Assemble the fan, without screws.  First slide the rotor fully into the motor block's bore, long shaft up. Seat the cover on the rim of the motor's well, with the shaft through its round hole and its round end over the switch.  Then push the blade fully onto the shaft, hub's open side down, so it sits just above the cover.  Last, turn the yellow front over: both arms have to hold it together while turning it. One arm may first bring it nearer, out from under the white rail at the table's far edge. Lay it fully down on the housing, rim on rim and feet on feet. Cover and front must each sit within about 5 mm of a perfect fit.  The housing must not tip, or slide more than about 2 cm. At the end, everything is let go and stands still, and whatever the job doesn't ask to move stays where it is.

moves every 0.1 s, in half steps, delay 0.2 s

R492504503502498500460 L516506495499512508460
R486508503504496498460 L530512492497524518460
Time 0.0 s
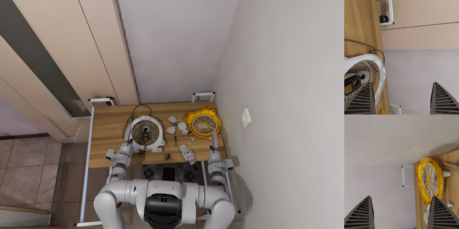C561 R568800373505535594498594466119e524768219 L442799385508532594504405532119e441768219

R472516504506492498460e546496473 L557520486494544530469e373500515
R464520504506488498475e564496466 L573524483494556536500e346502533
R458530505506484496483 L583528480495562540500
R452530507510484495500 L581528478493560543500
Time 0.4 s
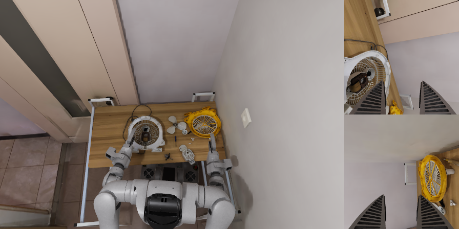C561 R564801375502531595500595469060e527768218 L448802383521537590524408532071e427768221

R447530510512484495500 L579526481493560543500
R445530512512482495500e540516497 L579524481495562542500
R445528512512482495500e544522501 L573526481497562544500
R447528512512482493500 L571526483497562544500
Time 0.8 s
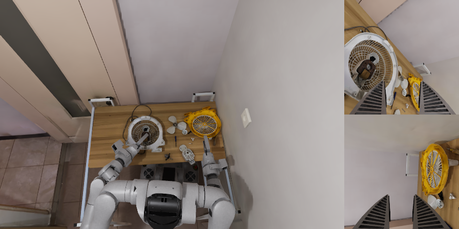C561 R555807376492524597506597476049e534770216 L464808378543551574559422520070e399769237

R449526512512484493500 L569524483495560544500e380424711
R447528512512482495500 L565524486497560544500e402374733
R445526514512482495500 L563528486497562546500e441326751
R445526514512482495500 L557528490497562548500e492298765
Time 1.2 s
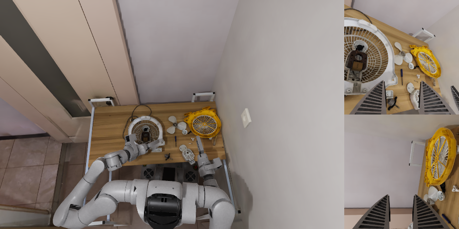C561 R545813378482517597513598485049e540774217 L479814373553568551581442493070e377762271

R445526514512482495500 L548522503501562550500e535438750
R447528512512482495500 L543520513506568554500e566430768
R449524512512484495500 L545524515508584560500e596418790
R451524511512484495500 L549532511510602565500e634384814
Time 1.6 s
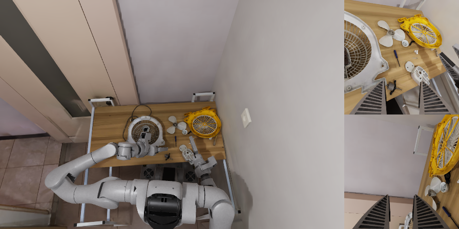C561 R535818380471510595518598495049e545781221 L492821367552580530585456470070e372745306

R457520511510486495500 L541542509517620571500e662374812
R461518511510488495500 L529556508523636579500e691364806
R467514510508490497500 L509570509530648582500e712356784
R475514510506490498500 L487580517538656582500e726358751
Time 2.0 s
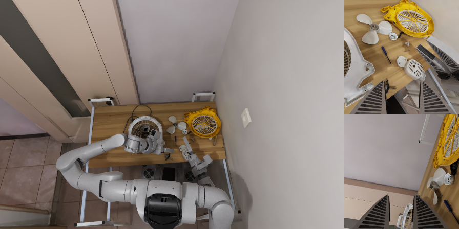C561 R526823381462505592521598504049e548786226 L503824365553583517578460453070e380747328

R478508507506492498500 L468584526539656579500e729372709
R480506505506494498500 L456580537539644572500e721370657
R488504503 L467558540532620556500e693376599
R496500502 L490540527521594539500e658394553
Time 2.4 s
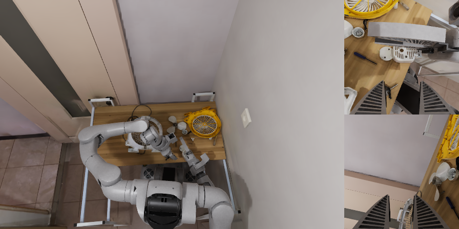C561 R521826383456502590522597509049e550789229 L509836361533594497536484408070e404738358

L505536512512580529500e636414527
L508536505510576525500e635416513
L512528503507562520500e616422502
L516514503505546514500e594432492
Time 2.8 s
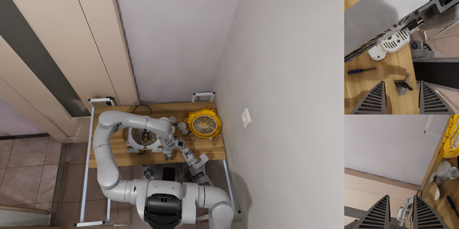C561 R521826383456501590523597510049e550790230 L506846363509600497483498401070e431722369

L515500507504522504500
L511494507502506500500
L502498504
hold
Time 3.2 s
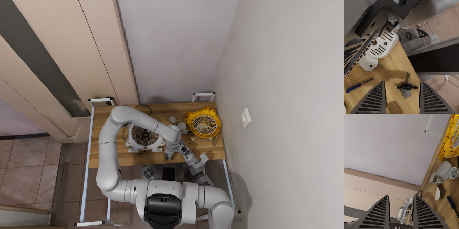C561 R521826383456501590523597510049e550790230 L508849363500600498459498409070e446712369

hold
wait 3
R520500499 L500510494500506500500
R538500497 L497520486500510500500
R558504496 L494532476500514500460
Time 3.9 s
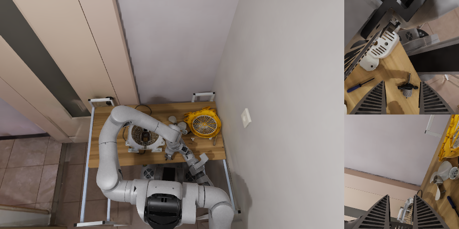C561 R521826383456500590523597511049e550790230 L508849363500600498458498409070e446712369

R564504494 L494540472500514498460e520502499
R554504494 L496540476500510498475e522502499
R538504493 L503528490500506498500
R520506495 L504520496
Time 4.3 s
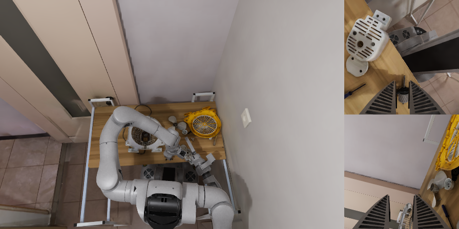C561 R532825383456500590523597511049e555790231 L506856360500600498451499413025e449713369

R508506497 L502516498
R502504498 L502514496
L502516496
L502510498
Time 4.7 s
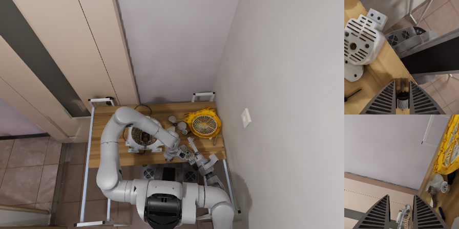C561 R535826382456500590523597511049e558791231 L506860359500600498449499414025e451714369

L502506498e510496497
Le508494497
hold
hold
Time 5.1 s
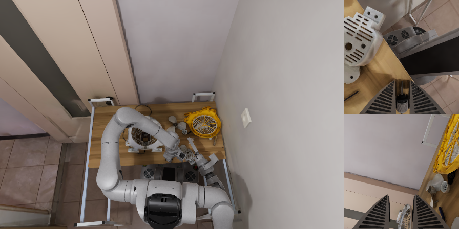C561 R535826382456500590523597511049e558791231 L506862359500600498449499414025e451715369

hold
L500498500500500500495
L500498500500500500495
L500500500500500500492
L500500498500500500492
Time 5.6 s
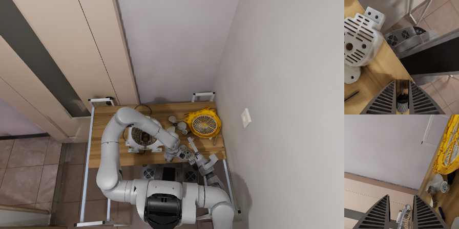C561 R535826382456500590523597511049e558791231 L506862359501600498449499414021e452715369

L500500498500500500493
L500500498500500500495
L500500500500500500495
L500500500500500500495
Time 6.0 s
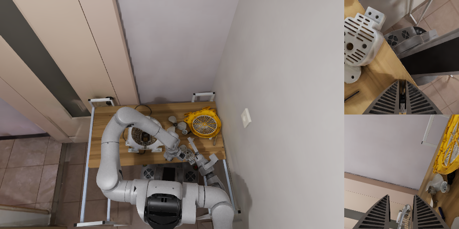C561 R535826382456500590523597511049e558791231 L506862359501600498449499414008e452714369

hold
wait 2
L500476500500500500506
L500452500
L499416510500496502500
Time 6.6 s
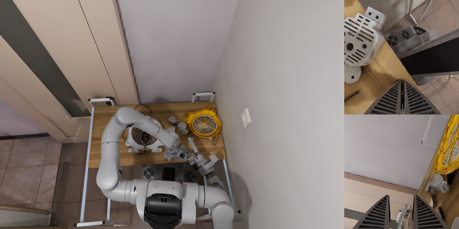C561 R535826382456500590523597511049e558791231 L507861359501600498449499414003e451713369

L497394516500494502500
L509406549502476496500
L517426573501458490500
L524448591503446488500
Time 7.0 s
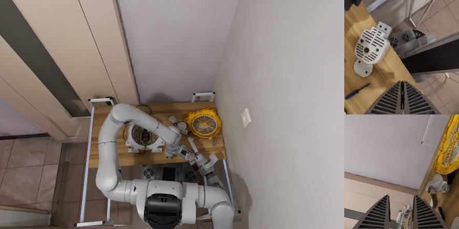C561 R535826382456500590523597511049e558791231 L508845359502600497453498412003e448704367

L524462591501444488500e480488497
L524472587499446488500e492488497
L534466594503446486500
R482500501 L536464592503446486500
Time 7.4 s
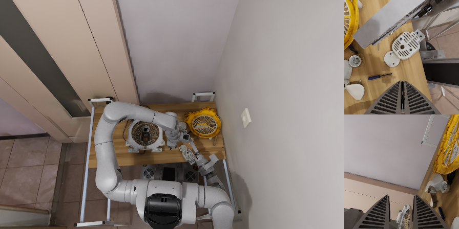C561 R535826382456500590523597511049e557791231 L513835375510599499486500401003e441701366

R464500502 L528470588501446486500
R442496504 L524474581499450488500
R434494506 L527474574499454488500e510492497
R446494506 L524480557501466492500e514488497
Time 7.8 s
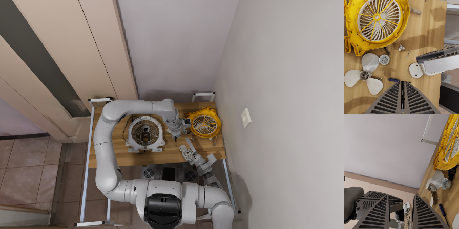C561 R531826382455501590523597510049e555790231 L520828392519598505524501403003e440701366

R462492507 L515482549504476494500
R480494505 L508490526502488496500
R492492505 L501498514
R498494502 L498500506
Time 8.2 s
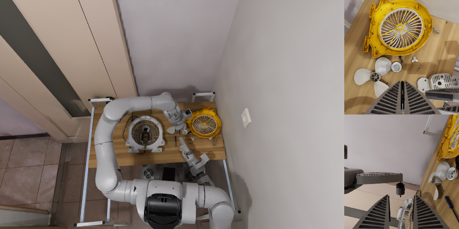C561 R521827383456501590522597510049e550790230 L524824401523597510543498410003e441700366

R498494502 L498500506
R498494502 L498500504
R496494502 L498500504
R496494502
R498496502
hold
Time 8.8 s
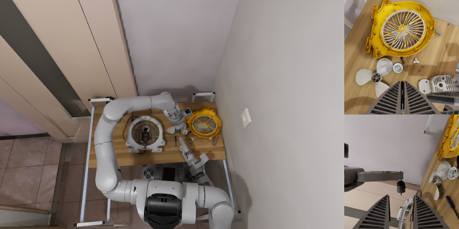C561 R521826383456501590523597510049e550790230 L524824402523597510544499410003e441700366

hold
R491498519
R484498533500502500500
R477500552500504500495
R474500562502506500495
R480498558502504500493
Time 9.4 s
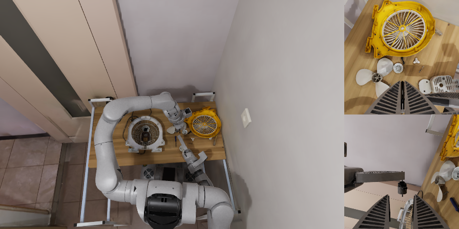C561 R518826387456501590523597510048e548792233 L524824402524597510545499411003e441700366

R485498547
R488500533
R490502525
R495504514500500500495
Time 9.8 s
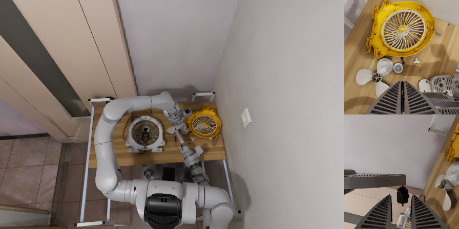C561 R514825397458500591523597511040e545796240 L524824402524597510545499411003e441700366

R498504506498500500495
R498502500498500500492
R498500500500500502492
R498502498500500502492
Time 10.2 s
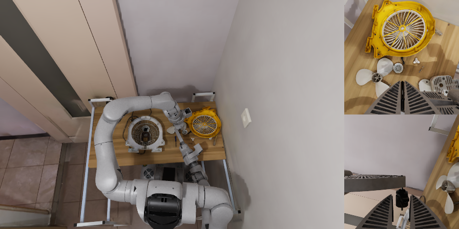C561 R513825399458500591523597511034e544797242 L524824402524597510545499411003e441700366

R498502498500500500492
R498498500500500500492
R498498500500500500492
R498498500500500500495
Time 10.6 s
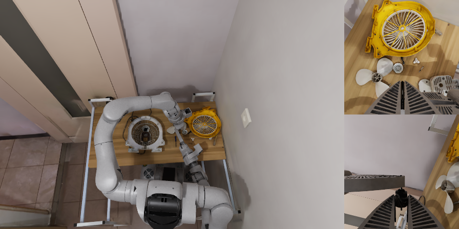C561 R513826399459500591523597510024e544797242 L524824402524597510545499411003e441700366

R500498500500500500495
R500498500500500500506
hold
hold
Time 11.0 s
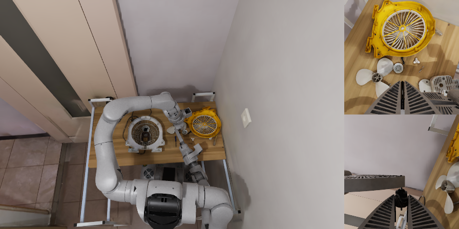C561 R513826399459500591523597510024e544797242 L524824402524597510545499411003e441700366

hold
L500502500500500500528
L500502500500500500528
R500504498 L500502500500500500518
R500506498
R500506498
R500504498
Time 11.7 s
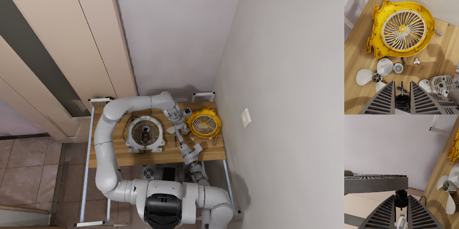C561 R513825400459500591523597511024e544797242 L524824403524597510545499411030e441699366

R500504498
L500480500
L500460500
R500502500507500485500 L490428495496500506500
R500500500514500471500 L479408491493502513500
R504498502525500450500 L469432486487502521500
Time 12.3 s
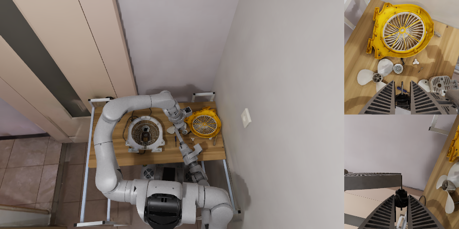C561 R513825399458500591525596511024e544797242 L524819402523597510545498411030e442697365

R506498502532498436500 L456464479482502527500
R506496504533498432500 L462488477482502525500e587482476
R506492506535500429500 L473492482487502519500e578480473
R504488506535500429500 L487490493497502510500
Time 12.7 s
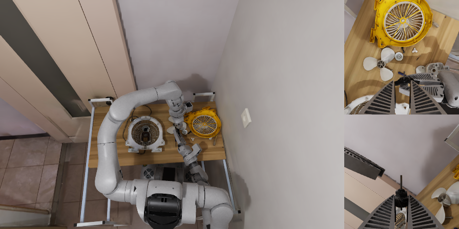C561 R512827399457501590557577527024e547797241 L517810400509600500545496411030e452691361

R506490506535500429500 L496490498
R506490506534500436500 L496496498
R506490506530500444500 L498496496e521478481
R504490506523500458500 L498498496e526474476
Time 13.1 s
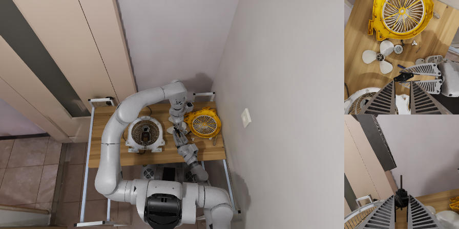C561 R513827399457501590586532541024e552798241 L515809399504600497545496411030e460688358

R504490506516500469500 L510490497
R504492506509500485500 L502496496
R502490506 L496500498e511490489
R502492506 L494502496
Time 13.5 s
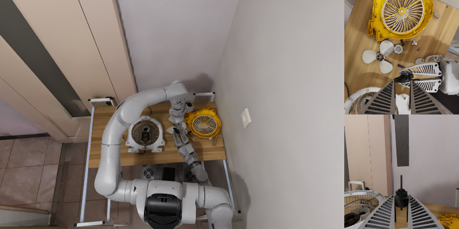C561 R513827399456501590590502544024e555798242 L515808399503600497545496411030e463686356

R502492506
R502492506
R502492504
R502494502
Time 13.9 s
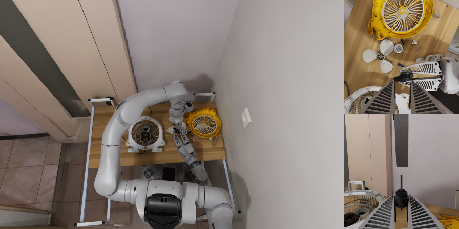C561 R513826399456501590590501544024e556798243 L514808399503600497545496411030e464685355

R502496502
R502496502
hold
L502516498
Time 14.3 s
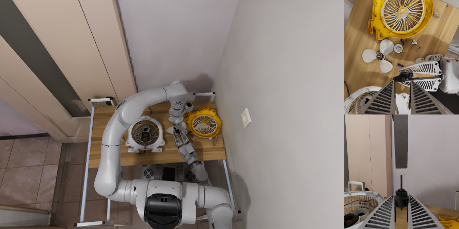C561 R513826399456500590590501544024e556798243 L514808399503600497545496411030e464685355

L502532494502500502500
L500540494502502504487e526506492
L500540496502502504487e529504490
L506526498502502502493
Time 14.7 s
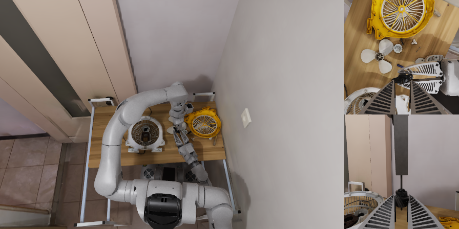C561 R513826399456500590590501544024e556798243 L514812398502600497545496411026e465685355

L502520502
L498512502502500500485
L498506502500500500485
Le508498495
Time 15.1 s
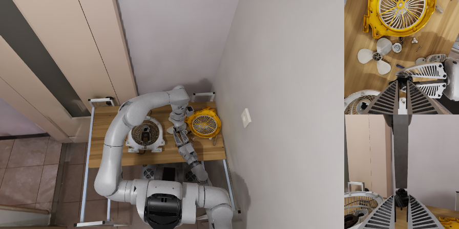C561 R513826399456500590590501544024e556798243 L515817397501600498544498410009e468686354

Le508498495
hold
hold
hold
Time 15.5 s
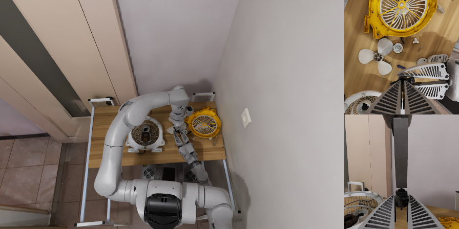C561 R513826399456500590590501544024e556798243 L515818398501600498544498410004e469686354

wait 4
R500500500500500498521
R500500500500500498521
R500504500500500500514
R500508500
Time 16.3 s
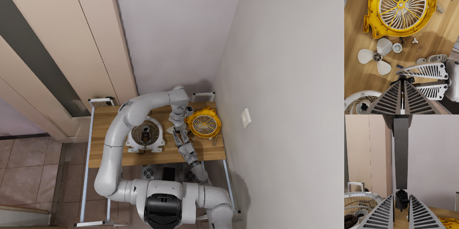C561 R513825399456500590590500544036e556798243 L515818397501600498544497410004e469686354

hold
hold
hold
R510498477
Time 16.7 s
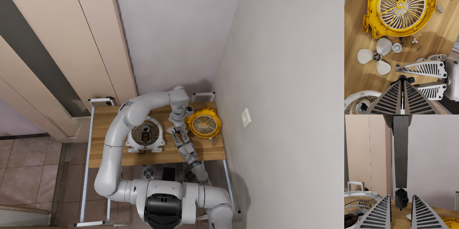C561 R513826399456500590590500544044e556798242 L515818397501600498544497410004e469686354

R521500454
R541506419493502511500 L475492512
R551508398487504521500 L453482521
R553512400479510540500 L438484524502524500497e452468499
R550514412474516554500 L431490519502548500497e440466500
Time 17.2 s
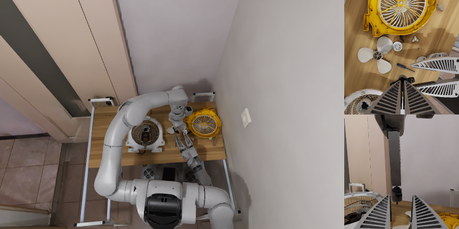C561 R520825390458499591591506542044e558793235 L512817398501600497544497410004e467685354

R549512421470518560500 L450500505500564498497
R551510422470516560500 L464508498500568496497
R549514422470516560500 L468512494498572496497
R547516423468516560500 L468510494498572496497
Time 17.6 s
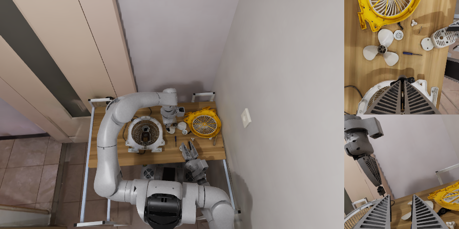C561 R531825374468501595584546528044e557781221 L499817401499600498511498401004e457681354

R547514423468516560500 L469510492498572496497
R545512423470514560500 L471510492498572496497
R539512427472514556500 L469508492498572498497e448500504
R533510432473512552500 L467508492498574498497e446504506
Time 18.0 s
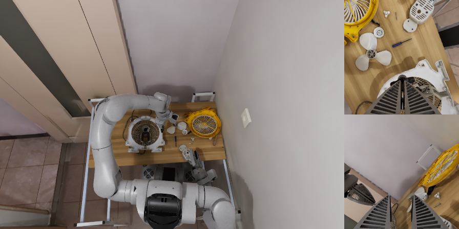C561 R542826361478508597557582506044e557768211 L490820400498600498461497408004e448678354

R524508446481508539500 L461508491496572498497
R515506459486504527500 L457504491494572500497
R504504478493502515500 L454496495494572500497
R497502488 L450492499494572502497
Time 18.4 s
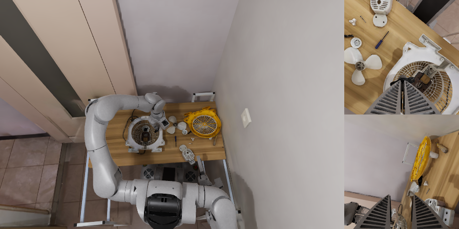C561 R549827350483517597528595489044e559756205 L481822400496600499420496440004e440679355

R498502494 L450492501494570502497
R498504494 L450492501494570502497
R498504494 L450510499494570502497
R498504494 L448524496494570502497e467528512
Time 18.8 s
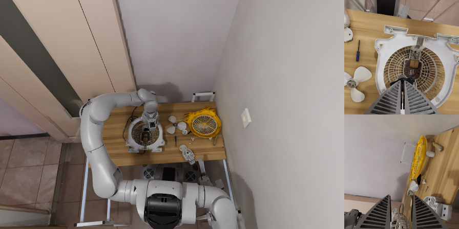C561 R550827349482517597524596487044e560754204 L470821401492600499401491487004e434680356

R498504496 L465560492494544500497e472546524
L483590487494518498497
L495582488496506498497
L502560494
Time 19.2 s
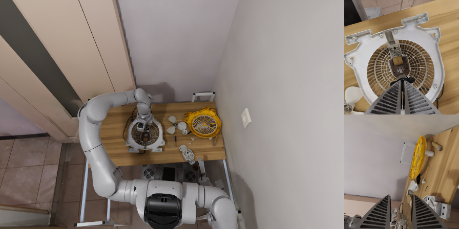C561 R550828348482518597524596487044e560753204 L460829402489599501404489525004e430686359

L504530498
L504512498
hold
hold
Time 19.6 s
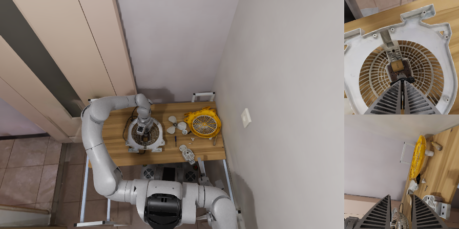C561 R549828348482518597524596487044e560753204 L459839400489599500404490526004e430692362

hold
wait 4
L500504504
L502506504
L502508502
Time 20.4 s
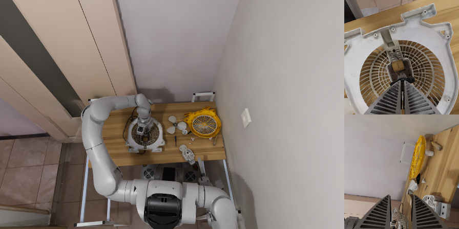C561 R549828348482518597524596487044e560753204 L459839401490599500404490526004e430693362

L504510502502500500497
L504506504
L502506498
L500508498
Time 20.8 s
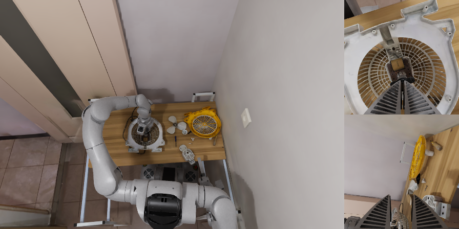C561 R549828348482518597524596487044e560753204 L459841402490599501404490526004e430694363

L502510498
L502510498
L500508500
L500508500
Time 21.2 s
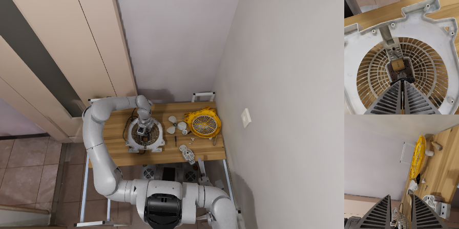C561 R549828348482518597524596487044e560753204 L459842401490599501404490526004e430695363

L500508500
L500506500
hold
L500504500
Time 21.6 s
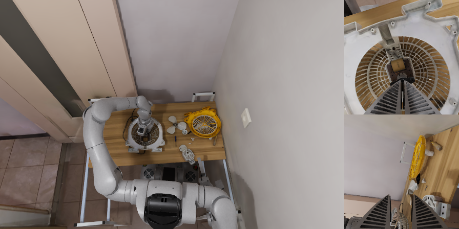C561 R549828348482518597524596487044e560753204 L459844401490599501404490526004e431696364

hold
L500504498
L500504500
L500504498
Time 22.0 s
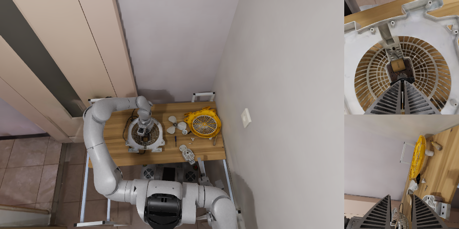C561 R549828348482518597524596487044e560753204 L459844402490599501404490526004e431696364

L500504498
L500500500
hold
hold
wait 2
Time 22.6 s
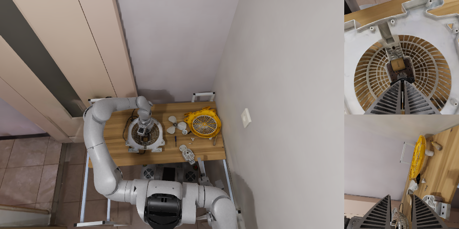C561 R549828348482518597524596487044e560753204 L460845402490599501404490526003e431696364

L500490498
L502478498
L502480496
L500490494
L500500494
L500504494
L500504494
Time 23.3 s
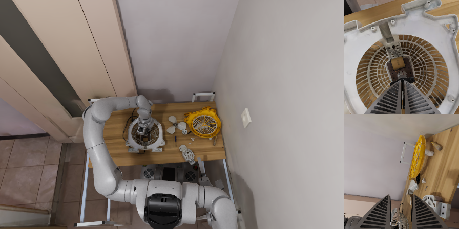C561 R549828348482518597524596487044e560753204 L460843402490599501404490526003e431695363

L500502496
hold
hold
hold
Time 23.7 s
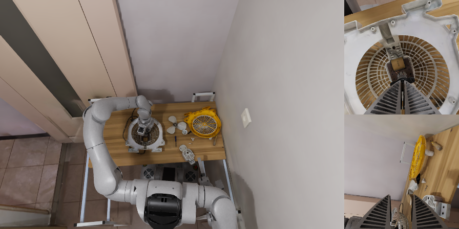C561 R549828348482518597524596487044e560753204 L460843402490599501404490526003e431695364

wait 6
L498502496
L497504492
L497504492
L496502500
L494504504
L494504504
L494504504
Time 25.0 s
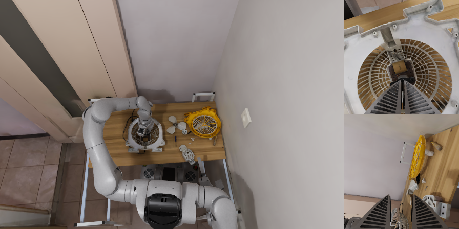C561 R549828348482518597524596487044e560753204 L460844400490600500404490527003e430695364

L496506504
L496506504
L496506504
L496504504
L496506504
L496508504
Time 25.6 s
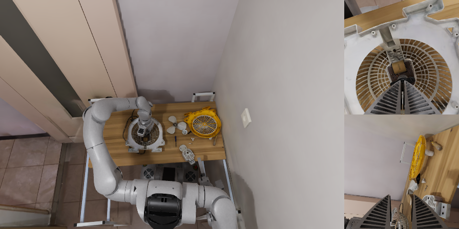C561 R549828348482518597524596487044e560753204 L460844400490599500404490527003e430696364

L496510504
L500500500
L500500500
L500498500
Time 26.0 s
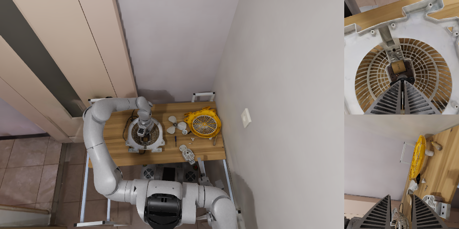C561 R549828348482518597524596487044e560753204 L459845400490599500404490526003e430696364

hold
hold
L500490500
L502478500
L500482500
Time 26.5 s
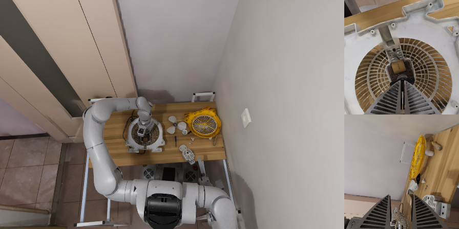C561 R549828348482518597524596487044e560753204 L460845401490599501404490527003e430696364

L498492500
L498500498
L498506498
L498506500
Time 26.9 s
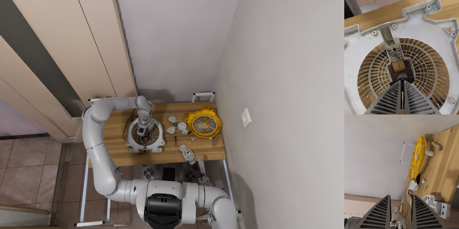C561 R549828348482518597524596487044e560753204 L460842401490599501404490526003e430694363

L498504500
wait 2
L496504504
L494506506
L494508506
L496508502
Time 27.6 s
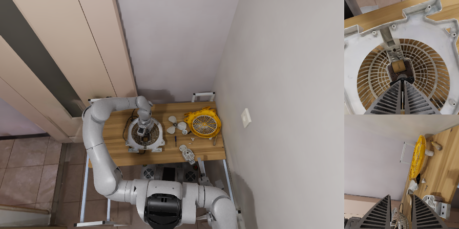C561 R549828348482518597524596487044e560753204 L460843401490599501404490526003e430695363

L498508500
L498506500
L498506500
L498506500
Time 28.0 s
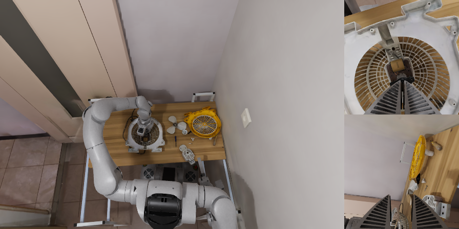C561 R549828348482518597524596487044e560753204 L459844401490599501404490526003e430696364

L498506500
L498506500
L500504500
L500504500
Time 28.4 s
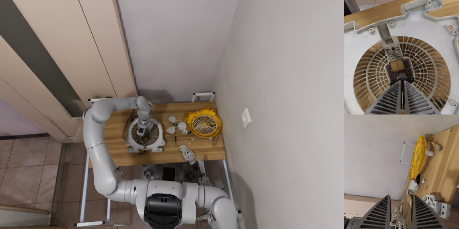C561 R549828348482518597524596487044e560753204 L459845401490599501404490526003e430696364

L500506500
L500508500
L500508502
L500510504
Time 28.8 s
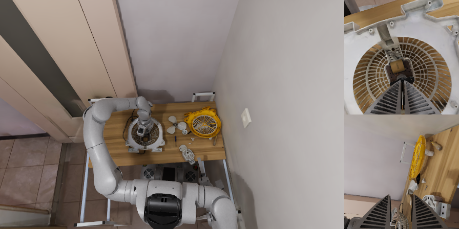C561 R549828348482518597524596487044e560753204 L459845401490599500404490526003e430697364

L500512504
L498512504
L498512502
L500512504
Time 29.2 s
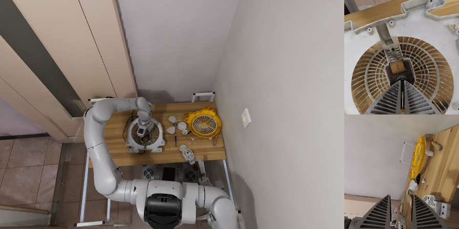C561 R549828348482518597524596487044e560753204 L459847401490599500404490526003e431698364

L500508504
L500506504
L500506504
L500504504
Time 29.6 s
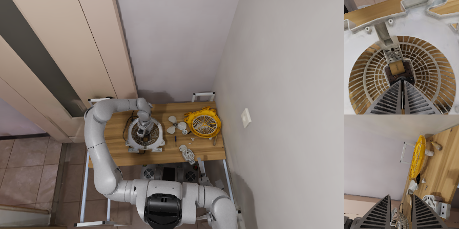C561 R549828348482518597524596487044e560753204 L459849401490599500404490526003e431699365

hold
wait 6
L500502500500500500522
L500502500500500500522
L500500500500500500518
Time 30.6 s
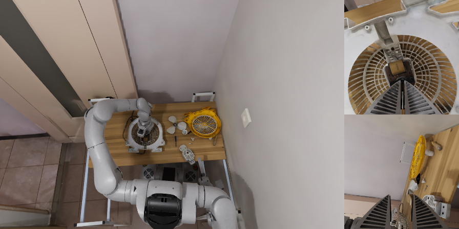C561 R549828348482518597524596487044e560753204 L459849401490599501404490526005e431699365

hold
hold
hold
hold
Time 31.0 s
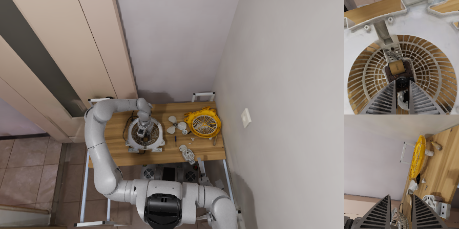C561 R549828348482518597524596487044e560753204 L459849401490599501404490526024e431699365

L502484500
L502468500
R505502492 L506434496
R509504483 L508410493
R516512469 L541406483500490500540
R521514458 L572416469502482500540
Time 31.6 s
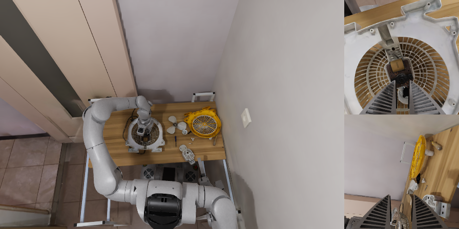C561 R550828347482518597524596487044e560753204 L459841401490599501404490526024e431694363

R525518454 L598454461504474500540
R525518454 L605486455506468500540
R521516458 L607502447504466500530e546498503
R518512465e488488495 L608504444504466502513e550506505
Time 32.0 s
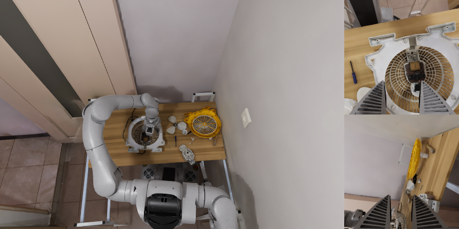C561 R554830340482517597524596487044e560750203 L475829395491600500401491511079e435685359

R512510473e484492497 L606510441502466502500
R511508479 L606512437502466500500
R507504489 L604514439504466500500
R504502496 L604520439504466502500
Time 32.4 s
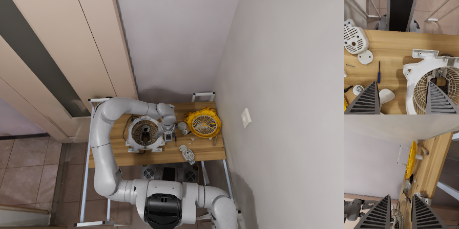C561 R556832333482518597523596487044e559748202 L498829385492600501401492485099e447686359

L602536439502468502500
L600552443502468500500e586564502
Re482502499 L589562448502472500500e578574503
Re478502500 L579568449500476500500
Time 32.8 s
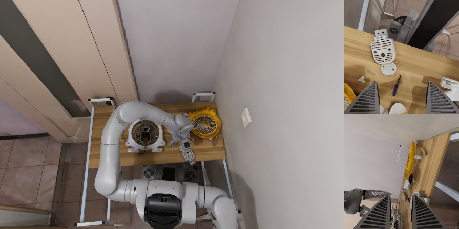C561 R557833333482518597524596487044e559748202 L519833375492600502408493462099e463691359

L561556456498482500500
R500498504 L546542463498486500500
R500498504 L525522478498494500500
L509508485e500516504
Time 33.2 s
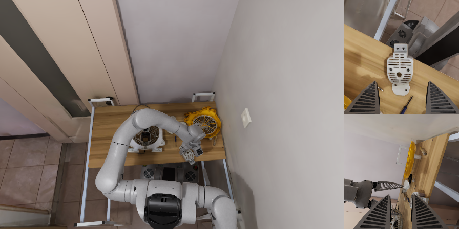C561 R557833332482518597523596486044e557748202 L533844368492600503415494448099e475703358

L501500492e492508507
L497500492
L500500494
L500500494
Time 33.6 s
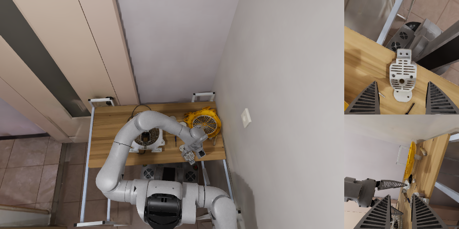C561 R557833332482518597524596486044e556748202 L536846366492600502416494446099e477707358

L500500494
hold
hold
hold
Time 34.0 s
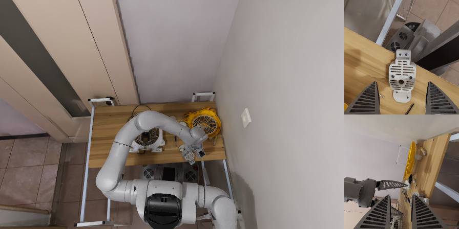C561 R557833332482518597524596487044e556748202 L536846366492600502416494447099e477707358

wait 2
L502526500500502498500
L502550498498504494500
L502558498496504496489
L502552496496502498489
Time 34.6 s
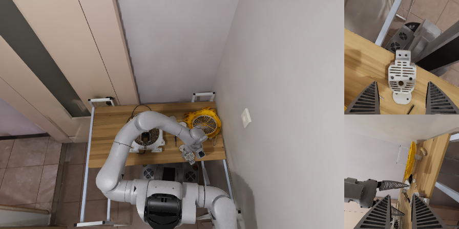C561 R557833332482518597524596487044e556749202 L535849365492600502415494447099e477709359

L504540498498502498494e495542510
L504530496e491538511
L500516494
L498506498
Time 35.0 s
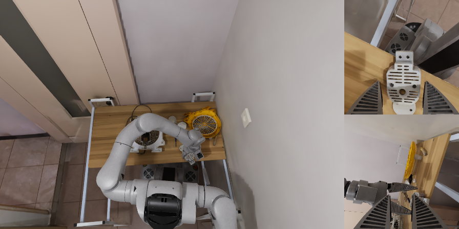C561 R557833332482518597524596487044e556749202 L536858365494600500414495449087e477716360

hold
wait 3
L502500502502498500491
L502500502502498500491
L502500498500500500483
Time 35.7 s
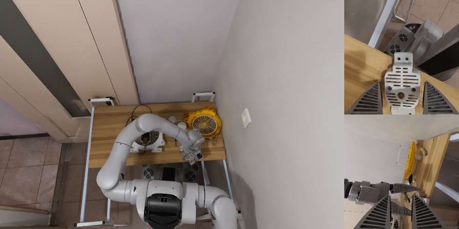C561 R557833332482518597524596487044e556749202 L535859365494600500415495448085e476718361

L502500498500500500483
L502500498500500500483
L502500500500500500483
L500500500500500498491
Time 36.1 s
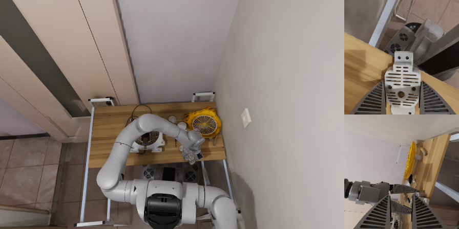C561 R557833332482518597524596487044e556749202 L535859365494600500415495448071e476718361

L500500500500500500491
L500486500500500500491
L500470500
L492440503
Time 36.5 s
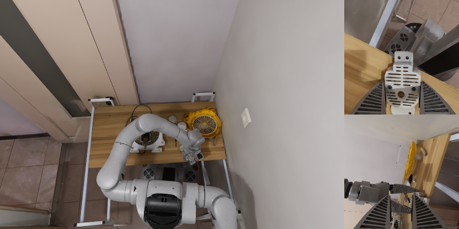C561 R557833332482518597524596487044e556749202 L536859365494600500415495448071e476717361

L487418509
L456414527502506500490
L426418539502512500490e413430518
L407428546502516498490e395432517
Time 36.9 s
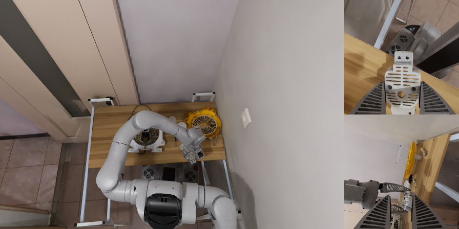C561 R557833332482518597524596487044e556749202 L535847365495600500414495449071e471709362

L403436549504518496490
L395448553504518498490
L397452553504518496490
L393468553504520496490
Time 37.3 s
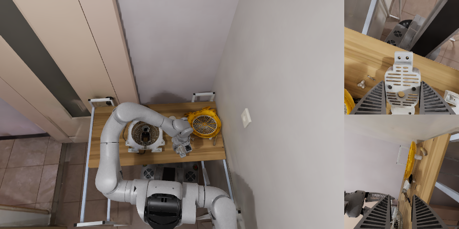C561 R557833332482518597524596487044e556749202 L517835372496600501409497460071e453697364

L391478552502520496490
L393486549502520496490
L393490551504520496490
L393492549504520496490
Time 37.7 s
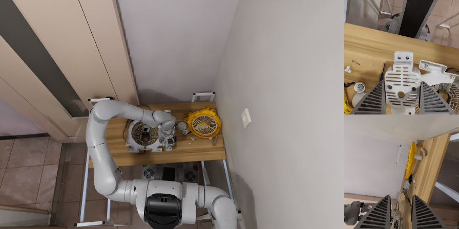C561 R557833332482518597524596487044e556749202 L495830382498600504404499473071e432690361

L393492549502520494490e402510469
L395500549502518494490e408520470
L393510547502516496490
L426544531502510498490
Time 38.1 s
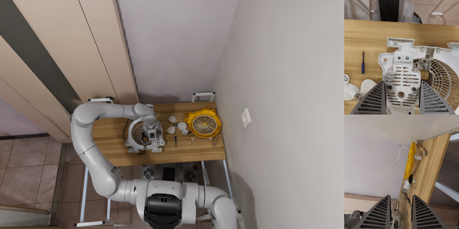C561 R557833332482518597524596487044e556749202 L473830392501600506401502488071e415690356

L457572517500506498490
L480574499
L488560495
L496532496
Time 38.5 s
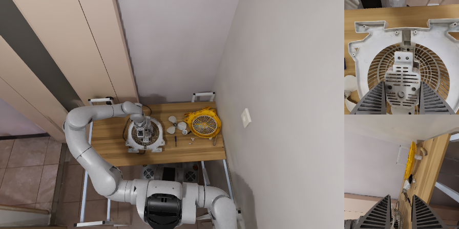C561 R557833332482518597524596487044e556749202 L461839398504600507400504495071e407696355

L496514498e494514502
L496504502e492508499
L494502502
L494502500
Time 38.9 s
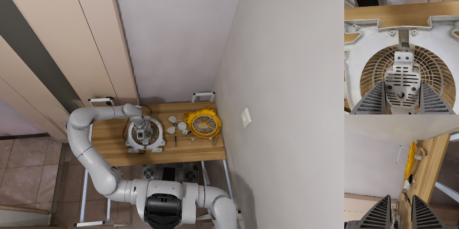C561 R557833332482518597524596487044e556749202 L460845398504600506400504496071e408700357

L496500502
L496500502
hold
hold
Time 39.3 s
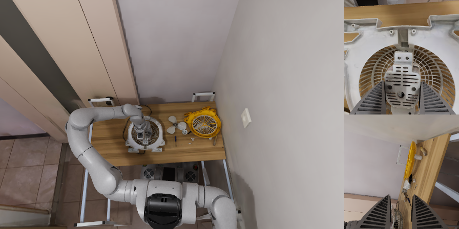C561 R557833332482518597524596487044e556749202 L460845398504600506400504495071e407700357

hold
L498508502
L496516504500498500490
L498516502
L502514502
L502512500
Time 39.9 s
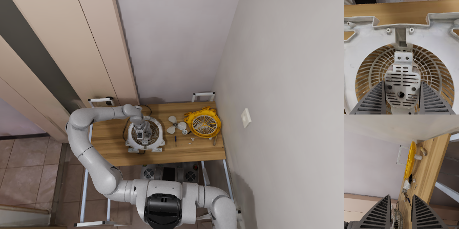C561 R557833332482518597524596487044e556749202 L459846398503600506400503495071e407701358

L502510500
L502506500
L502506500
L502506502
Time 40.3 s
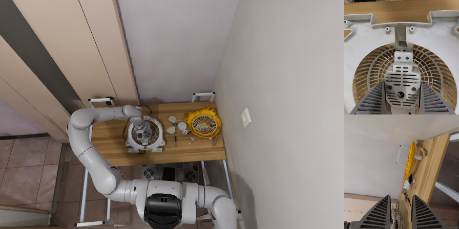C561 R557833332482518597524596487044e556749202 L459848398503600506400504495071e408702358

L502504500
L502504500
L500504500
L500506500
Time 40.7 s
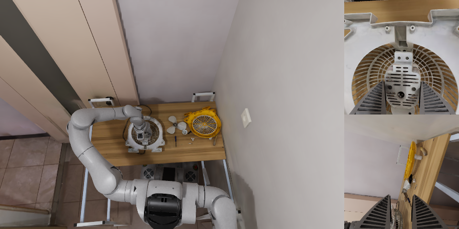C561 R557833332482518597524596487044e556749202 L459849398503600506400504495071e408703358

L500506500
L500506500
L500506500
L500506500
L500510502
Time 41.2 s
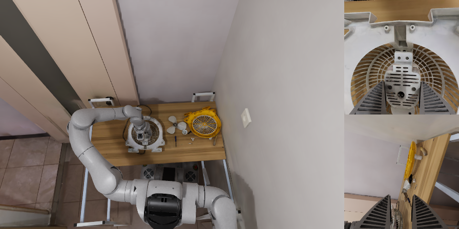C561 R557833332482518597524596487044e556749202 L459850398503600506400504495071e408703359

L498512502
L500500500
L500500500
hold
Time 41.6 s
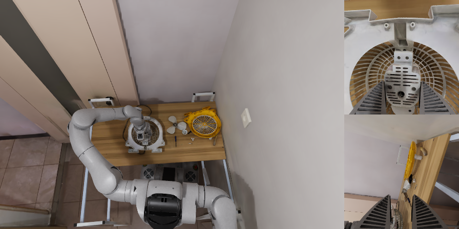C561 R557833332482518597524596487044e556749202 L459851399504600506400504495071e408704359

hold
hold
L502484498
L504466498
L504472498
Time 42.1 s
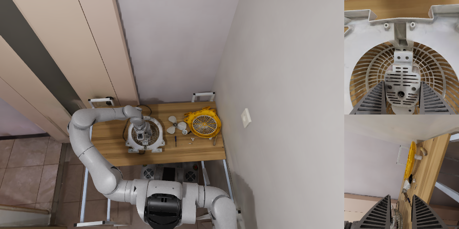C561 R557833332482518597524596487044e556749202 L459850399503600506400504495071e408703359

L504486498
L504500496
L504504496
L504504496
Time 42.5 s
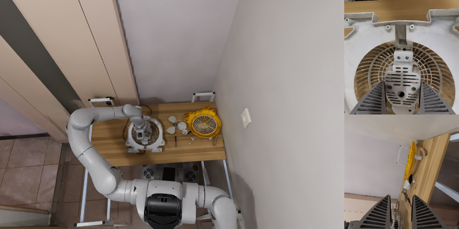C561 R557833332482518597524596487044e556749202 L459847399503600506400503494071e408701358

L504502496
L504500496
L504500496
L504500498
L504500498
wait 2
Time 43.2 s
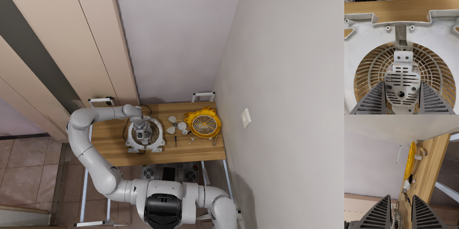C561 R557833332482518597524596487044e556749202 L459847399503600506400504495071e407702358

L504504498508500499490
L504508496516502499490
L500506500514500499490
L500500504506498500490
L498502506
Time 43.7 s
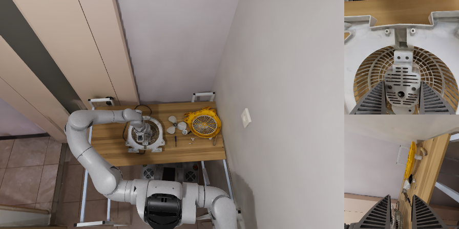C561 R557833332482518597524596487044e556749202 L460849397504599511400504496071e406702357

L496502506
L496504504
L496504504
L496506506
L496506504
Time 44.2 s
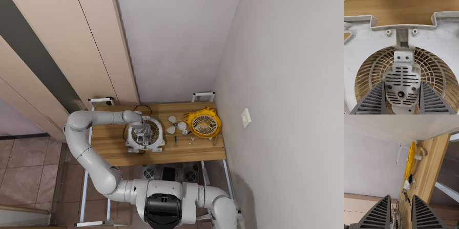C561 R557833332482518597524596487044e556749202 L460849397504599513400505496071e405702357

L496506504
L500500500
hold
hold
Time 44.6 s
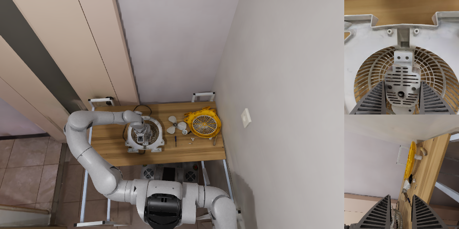C561 R557833332482518597524596487044e556749202 L460849397504599513400504495071e405703357

hold
hold
L498492500
L498482500
L498484502
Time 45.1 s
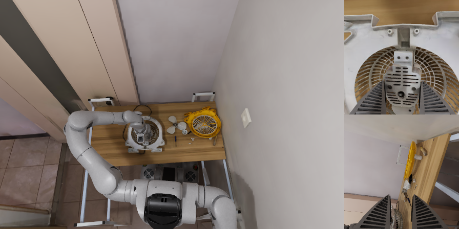C561 R557833332482518597524596487044e556749202 L460849397504599513400505495071e405702357

L496492502
L496500500
L496506500
L496506500
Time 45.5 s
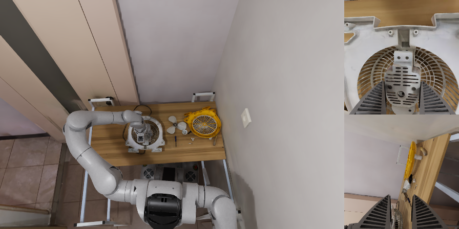C561 R557833332482518597524596487044e556749202 L460847397504599513400505495071e405702356

L496504502
L496500504
L496500504
L496500504
L496500504
L496500504
L496500504
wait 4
L496502504
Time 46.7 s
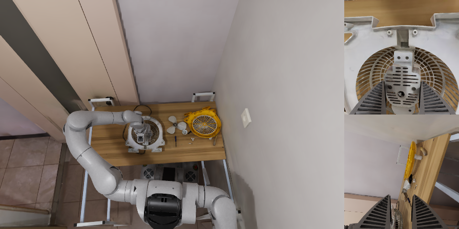C561 R557833332482518597524596487044e556749202 L460848397504599513400504495071e405702356

L495504508
L496506504
L500506496
L501506492
L504506494
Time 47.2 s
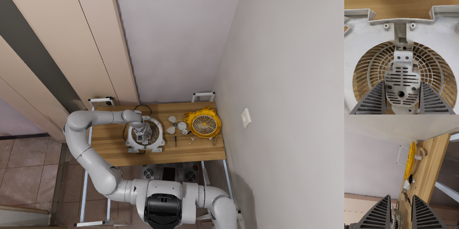C561 R557833332482518597524596487044e556749202 L459848399503599514400504494071e405702356

L504506494
L504506494
L504506494
L504506494
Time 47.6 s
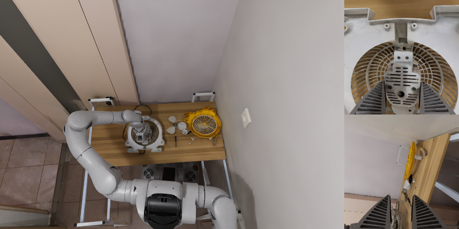C561 R557833332482518597524596487044e556749202 L458849399503599514400504495071e405702357

L504506494
L504506494
L504508496
L500500500500500500490
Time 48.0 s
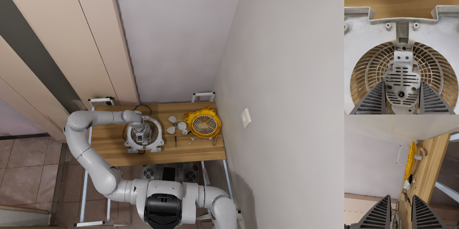C561 R557833332482518597524596487044e556749202 L458849399503599514400504495071e405703357

L500500500
hold
hold
L504500496
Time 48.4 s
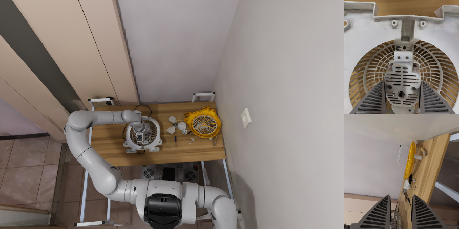C561 R557833332482518597524596487044e556749202 L458849400503599514400504495071e405703357

L504500496
L506498496
L508498495
L508498493
L510496493
L510494493
L509494491
L507492491
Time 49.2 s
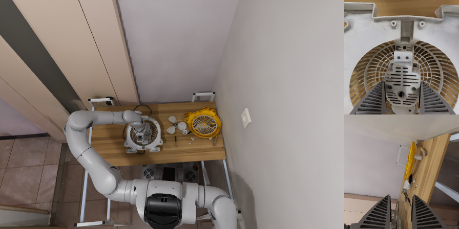C561 R557833332482518597524596487044e556749202 L458849400503599514400503495071e405703357

L505488492
L506488494498500498490
L504488494
L504492494
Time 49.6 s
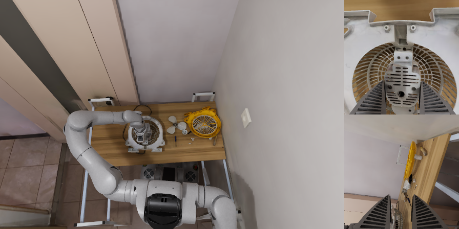C561 R557833332482518597524596487044e556749202 L459848399503599514400504495071e405702356

L504496494
L505498492
L505498492
L503498492
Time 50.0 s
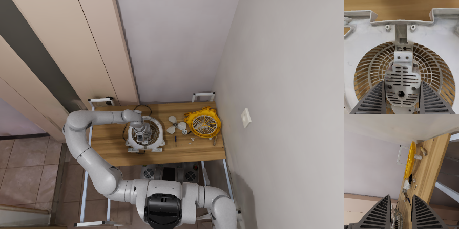C561 R557833332482518597524596487044e556749202 L459847399503599514400504495071e404701356

L504498496
hold
hold
hold
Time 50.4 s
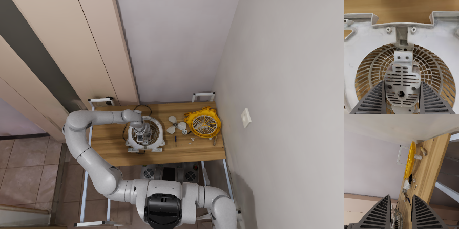C561 R557833332482518597524596487044e556749202 L459847398503599514400504495070e405701356

hold
L500504500498504500490
L500506500498506500490
L502508502
L502508502
L500508504
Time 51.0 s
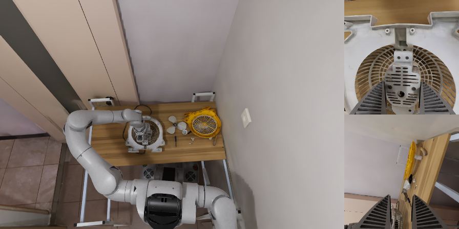C561 R557833332482518597524596487044e556749202 L459847398503599512400504497070e405701356

L500506506
L500504504
L500502504
L500502504
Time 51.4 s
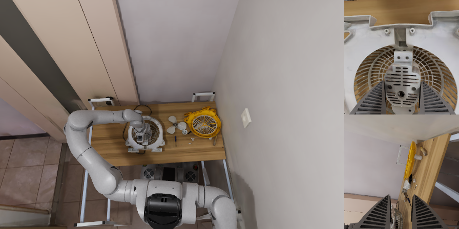C561 R557833332482518597524596487044e556749202 L459848398503599512400504497070e405702357

L500502504
hold
hold
hold
hold
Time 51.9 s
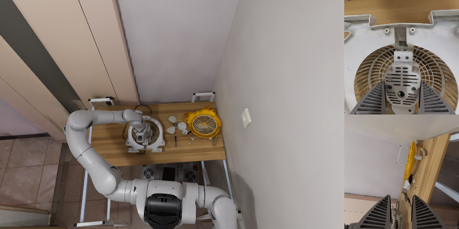C561 R557833332482518597524596487044e556749202 L460848398504599512400504498070e405702357

L500502502
hold
hold
L500502502
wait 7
L500502500
hold
L500504500
hold
L500504500
hold
L498504500
L498504500
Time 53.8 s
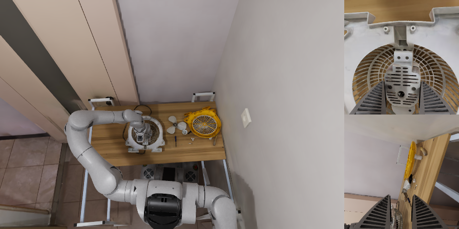C561 R557833332482518597524596487044e556749202 L460849398504599512400504497070e406703357

L498506500
L498506498
L498506498
L498506498
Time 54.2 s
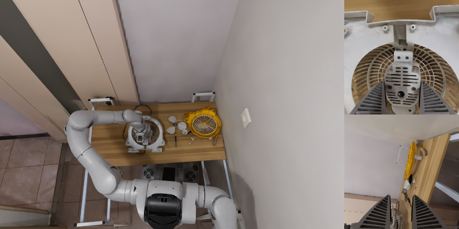C561 R557833332482518597524596487044e556749202 L459850399504599513400504497070e406703357

L498506498
L498506500
L498506500
L498506498
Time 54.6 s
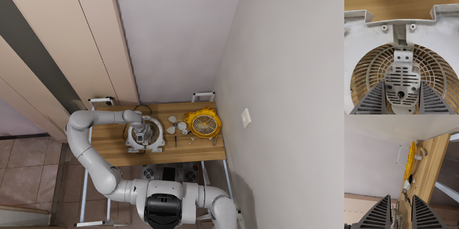C561 R557833333482518597524596487044e556749202 L459851399504599513400504497070e406703358

L498506498
L498506498
L498506498
L498506498
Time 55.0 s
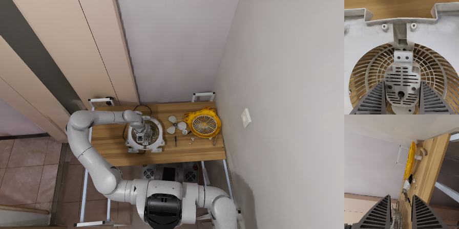C561 R557833333482518597524596487044e556749202 L459852399504599513400504498070e406704358

L498504498
hold
hold
hold
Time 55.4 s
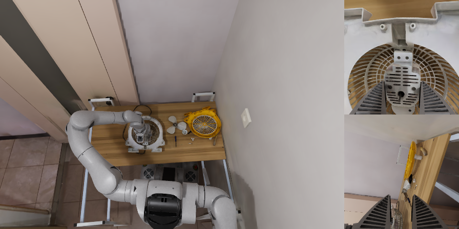C561 R557833333482518597524596487044e556749202 L459852399504599513400504497070e406704358

L500502500500500500516
L500502500500500500516
L500500500500500500513
hold
hold
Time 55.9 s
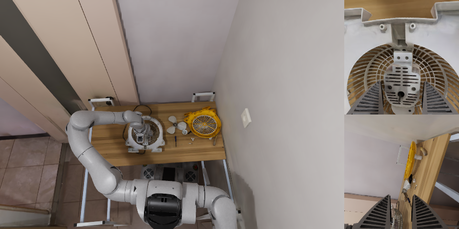C561 R557833333482518597524596487044e556749202 L459852399504599512400504497084e406704358

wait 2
L502484500
L502468500
L506434498
L510408495
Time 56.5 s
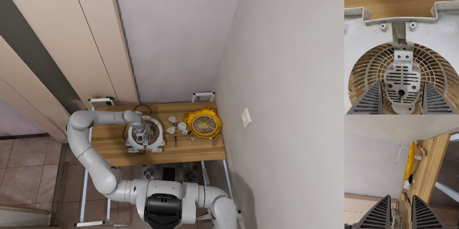C561 R557833333482518597524596487044e556749202 L459851399504599513400504497085e406703357

L539402515498488498491
L566410532494478498491
L588452554494466500483
L600488561492460503483
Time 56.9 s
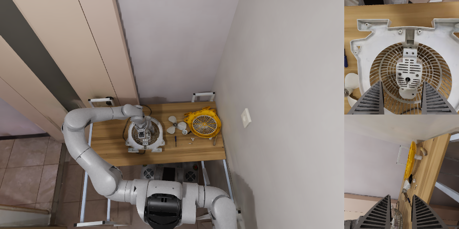C561 R557833333482518597524596487044e556749202 L465835400504599511401505491077e407696355

L606514555488458503483e612542557
L608518553488458501492e616552548
L604534549488458501500
L606544549488460501500
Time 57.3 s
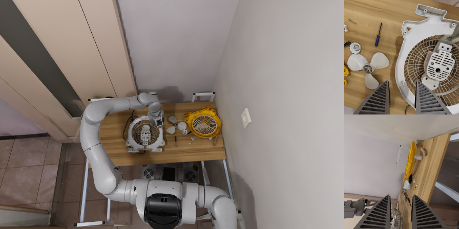C561 R557833333482518597524596487044e556749202 L485830413502600506407504463052e426698363

L595562538490466501500
L582576528490472501500
L559566514492480501500
L548552501492486499500
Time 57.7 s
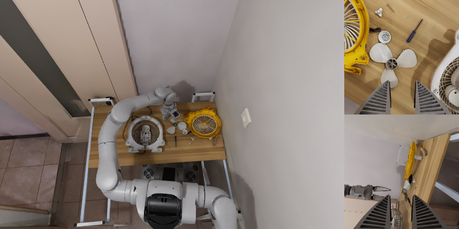C561 R557833333482518597524596487044e556749202 L504838425501600501420502440050e449712368

L528528492494494498500e553532486
L515512489e528510492
L510498497
L510494497
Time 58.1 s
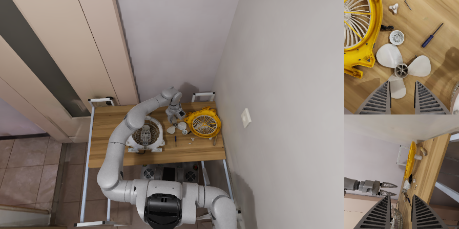C561 R557833333482518597524596487044e556749202 L510847427501600497426499432050e463723367

L508496495
L506498496
L504498498
L504498498
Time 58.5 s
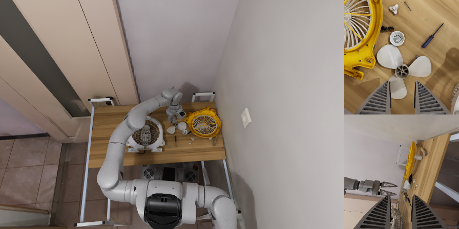C561 R557833333482518597524596487044e556749202 L511847427501600498426499433050e464723367

hold
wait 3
L504524496
L507548491500502500500
L505560490
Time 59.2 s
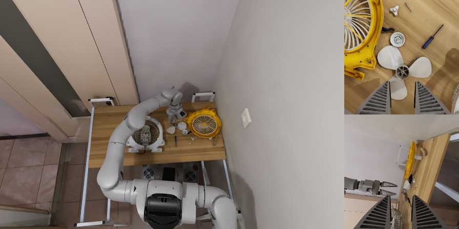C561 R557833333482518597524596487044e556749202 L511847426501600497426499433050e464723367

L499558492
L498544494e529538486
L498534496e527532486
L502512502
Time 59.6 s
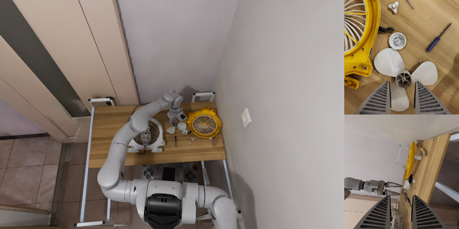C561 R557833333482518597524596487044e556749202 L513856425502600497426499433050e467729365

L502506500
L498504500
L498504500
L498504500
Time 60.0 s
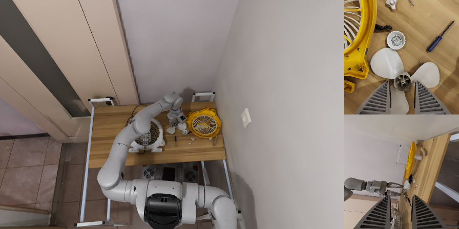C561 R557833333482518597524596487044e556749202 L513858425501600497425499434050e470732364

L498504500
L498504500
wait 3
L498500500500502502493e508506495
L498500500500502500493e508506495
L502500498498500500486
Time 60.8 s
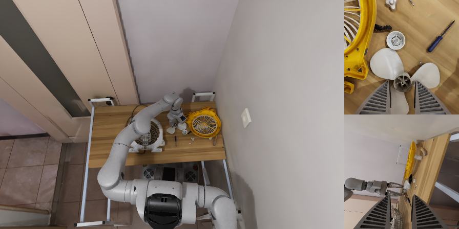C561 R557833333482518597524596487044e556749202 L513859425501600497425499434048e470732364

L504494502500500500486
L504500496500500500486e496502502
L498500500500500500486
L496500504500500500493
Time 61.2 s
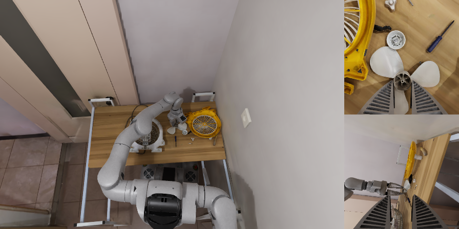C561 R557833333482518597524596487044e556749202 L513859424501600497425499434034e472733363

L498502500500500500493
R491496513500498500493 L494486494498500500493
R482494525502496500493 L484468501498500502490
R463488549506494500493 L485428509
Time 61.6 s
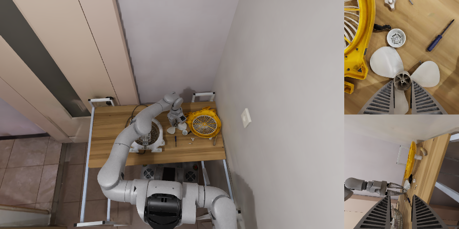C561 R557833333482518597524596486043e556749203 L513859424501600497424499434034e471731364

R450486564508492499500 L493400509e461416513
R445480574510492501500 L498378504504510500490
R445480576510490501500e488560525 L500372500504520500490
R443478578510490501500e488562529 L501398488502538500490
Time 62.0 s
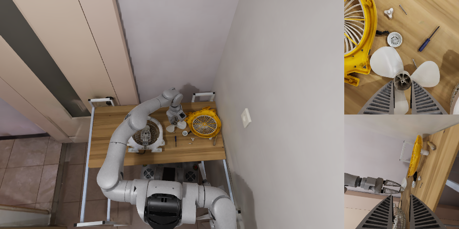C561 R550831342479515597525596490034e556755205 L511846423500600496423497436034e465721366

R445478580512492501500 L506430476502552498490
R445478580512492501500 L506456468502560500490
R447482578510490499500 L508462469502560498490e503458488
R445482576510490499500 L510466467502560498490e509462485
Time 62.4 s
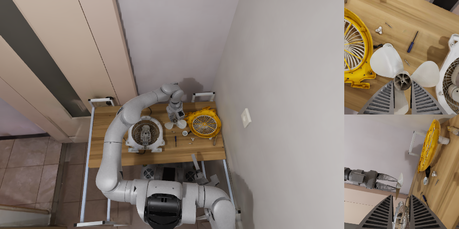C561 R539828357473508596524597499034e555766210 L511829419499600496409497459034e460707366

R445482574510490499500 L514464465502560498490
R454484565508492499500 L510468467502556500490
R460486557508494499500 L510470469502554500490
R469490542506496502500 L508476477502542500490
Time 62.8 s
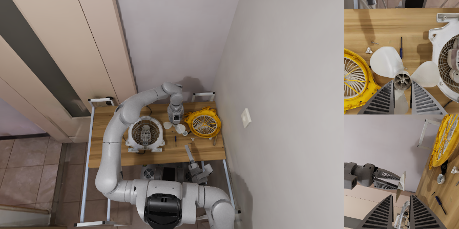C561 R529825371467503594524597506034e554777218 L511824412498600497400498499034e460701364

R478494532504496502500 L507482483502530498490
R487498517 L506490494502514498490
R492500507 L504494498
R496502500 L502496504
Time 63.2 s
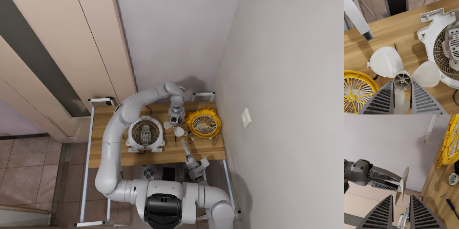C561 R524823378464499593524597510034e554784223 L512820407498600498403498524034e461698363

R496502500 L502494506
R496502500 L502494506
L502496506
L502496504
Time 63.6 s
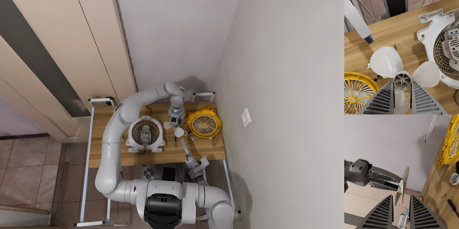C561 R524822379464499593524597510034e554784224 L512820407498600498403499525034e460698363

hold
hold
hold
hold
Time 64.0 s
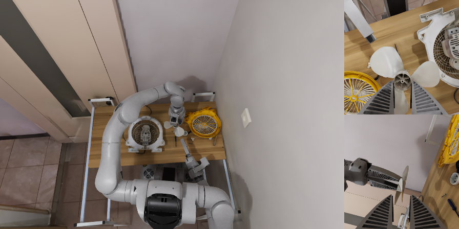C561 R523823379464499593523597510034e554785224 L513820407498600499403499525034e460697363

R489500521
R479500542500502500500
R476496554502502500493
R482494555502502502493
R489494547502502500490
R490494535502502500493
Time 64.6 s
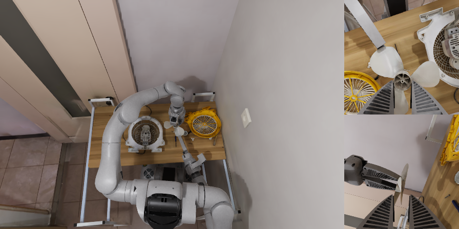C561 R519823386464499593523597510029e551789228 L513820407498600499403499525034e460697363

R495496518502500500486
R501498508500500500488
R502498502500500500491
R504496502500502500495
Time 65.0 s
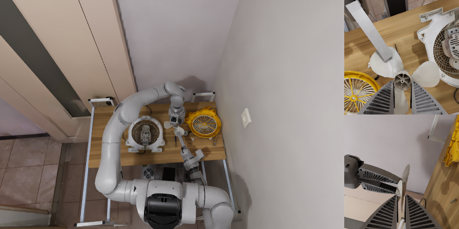C561 R517823392464499593523597510010e550792233 L513820407498600499403499525034e460697363

R504498502
R504498502
R504498500
R504498500
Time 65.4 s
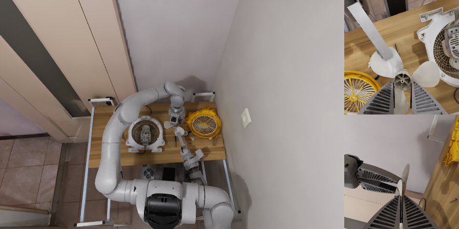C561 R517823392464499593523597510001e550792233 L513820407499600499403499525034e460697362

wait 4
L498502500500500502515
L498502500500500502515
L498502500500500500512
hold
hold
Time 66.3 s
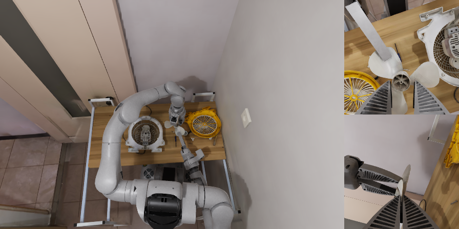C561 R518822392465498594523597510001e549792233 L513819407498600499403499525046e460697362

hold
hold
L500482500
L500464500
R500500500509498479500 L500434500
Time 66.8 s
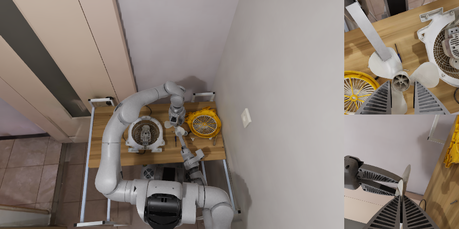C561 R517822392465499594523597510001e550792233 L513819407499600499403499525047e460697362

R500500500515498459500 L500414498498500500500
R502498502526500434500 L500412502500496500500
R502494504534500415500 L500420502500492500500e512456473
R506492506538500409500 L500438502500494500500e518462475
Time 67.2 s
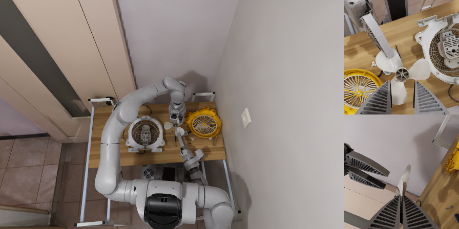C561 R517823391464500593543589517001e551792233 L512808407498600498403499524047e460692360

R506492506536500409500 L500450504502496502500
R504490506536500409500 L500472500
R502490504538500409500 L498488502
R500490504538500409500 L500496502e517490487
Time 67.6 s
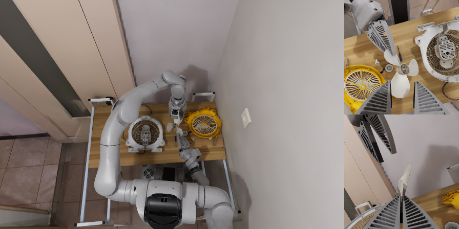C561 R518824392463501593586538534001e555792233 L513797407498600498402499520047e462687357

R500490504536498409500 Le521490485
R500488504536498409500 L506492498
R504488506538500407500 L504492498
R504490506538500407500
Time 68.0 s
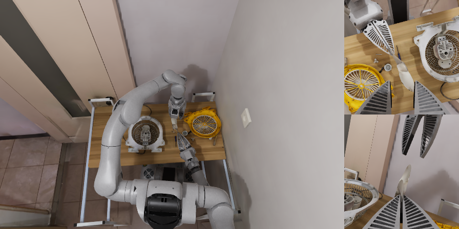C561 R518823392463502593588468536001e560793234 L512797407498600498402498519047e464686355

R504492504536500409500 Le517494489
R502492502534500409500 L498520500e519500491
R498494500534500409500 L508536497
R500496500532500416500 L498562500
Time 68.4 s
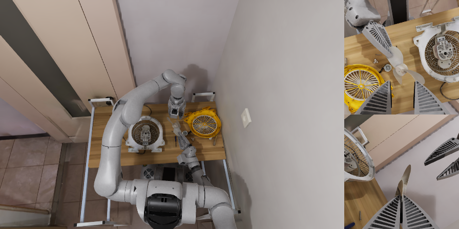C561 R518822392464502593545413519001e565792234 L512797407498600498402498519047e465686355

R502496500529500424500 L496576500
R502494502522500442500 L496568498
R500496502517500459500 L498552498
R498498502509500479500 L496530500
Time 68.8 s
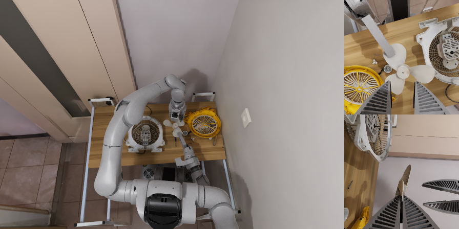C561 R518821392465503594489401499001e568791233 L513807407498600498402498520047e467688356

L496514500
L496506502
R498498504 L496506502
R498498504 L496506502
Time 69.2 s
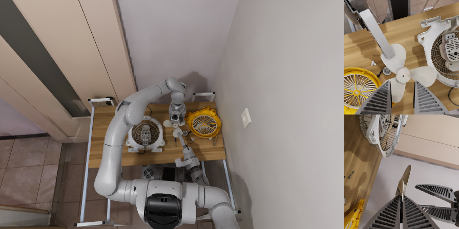C561 R518821392465502594476403494001e569791233 L513812406498600498402498520047e467690357

L496506502
hold
hold
hold
hold
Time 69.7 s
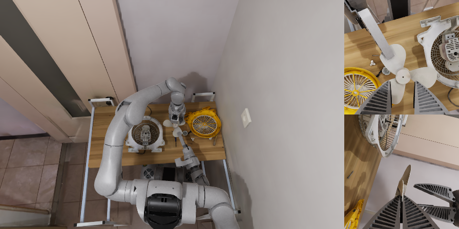C561 R518821392465502594475403493001e569791234 L512812407498600498402498519047e468691357

hold
L500514500500502504500
L498530498500502506500
L496536498500500506500
L494532500
L496524500
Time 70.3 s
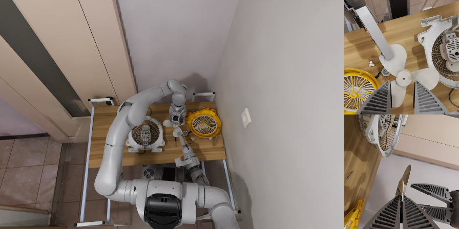C561 R518821392465502594475403493001e569791234 L513816406496600498402496520047e469693357

L498520500
L498514500500502502491e493512509
L498506500500500502491e493510509
L496502500500500500483
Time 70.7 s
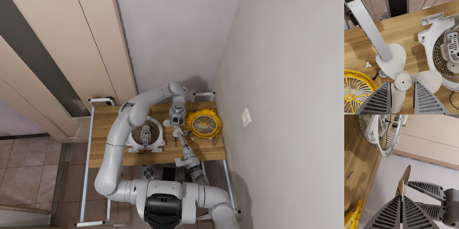C561 R518821392465502594475403493001e569791234 L512820406495600498402495520045e470695357

L498502500500500500483
L500500500500500500483
L502500500500500500491
L502500500500500500491
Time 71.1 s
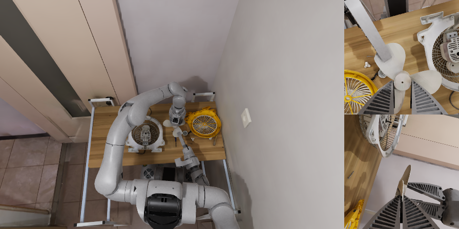C561 R518821392465503594475403493001e569791234 L512820407494600499402495520034e469695358

L500500500500500500491
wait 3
R500500500500500500530
R500500500500500500530
R500500500500500500520
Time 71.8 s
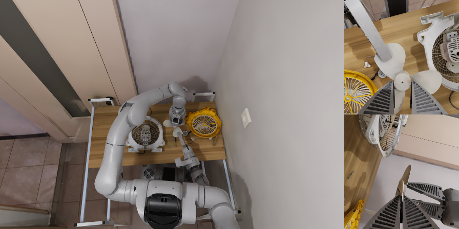C561 R518821392465502594475403493005e569791234 L512820407494600499402495520034e469696358

hold
hold
hold
hold
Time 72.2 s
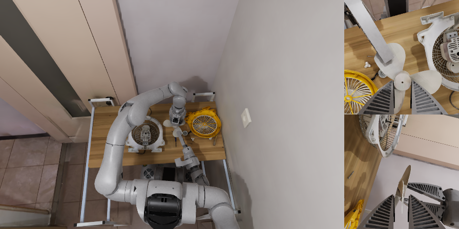C561 R518821392465502594475403493029e569791233 L512820407494600499402495520034e469696358

R507498485
R512498471
R517502453
R520504444
R519506451 L485500515
R513508461 L468500530
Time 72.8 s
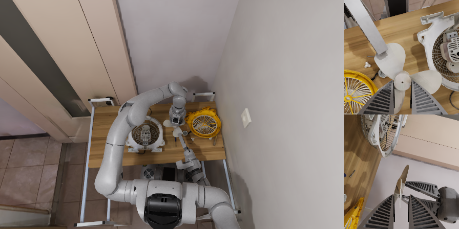C561 R520820387465502594475403492029e571787230 L512820407494600499402495520034e469696358

R535514482492508503513 L434506529500496502490
R558520494486514505513 L409510518498492502490
R588530502476522508508 L396508499500488502490e420464509
R610538502471526510500 L395508487502484502490e410452502
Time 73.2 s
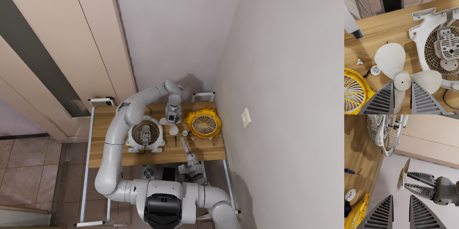C561 R525821381468504595476403496037e572782225 L503822411493600498402494518034e465696360

R618538500471528510500 L398508479502482502490
R616540498471528510500 L394508481502482502490
R616542500469528510500 L396508481504484502490
R616542502469528510500 L396508481504484502490
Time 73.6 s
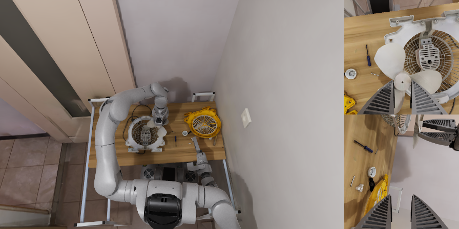C561 R547828383484521597484403518041e573779222 L482825407491600498401491508034e450689361

R585558512478520507500 L419522483502486502490
R554574522486514505500 L439536490502490502490
R526570524494508502500 L468540496e471520510
R509552521 L488540497e481526513
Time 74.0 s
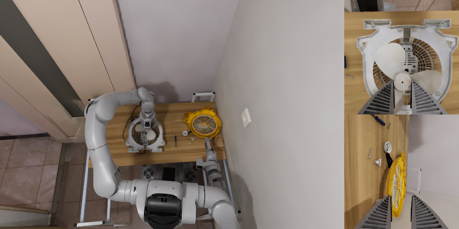C561 R566838384498537593494407537041e574780223 L463829404489599499401489497034e438685359

R503528512 L498526496
R500510506 L500512498
hold
hold
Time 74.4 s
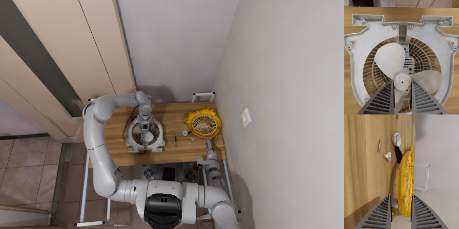C561 R569846388500539592495408538041e572785228 L460835403489599499401489496034e435688361

hold
R498502498
hold
hold
hold
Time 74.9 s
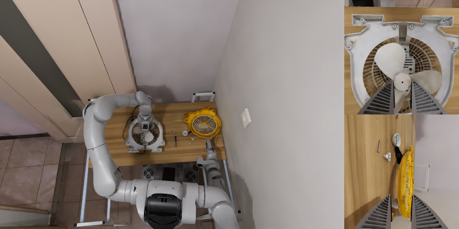C561 R569847388500539592495408538041e572785228 L461835403489599499401489496034e435688361

hold
L500508500
L498514500
L498516500
L498514500
L498510498
L498508498
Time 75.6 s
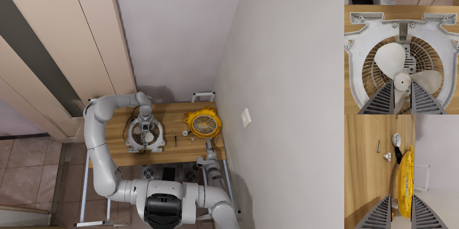C561 R569847388500539592495408538041e572785228 L461837404489599499401489496034e436689361

L496506498
L496506498
L496504498
L496504500
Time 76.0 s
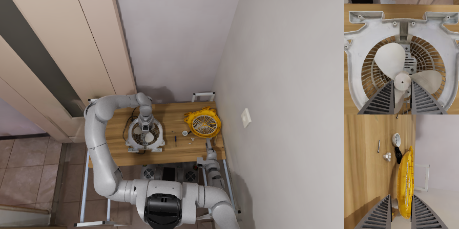C561 R569847388500539592495408538041e572785228 L461838403489599499401489496034e436690362

L496506500
L496506498
L496506498
L496508498
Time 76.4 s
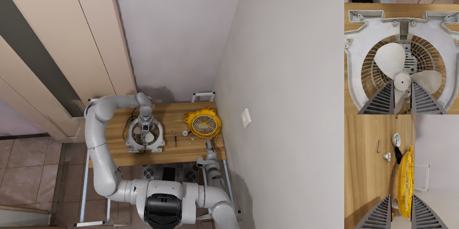C561 R569847388500538592495408538041e572785228 L461839404489599499401489496034e436691362

L496510498
L500500500
L500500500
hold
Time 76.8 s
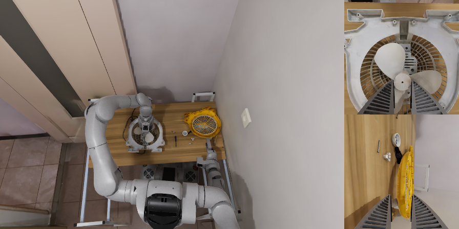C561 R569847388500538592495408538041e572785228 L461840404489599499401489496034e436691362

hold
L500500496
L500500496
L500494496
L500488496
L498484494
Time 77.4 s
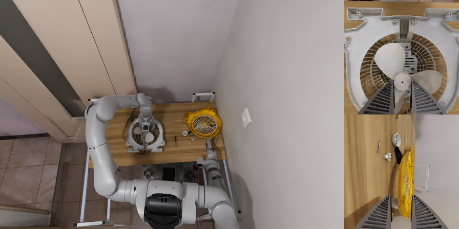C561 R569847388500539592495408538041e572785228 L461840404489599499401489496034e436691362

L497482492
L497486492
L496492494
L496500494
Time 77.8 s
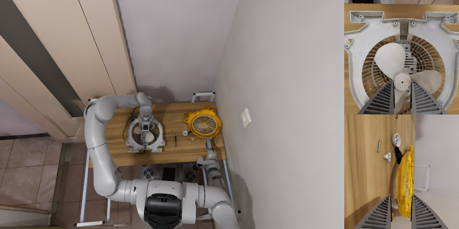C561 R569847388500539592495408538041e572785228 L461837404489599499401489496034e436690362

L496504496
L496504496
L494506496
L494504498
L496504498
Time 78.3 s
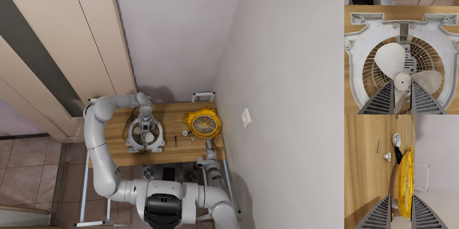C561 R569847388500539592495408538041e572785228 L461837403489599499401489496034e435689361

L496502500
L496502500
hold
hold
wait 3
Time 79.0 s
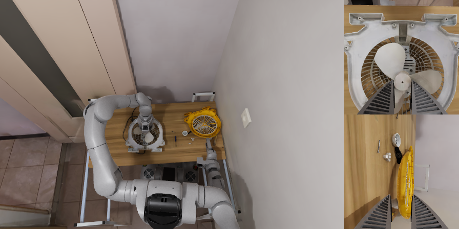C561 R569847388500539592495408538041e572785228 L460838403489599499401489496034e435689361

hold
L500502500
hold
L500502502
hold
hold
L500500502
L500502502
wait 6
L500502498
hold
L500504498
hold
L500504500
L500504500
L500500500
hold
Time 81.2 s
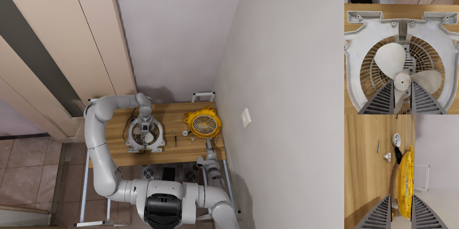C561 R569847388500539592495408538041e572785228 L460838403489599499401489496034e436690362

hold
L500496500
L500494500
L500496498
hold
hold
L500496500
hold
L502498500
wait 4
L504500500
hold
L500502500
L500504502
L500504502
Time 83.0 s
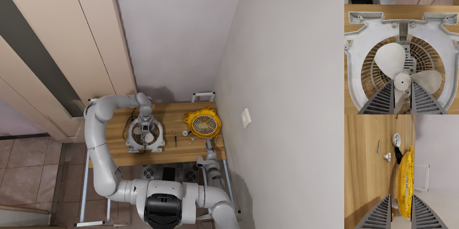C561 R569847388500539592495408538041e572785228 L461838403489599499401489496034e436690362

L500504500
L500504500
L498508500
L498510500
L498512500
L500500500
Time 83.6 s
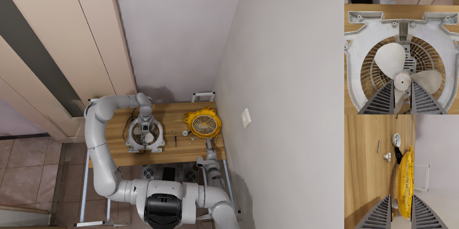C561 R569847388500539592495408538041e572785228 L461839403489599499401489496034e436690362

L500500500
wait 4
L498502504
L498504504
L498504504
L496506502
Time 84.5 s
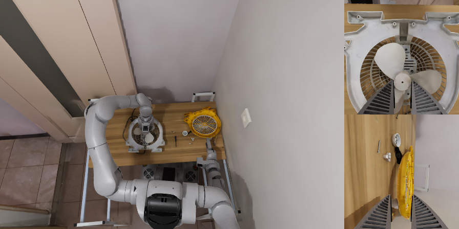C561 R569847388500539592495408538041e572785228 L461839403489599499401489496034e436691362

L496508502
L496510502
L498510502
L498510502
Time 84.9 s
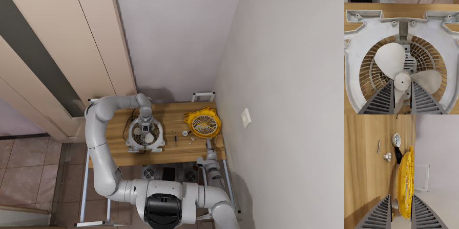C561 R569847388500539592495408538041e572785228 L461840403489599499401489496034e436691362

L498510502
L496510502
L496510500
L498508500
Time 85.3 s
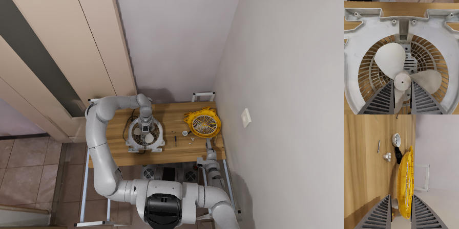C561 R569847388500539592495408538041e572785228 L460842403489599499401489496034e436692363

L498508500
L498506500
L498506500
L498506502
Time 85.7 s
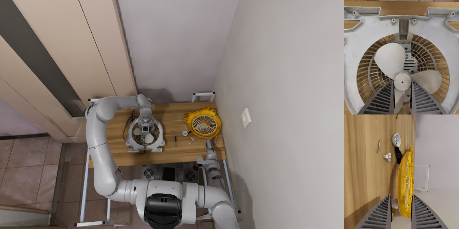C561 R569847388500539592495408538041e572785228 L460843403489599499401489496034e436693363

L498506502
L498504502
hold
hold
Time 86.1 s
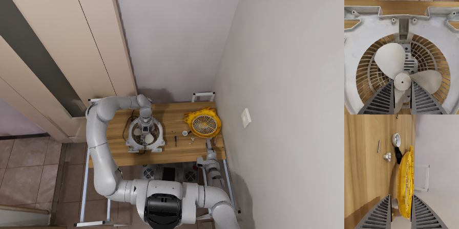C561 R569847388500539592495408538041e572785228 L460843404489599499401489496034e436693363

hold
hold
L498500500
hold
L496498500
L496498500
L494498500
L494498500
L494498500
L494498500
L496498498
L496498498
L496498498
L496498498
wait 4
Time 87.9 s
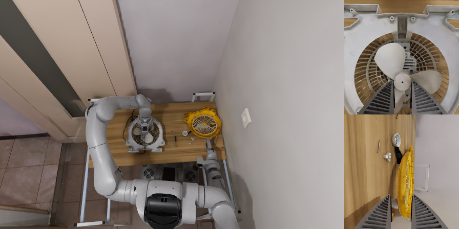C561 R569847388500539592495408538041e572785228 L459843404489599499401489496034e436693363

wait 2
L502502500
L502502498
L504502498
L504502498
L502502500500500500514
L502502502500500500514
L502502502500500500512
hold
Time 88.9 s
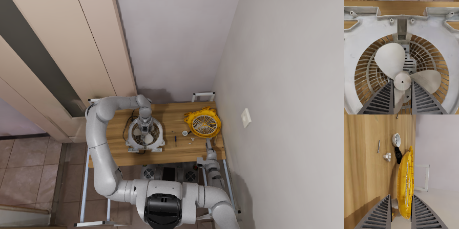C561 R569847388500539592495408538041e572785228 L460843403489599499401489496040e436693363

hold
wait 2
L502484500
L504468500
R495510520 L508436499
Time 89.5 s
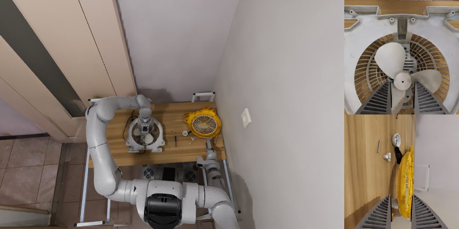C561 R569847388500539592495408538041e572786228 L459843403489599499401489497046e436693363

R493518539500504502500 L508414501
R495518550 L508400503
R502512552 L508396503
R505510544 L508414503
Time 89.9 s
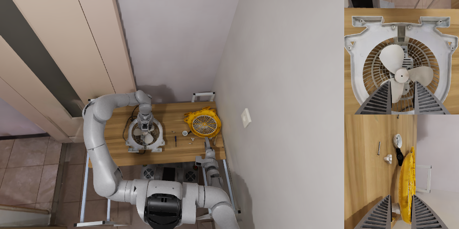C561 R567850391500539592497408539041e571788231 L460831403489599498401489497046e435686360

R505508538 L506436504
R502506524 L502466504e487488489
R501500512 L502486504e488498497
hold
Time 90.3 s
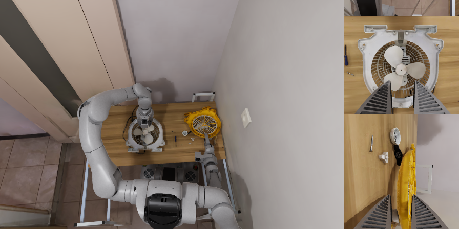C561 R567852399501539592497408539041e570793238 L461817403489599499401489497046e434679355

hold
hold
hold
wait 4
R500502500500500500460
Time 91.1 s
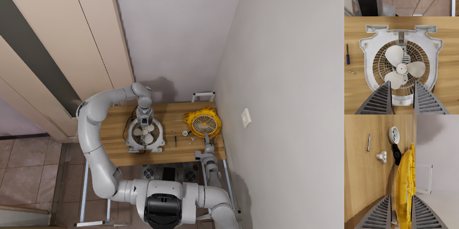C561 R567852400501538592497408538041e570794239 L461816404489599499401489496046e432679355

R500502500500500500460
R500500500500500500478
R500502498500500500480
R500502498500500500480
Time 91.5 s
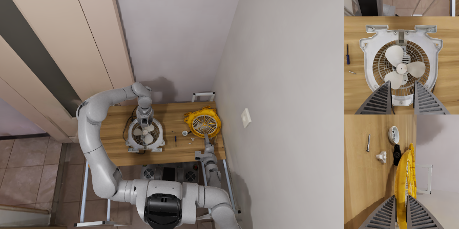C561 R567852400501538592497408538020e570794239 L461816404489599499401489496046e432679355

R500502498500500500480
R499490510 L515494487497500492514
R497478520 L530488476495502482514
R493460490 L559476458492506464508
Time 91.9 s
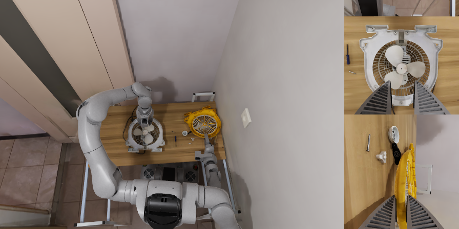C561 R567852400501538592497408538020e570794238 L462816403490599498401490496049e431679354

R489444459 L578468445489508453500
R483440423 L584462440486506447500
R476436407 L584458442484504447500
R461420455500498502490 L577462451482504449500
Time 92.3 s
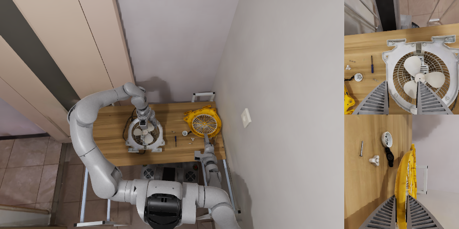C561 R565844396501538592497408538020e571791235 L474811395514599492401514501059e421679352

R449408510504494504490 L569466455483502451500e434556502
R441396550511492507490 L558470464483500455500e442560504
R444392566511492507490 L552474468483498459500
R448386564513492507490 L554472470481498457500
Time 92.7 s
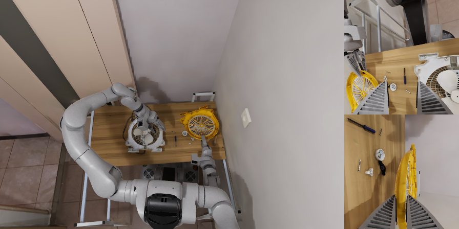C561 R557830390498538592499408538020e571785227 L489803386547587481412547500059e408687351

R448378558515492509490 L560466470481496451500
R449378550513492509490 L558464474479494449500
R451376547513490509490 L559462476474494448500
R455372545515490511490 L557462482472492446500
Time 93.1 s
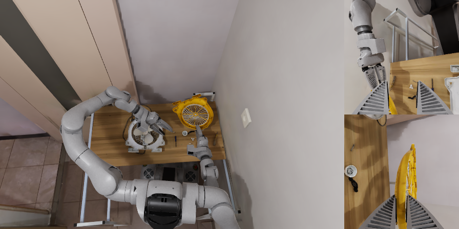C561 R546811400490533594502406533020e571793237 L501795381571565473432573493059e401699353

R457370541515490511490 L555464484472492446500
R460372533515490511490 L551462490470490446500
R466374526515490511490 L552462494468488444500e507618512
R477380516515490511490 L550464501468486446500e513618507
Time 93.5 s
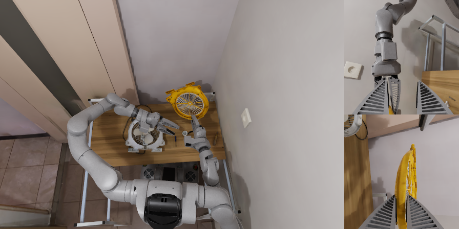C561 R537790408482526595508404527020e570799249 L513785379591528470465591477059e399717356

R487380511515490511490 L546466505466484448500
R490388501515490509490 L543462513466484448500
R494388496515490509490 L544460523466482448500
R499396486515490509490 L540458531466480448500
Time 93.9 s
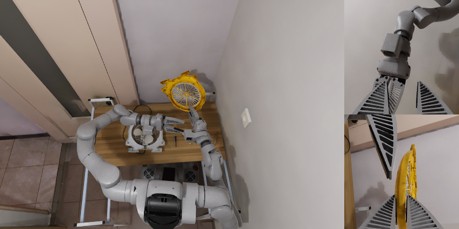C561 R532769411473517595514403521020e571803261 L523773381597485478504590457059e402738358

R505398482515490509490 L539456535468478448500
R510406471513490509490 L537456544469478450500
R514406467513490509490 L535454548467476452500
R516420463513492509490 L528454552469476456500e548598463
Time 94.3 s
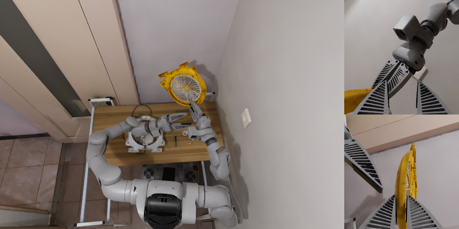C561 R533751408465508593520403516020e573804268 L530762389586449498541571443059e411757357

R519428463513494507490e485504509 L523456549473478460500e545596457
R516450469508494505490 L516486535476484472500
R512464475506496504490 L516492523483490481500
R507478487 L503490520491492489500
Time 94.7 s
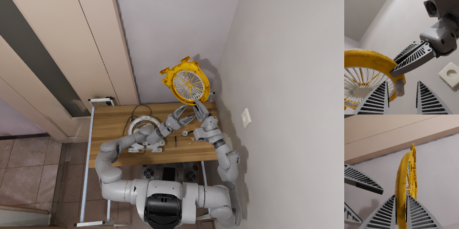C561 R536737401460499592526404511020e572805270 L534752398566428521567544441059e420772352

R502488494 L501496512496496496500e505518486
R500494496 L499500508e497514488
R500494496 L500504502
R500494498
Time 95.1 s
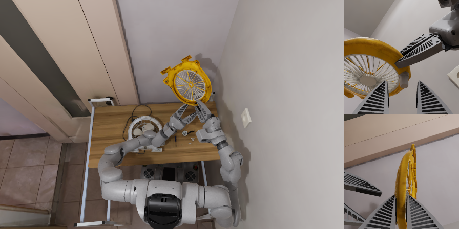C561 R537734399459497591527404509020e571805271 L536750401561425527572537441059e423777350

R500496498
L498500504
hold
hold
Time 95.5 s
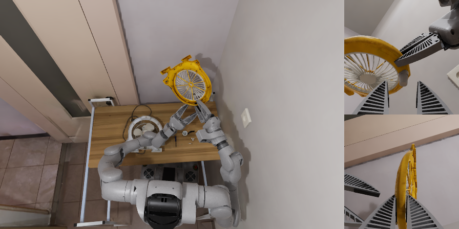C561 R537734399459497591527404509020e571805271 L536751401561426528572537441059e423778349

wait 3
L515486507500504500500
L529472514502508500500
L539460509504510500478
L537456508504508500478e523496508
L530464502502504500490e512504501
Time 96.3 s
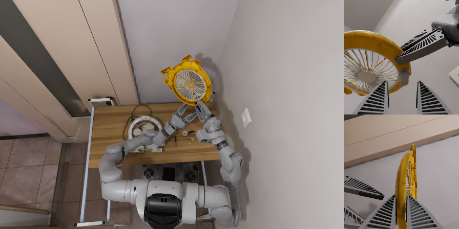C561 R537733399459497591527404508020e571805271 L539748404561426527571536440053e426776351

L520478501
L514492497500502500465
L508496497502502502465
L502498498502502500480
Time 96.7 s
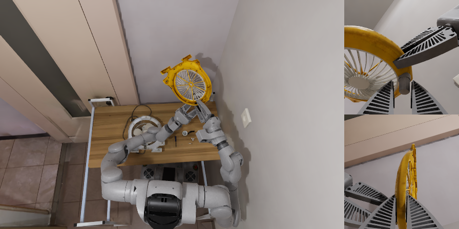C561 R537733399459496591527404508020e571805271 L544742405561425525570536438028e429776352

L502498498500500500480
L502498498500500500480
hold
hold
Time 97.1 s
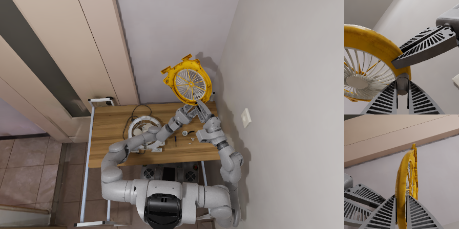C561 R537733399459496591527404508019e571805271 L544742405562425525569537438021e429775353

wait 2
R508518505497502508506 L508516501499504508490
R519534513495506514500 L516534505499508516490
R535560520494512530500 L529564512498514530490
R548582523493516541500 L539588515497518542490
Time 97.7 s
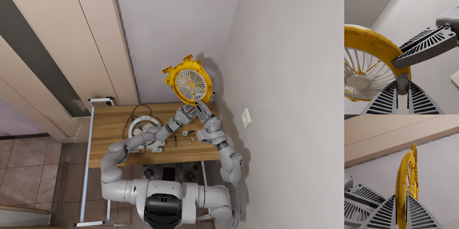C561 R539735400460496592530405509019e568805268 L545744406564428525567538437021e428774353

R556596522493516551500 L539602515498518552490
R556600520496516554500 L537606516500516556490e461448521
R553600518496514558500 L533604514502512558490e455446515
R549600515498512558500 L527602512502510558490
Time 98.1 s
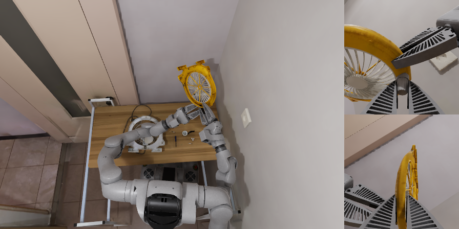C561 R548750404472490595557418508020e553802253 L552761409585450519546552428021e425766358

R541594513500508558500e459484483 L517592511504508560490
R535586510502504558500e476492494 L511584511504506560490
R525582508502500556500 L503576510504502560490
R519578507504498556500 L495572508506498558490e458428501
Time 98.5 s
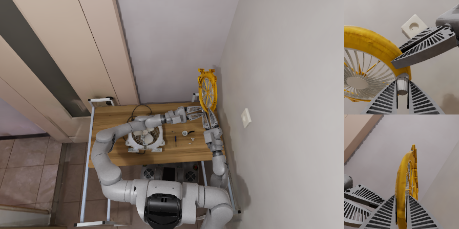C561 R558770407485482597585448504020e541799247 L557782412598488513518565426021e416754361

R509572507504496556500 L486562507506496558490e462428499
R503566508504494556500e501508518 L480556507506492558490
R492560507506490556500e511510515 L472546506506490558490
R486556505506486554500 L466540502504488556490
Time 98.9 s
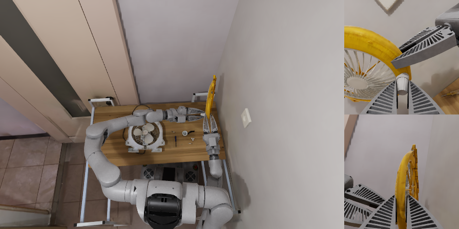C561 R562786408492476597599486505020e537799249 L557797413595528515491569428021e409739362

R476550504504484552500 L458532501504484556490
R472544506504484552500 L456526501504482556490
R464540504502482552500 L448518500502482556490e553432518
R458536505500480552500e505506510 L444514498502480554490e569436519
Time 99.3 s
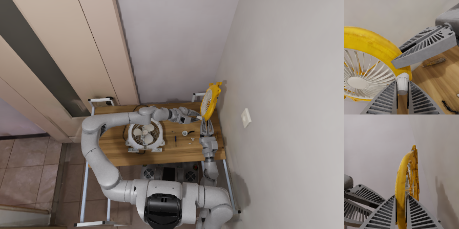C561 R559799409494471596596525514019e538800251 L550807413575562523472562427021e411724363

R448532506497476550500e508504503 L437510494500476552490
R442528504497474548500 L433504493500476552490
R436520502495474548500 L429498491496474552490
R430516503493474549500 L427494489494474553490
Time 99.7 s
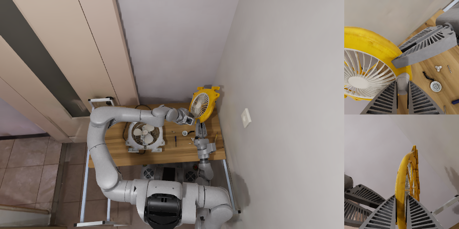C561 R550807409491470595577558526019e537800253 L538811412543585531462548421021e425710367

R422512501491472549500 L421488487493472551490
R418506498491472549500 L419484483491472551490
R411502494487470547500 L417480482487470549490e634426441
R407496492487470545500e507496485 L414474480487470547490e635436427
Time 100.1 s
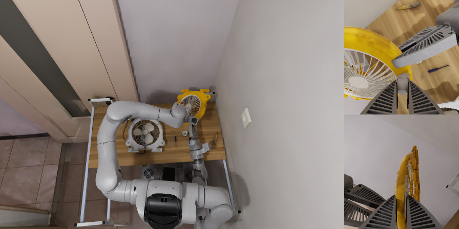C561 R536811409484471594546582534019e536800252 L523811410505595530464530412021e448697364

R415486492487474541500 L425466483487472541490
R425484491486476535500 L435468484488476535490
R443486494490482525500 L453476487492482525490
R460490495493488517500 L467482492493488519490e559504458
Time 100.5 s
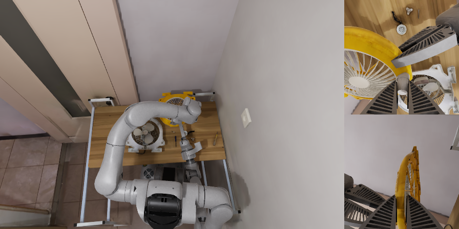C561 R517811407473474593512595530019e536799250 L505807405470594517477510403021e472688353

R480492497497494510500 L484490497497496508490e538500471
R496492500 L502492500
R498496500 L502498502
hold
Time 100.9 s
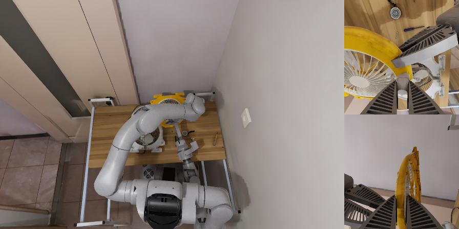C561 R511810406469475592500597526019e536799249 L499804404459591511484504401021e482688346

hold
R498498500500498500521
R498498500500498500521
R500500500500500500514
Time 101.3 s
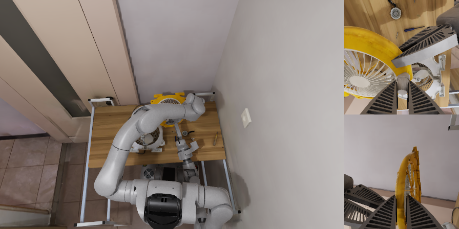C561 R510810406469475592499597526022e536799249 L499804404459591511483504402021e482688346

hold
hold
hold
hold
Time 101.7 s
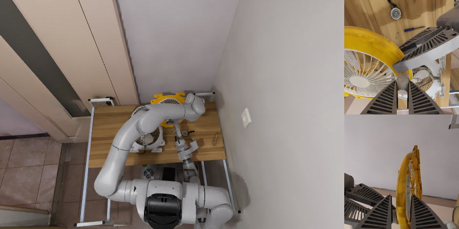C561 R510809406469475592499597526039e536798249 L499804404459591511483504402021e482688346

R509508479
R515514459
R527522428
R536526407 Le513500487
R540530405 L505506510500510502490e511496487
R540528413 L514504527504522502490
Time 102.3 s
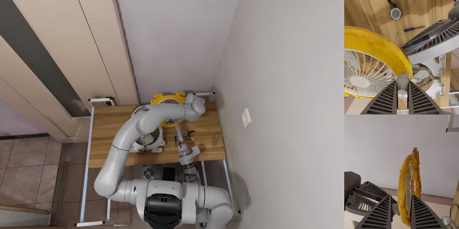C561 R514812397469474592499596527039e538796243 L499805404459591510483504401021e482688346

R532520436 L515516539506542502490
R521516452 L517524547506556502490
R510506475 L517528549506564502490
R505504490 L514528551506568502490
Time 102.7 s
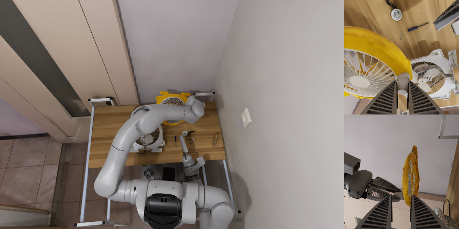C561 R521816382469475592499596526039e542791233 L501807410461590522463506408021e481686345

L503526548506570502490e438476524
L501524544504568502490e433478523
L492526535502566504490
L490524533502568504490
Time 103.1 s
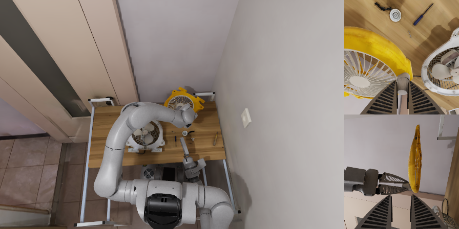C561 R521816380469475592499597526039e543790232 L504812421476587543423510437021e472681348

L486520527502570502490
L482518523502568502490
L477516520502568504490
L475512518500566504490
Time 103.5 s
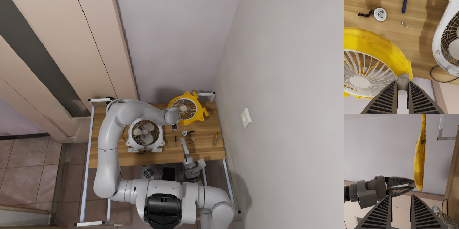C561 R522817380469475592499597526039e543790232 L503817428499585552402509483021e461677351

L467510512498566504490
L463508513500566502490
L457506511500566502490e439510516
L455504511500566502490e433520523
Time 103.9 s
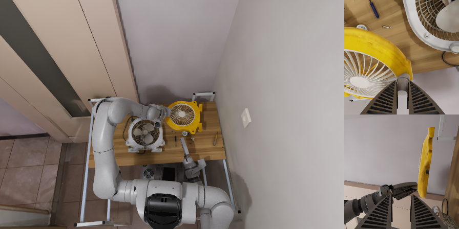C561 R522816380469475592499597526039e543790232 L497821431522585548406506533021e452676352

L442506508498564502490
L438508502496564504490
L434504499496564504490e448542526
L434502499498564504490e442550528
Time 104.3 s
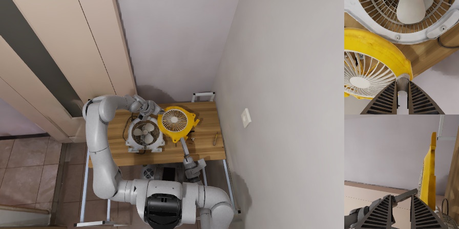C561 R522816380469475592499597526039e543790232 L488822432541586532434504575021e442680356

L423502495496562502490
L425500491496564502490
L429500491498560502490
L435498488498554502490e470574524
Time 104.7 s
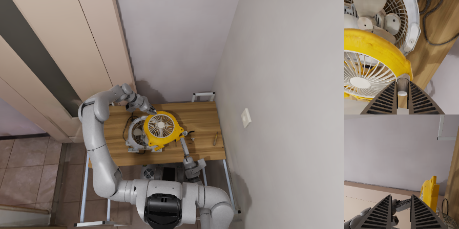C561 R522816380469475592499597526039e543790232 L474822430547588507477504597020e434690361

L449500489496538502490e467558516
L460502495496524500490
L480504495498512498490
L502496500498506498490
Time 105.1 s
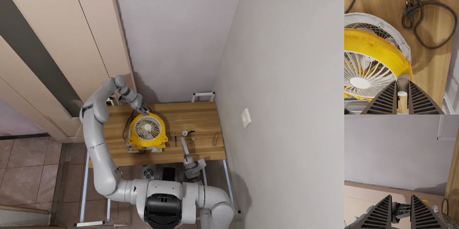C561 R522816380469475592499597526039e543790232 L462821428544589491510505599020e430701365

L508492503
L504492504e490496497
L504492506e486496497
L502492506e486496497
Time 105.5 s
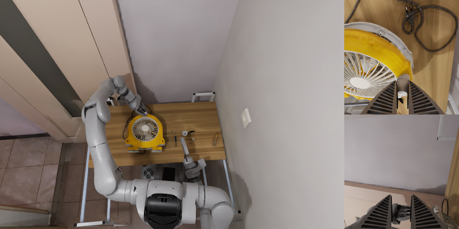C561 R522816380469475592499597526039e543790232 L461822427543589489514505599020e432702366

L502494504e486498497
L500496502e486498497
Le486498497
Le486498497
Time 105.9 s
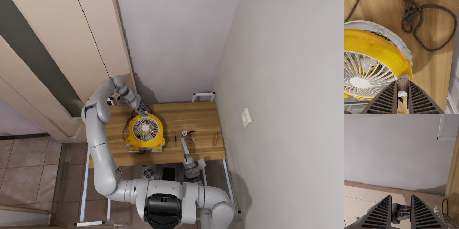C561 R522816380469475592499597526039e543790232 L461822428544589490514505599020e432703366

Le484498497
L498518500498502498490
L496536500496504496490
L494542496496504498490
L496534496
L498524498e492518503
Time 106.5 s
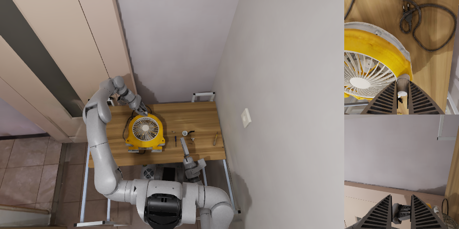C561 R522816380469475592499597526039e543790232 L461825428545589490515504599020e432705367

L498518498e490514503
L494514496
L494510496
L498506498
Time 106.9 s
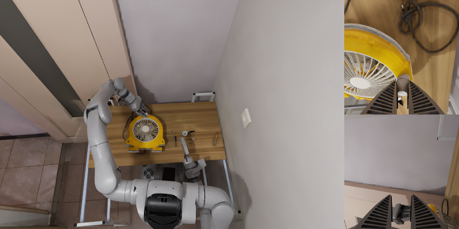C561 R522816380469475592499597526039e543790232 L461828428545588489516504599020e431709368

L500504498
L500504498
L498504498
hold
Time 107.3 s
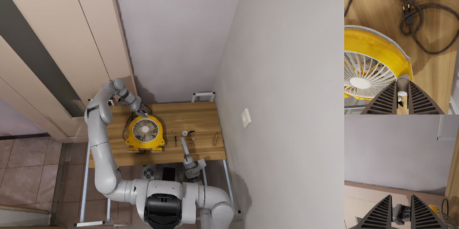C561 R522816380469475592499597526039e543790232 L461829428545589489515505599020e432709368

Le490500499
Le490500499
Le490500499
L500500500500500500523
L500500500500500500523
L500500500500500500521
hold
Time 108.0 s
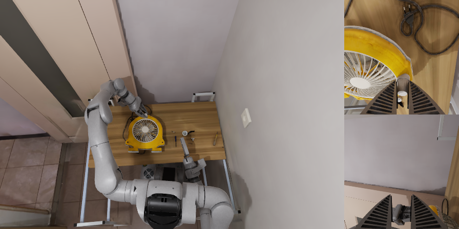C561 R522816380469475592499597526039e543790232 L460829428545589489515505599030e432710368

hold
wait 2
L494488502502498500500
L486474505
L475448512508494499500
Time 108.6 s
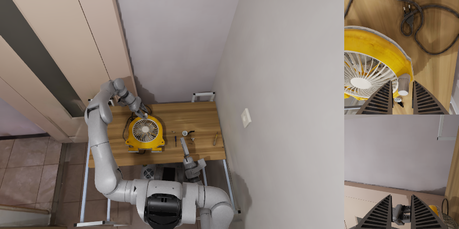C561 R522816380469475592499597526039e543790232 L460829427545589489515505599041e431709368

L467432512510492499500e442428468
L463416515512486499500e429414453
L457412521512476497500
L467428514510480499500
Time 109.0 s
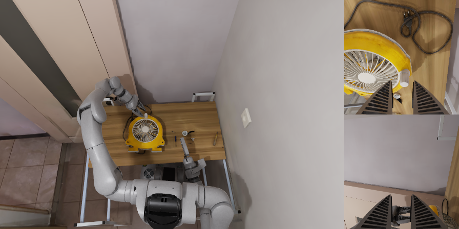C561 R522816380469475592499597526039e543790232 L456820428546589494512500599041e426700364

L477444512508486501500
L486470507504492502500e468476474
L490488507e473494486
L492498503
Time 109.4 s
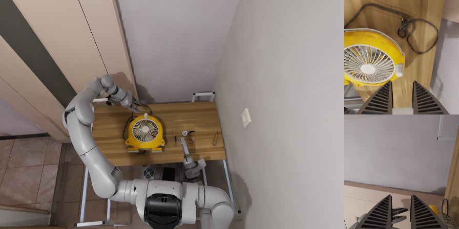C561 R522816380469475592499597526039e543790232 L451808430546588504501495600041e418688356

L492504497
L496502498
L496502498
hold
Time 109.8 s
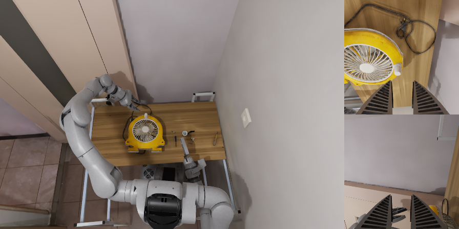C561 R522816380469475592499597526039e543790232 L451807431546588506499494600041e415687355

hold
hold
hold
hold
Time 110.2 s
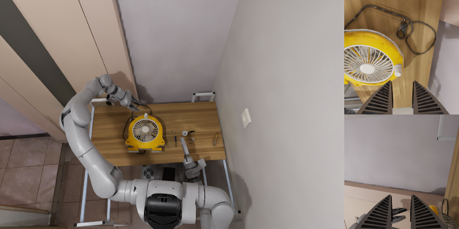C561 R522816380469475592499597526039e543790232 L450807431546589506499494600041e415687355

hold
hold
hold
hold
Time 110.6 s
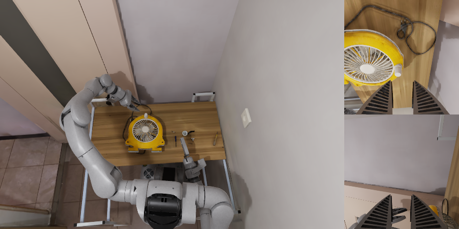C561 R522816380469475592499597526039e543790232 L450807431546589505499494600041e415687355

hold
hold
hold
hold
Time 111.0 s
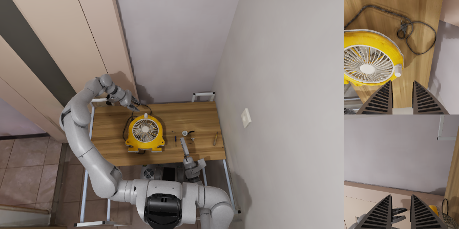C561 R522816380469475592499597526039e543790232 L450807431546589505499494600041e415687355

hold
hold
hold
hold
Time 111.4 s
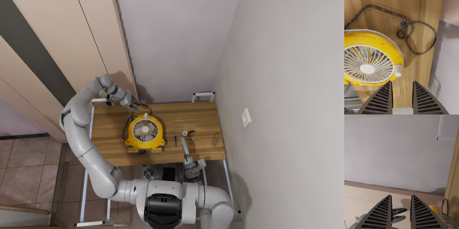C561 R522816380469475592499597526039e543790232 L450807431546589505499494600041e415687355

done
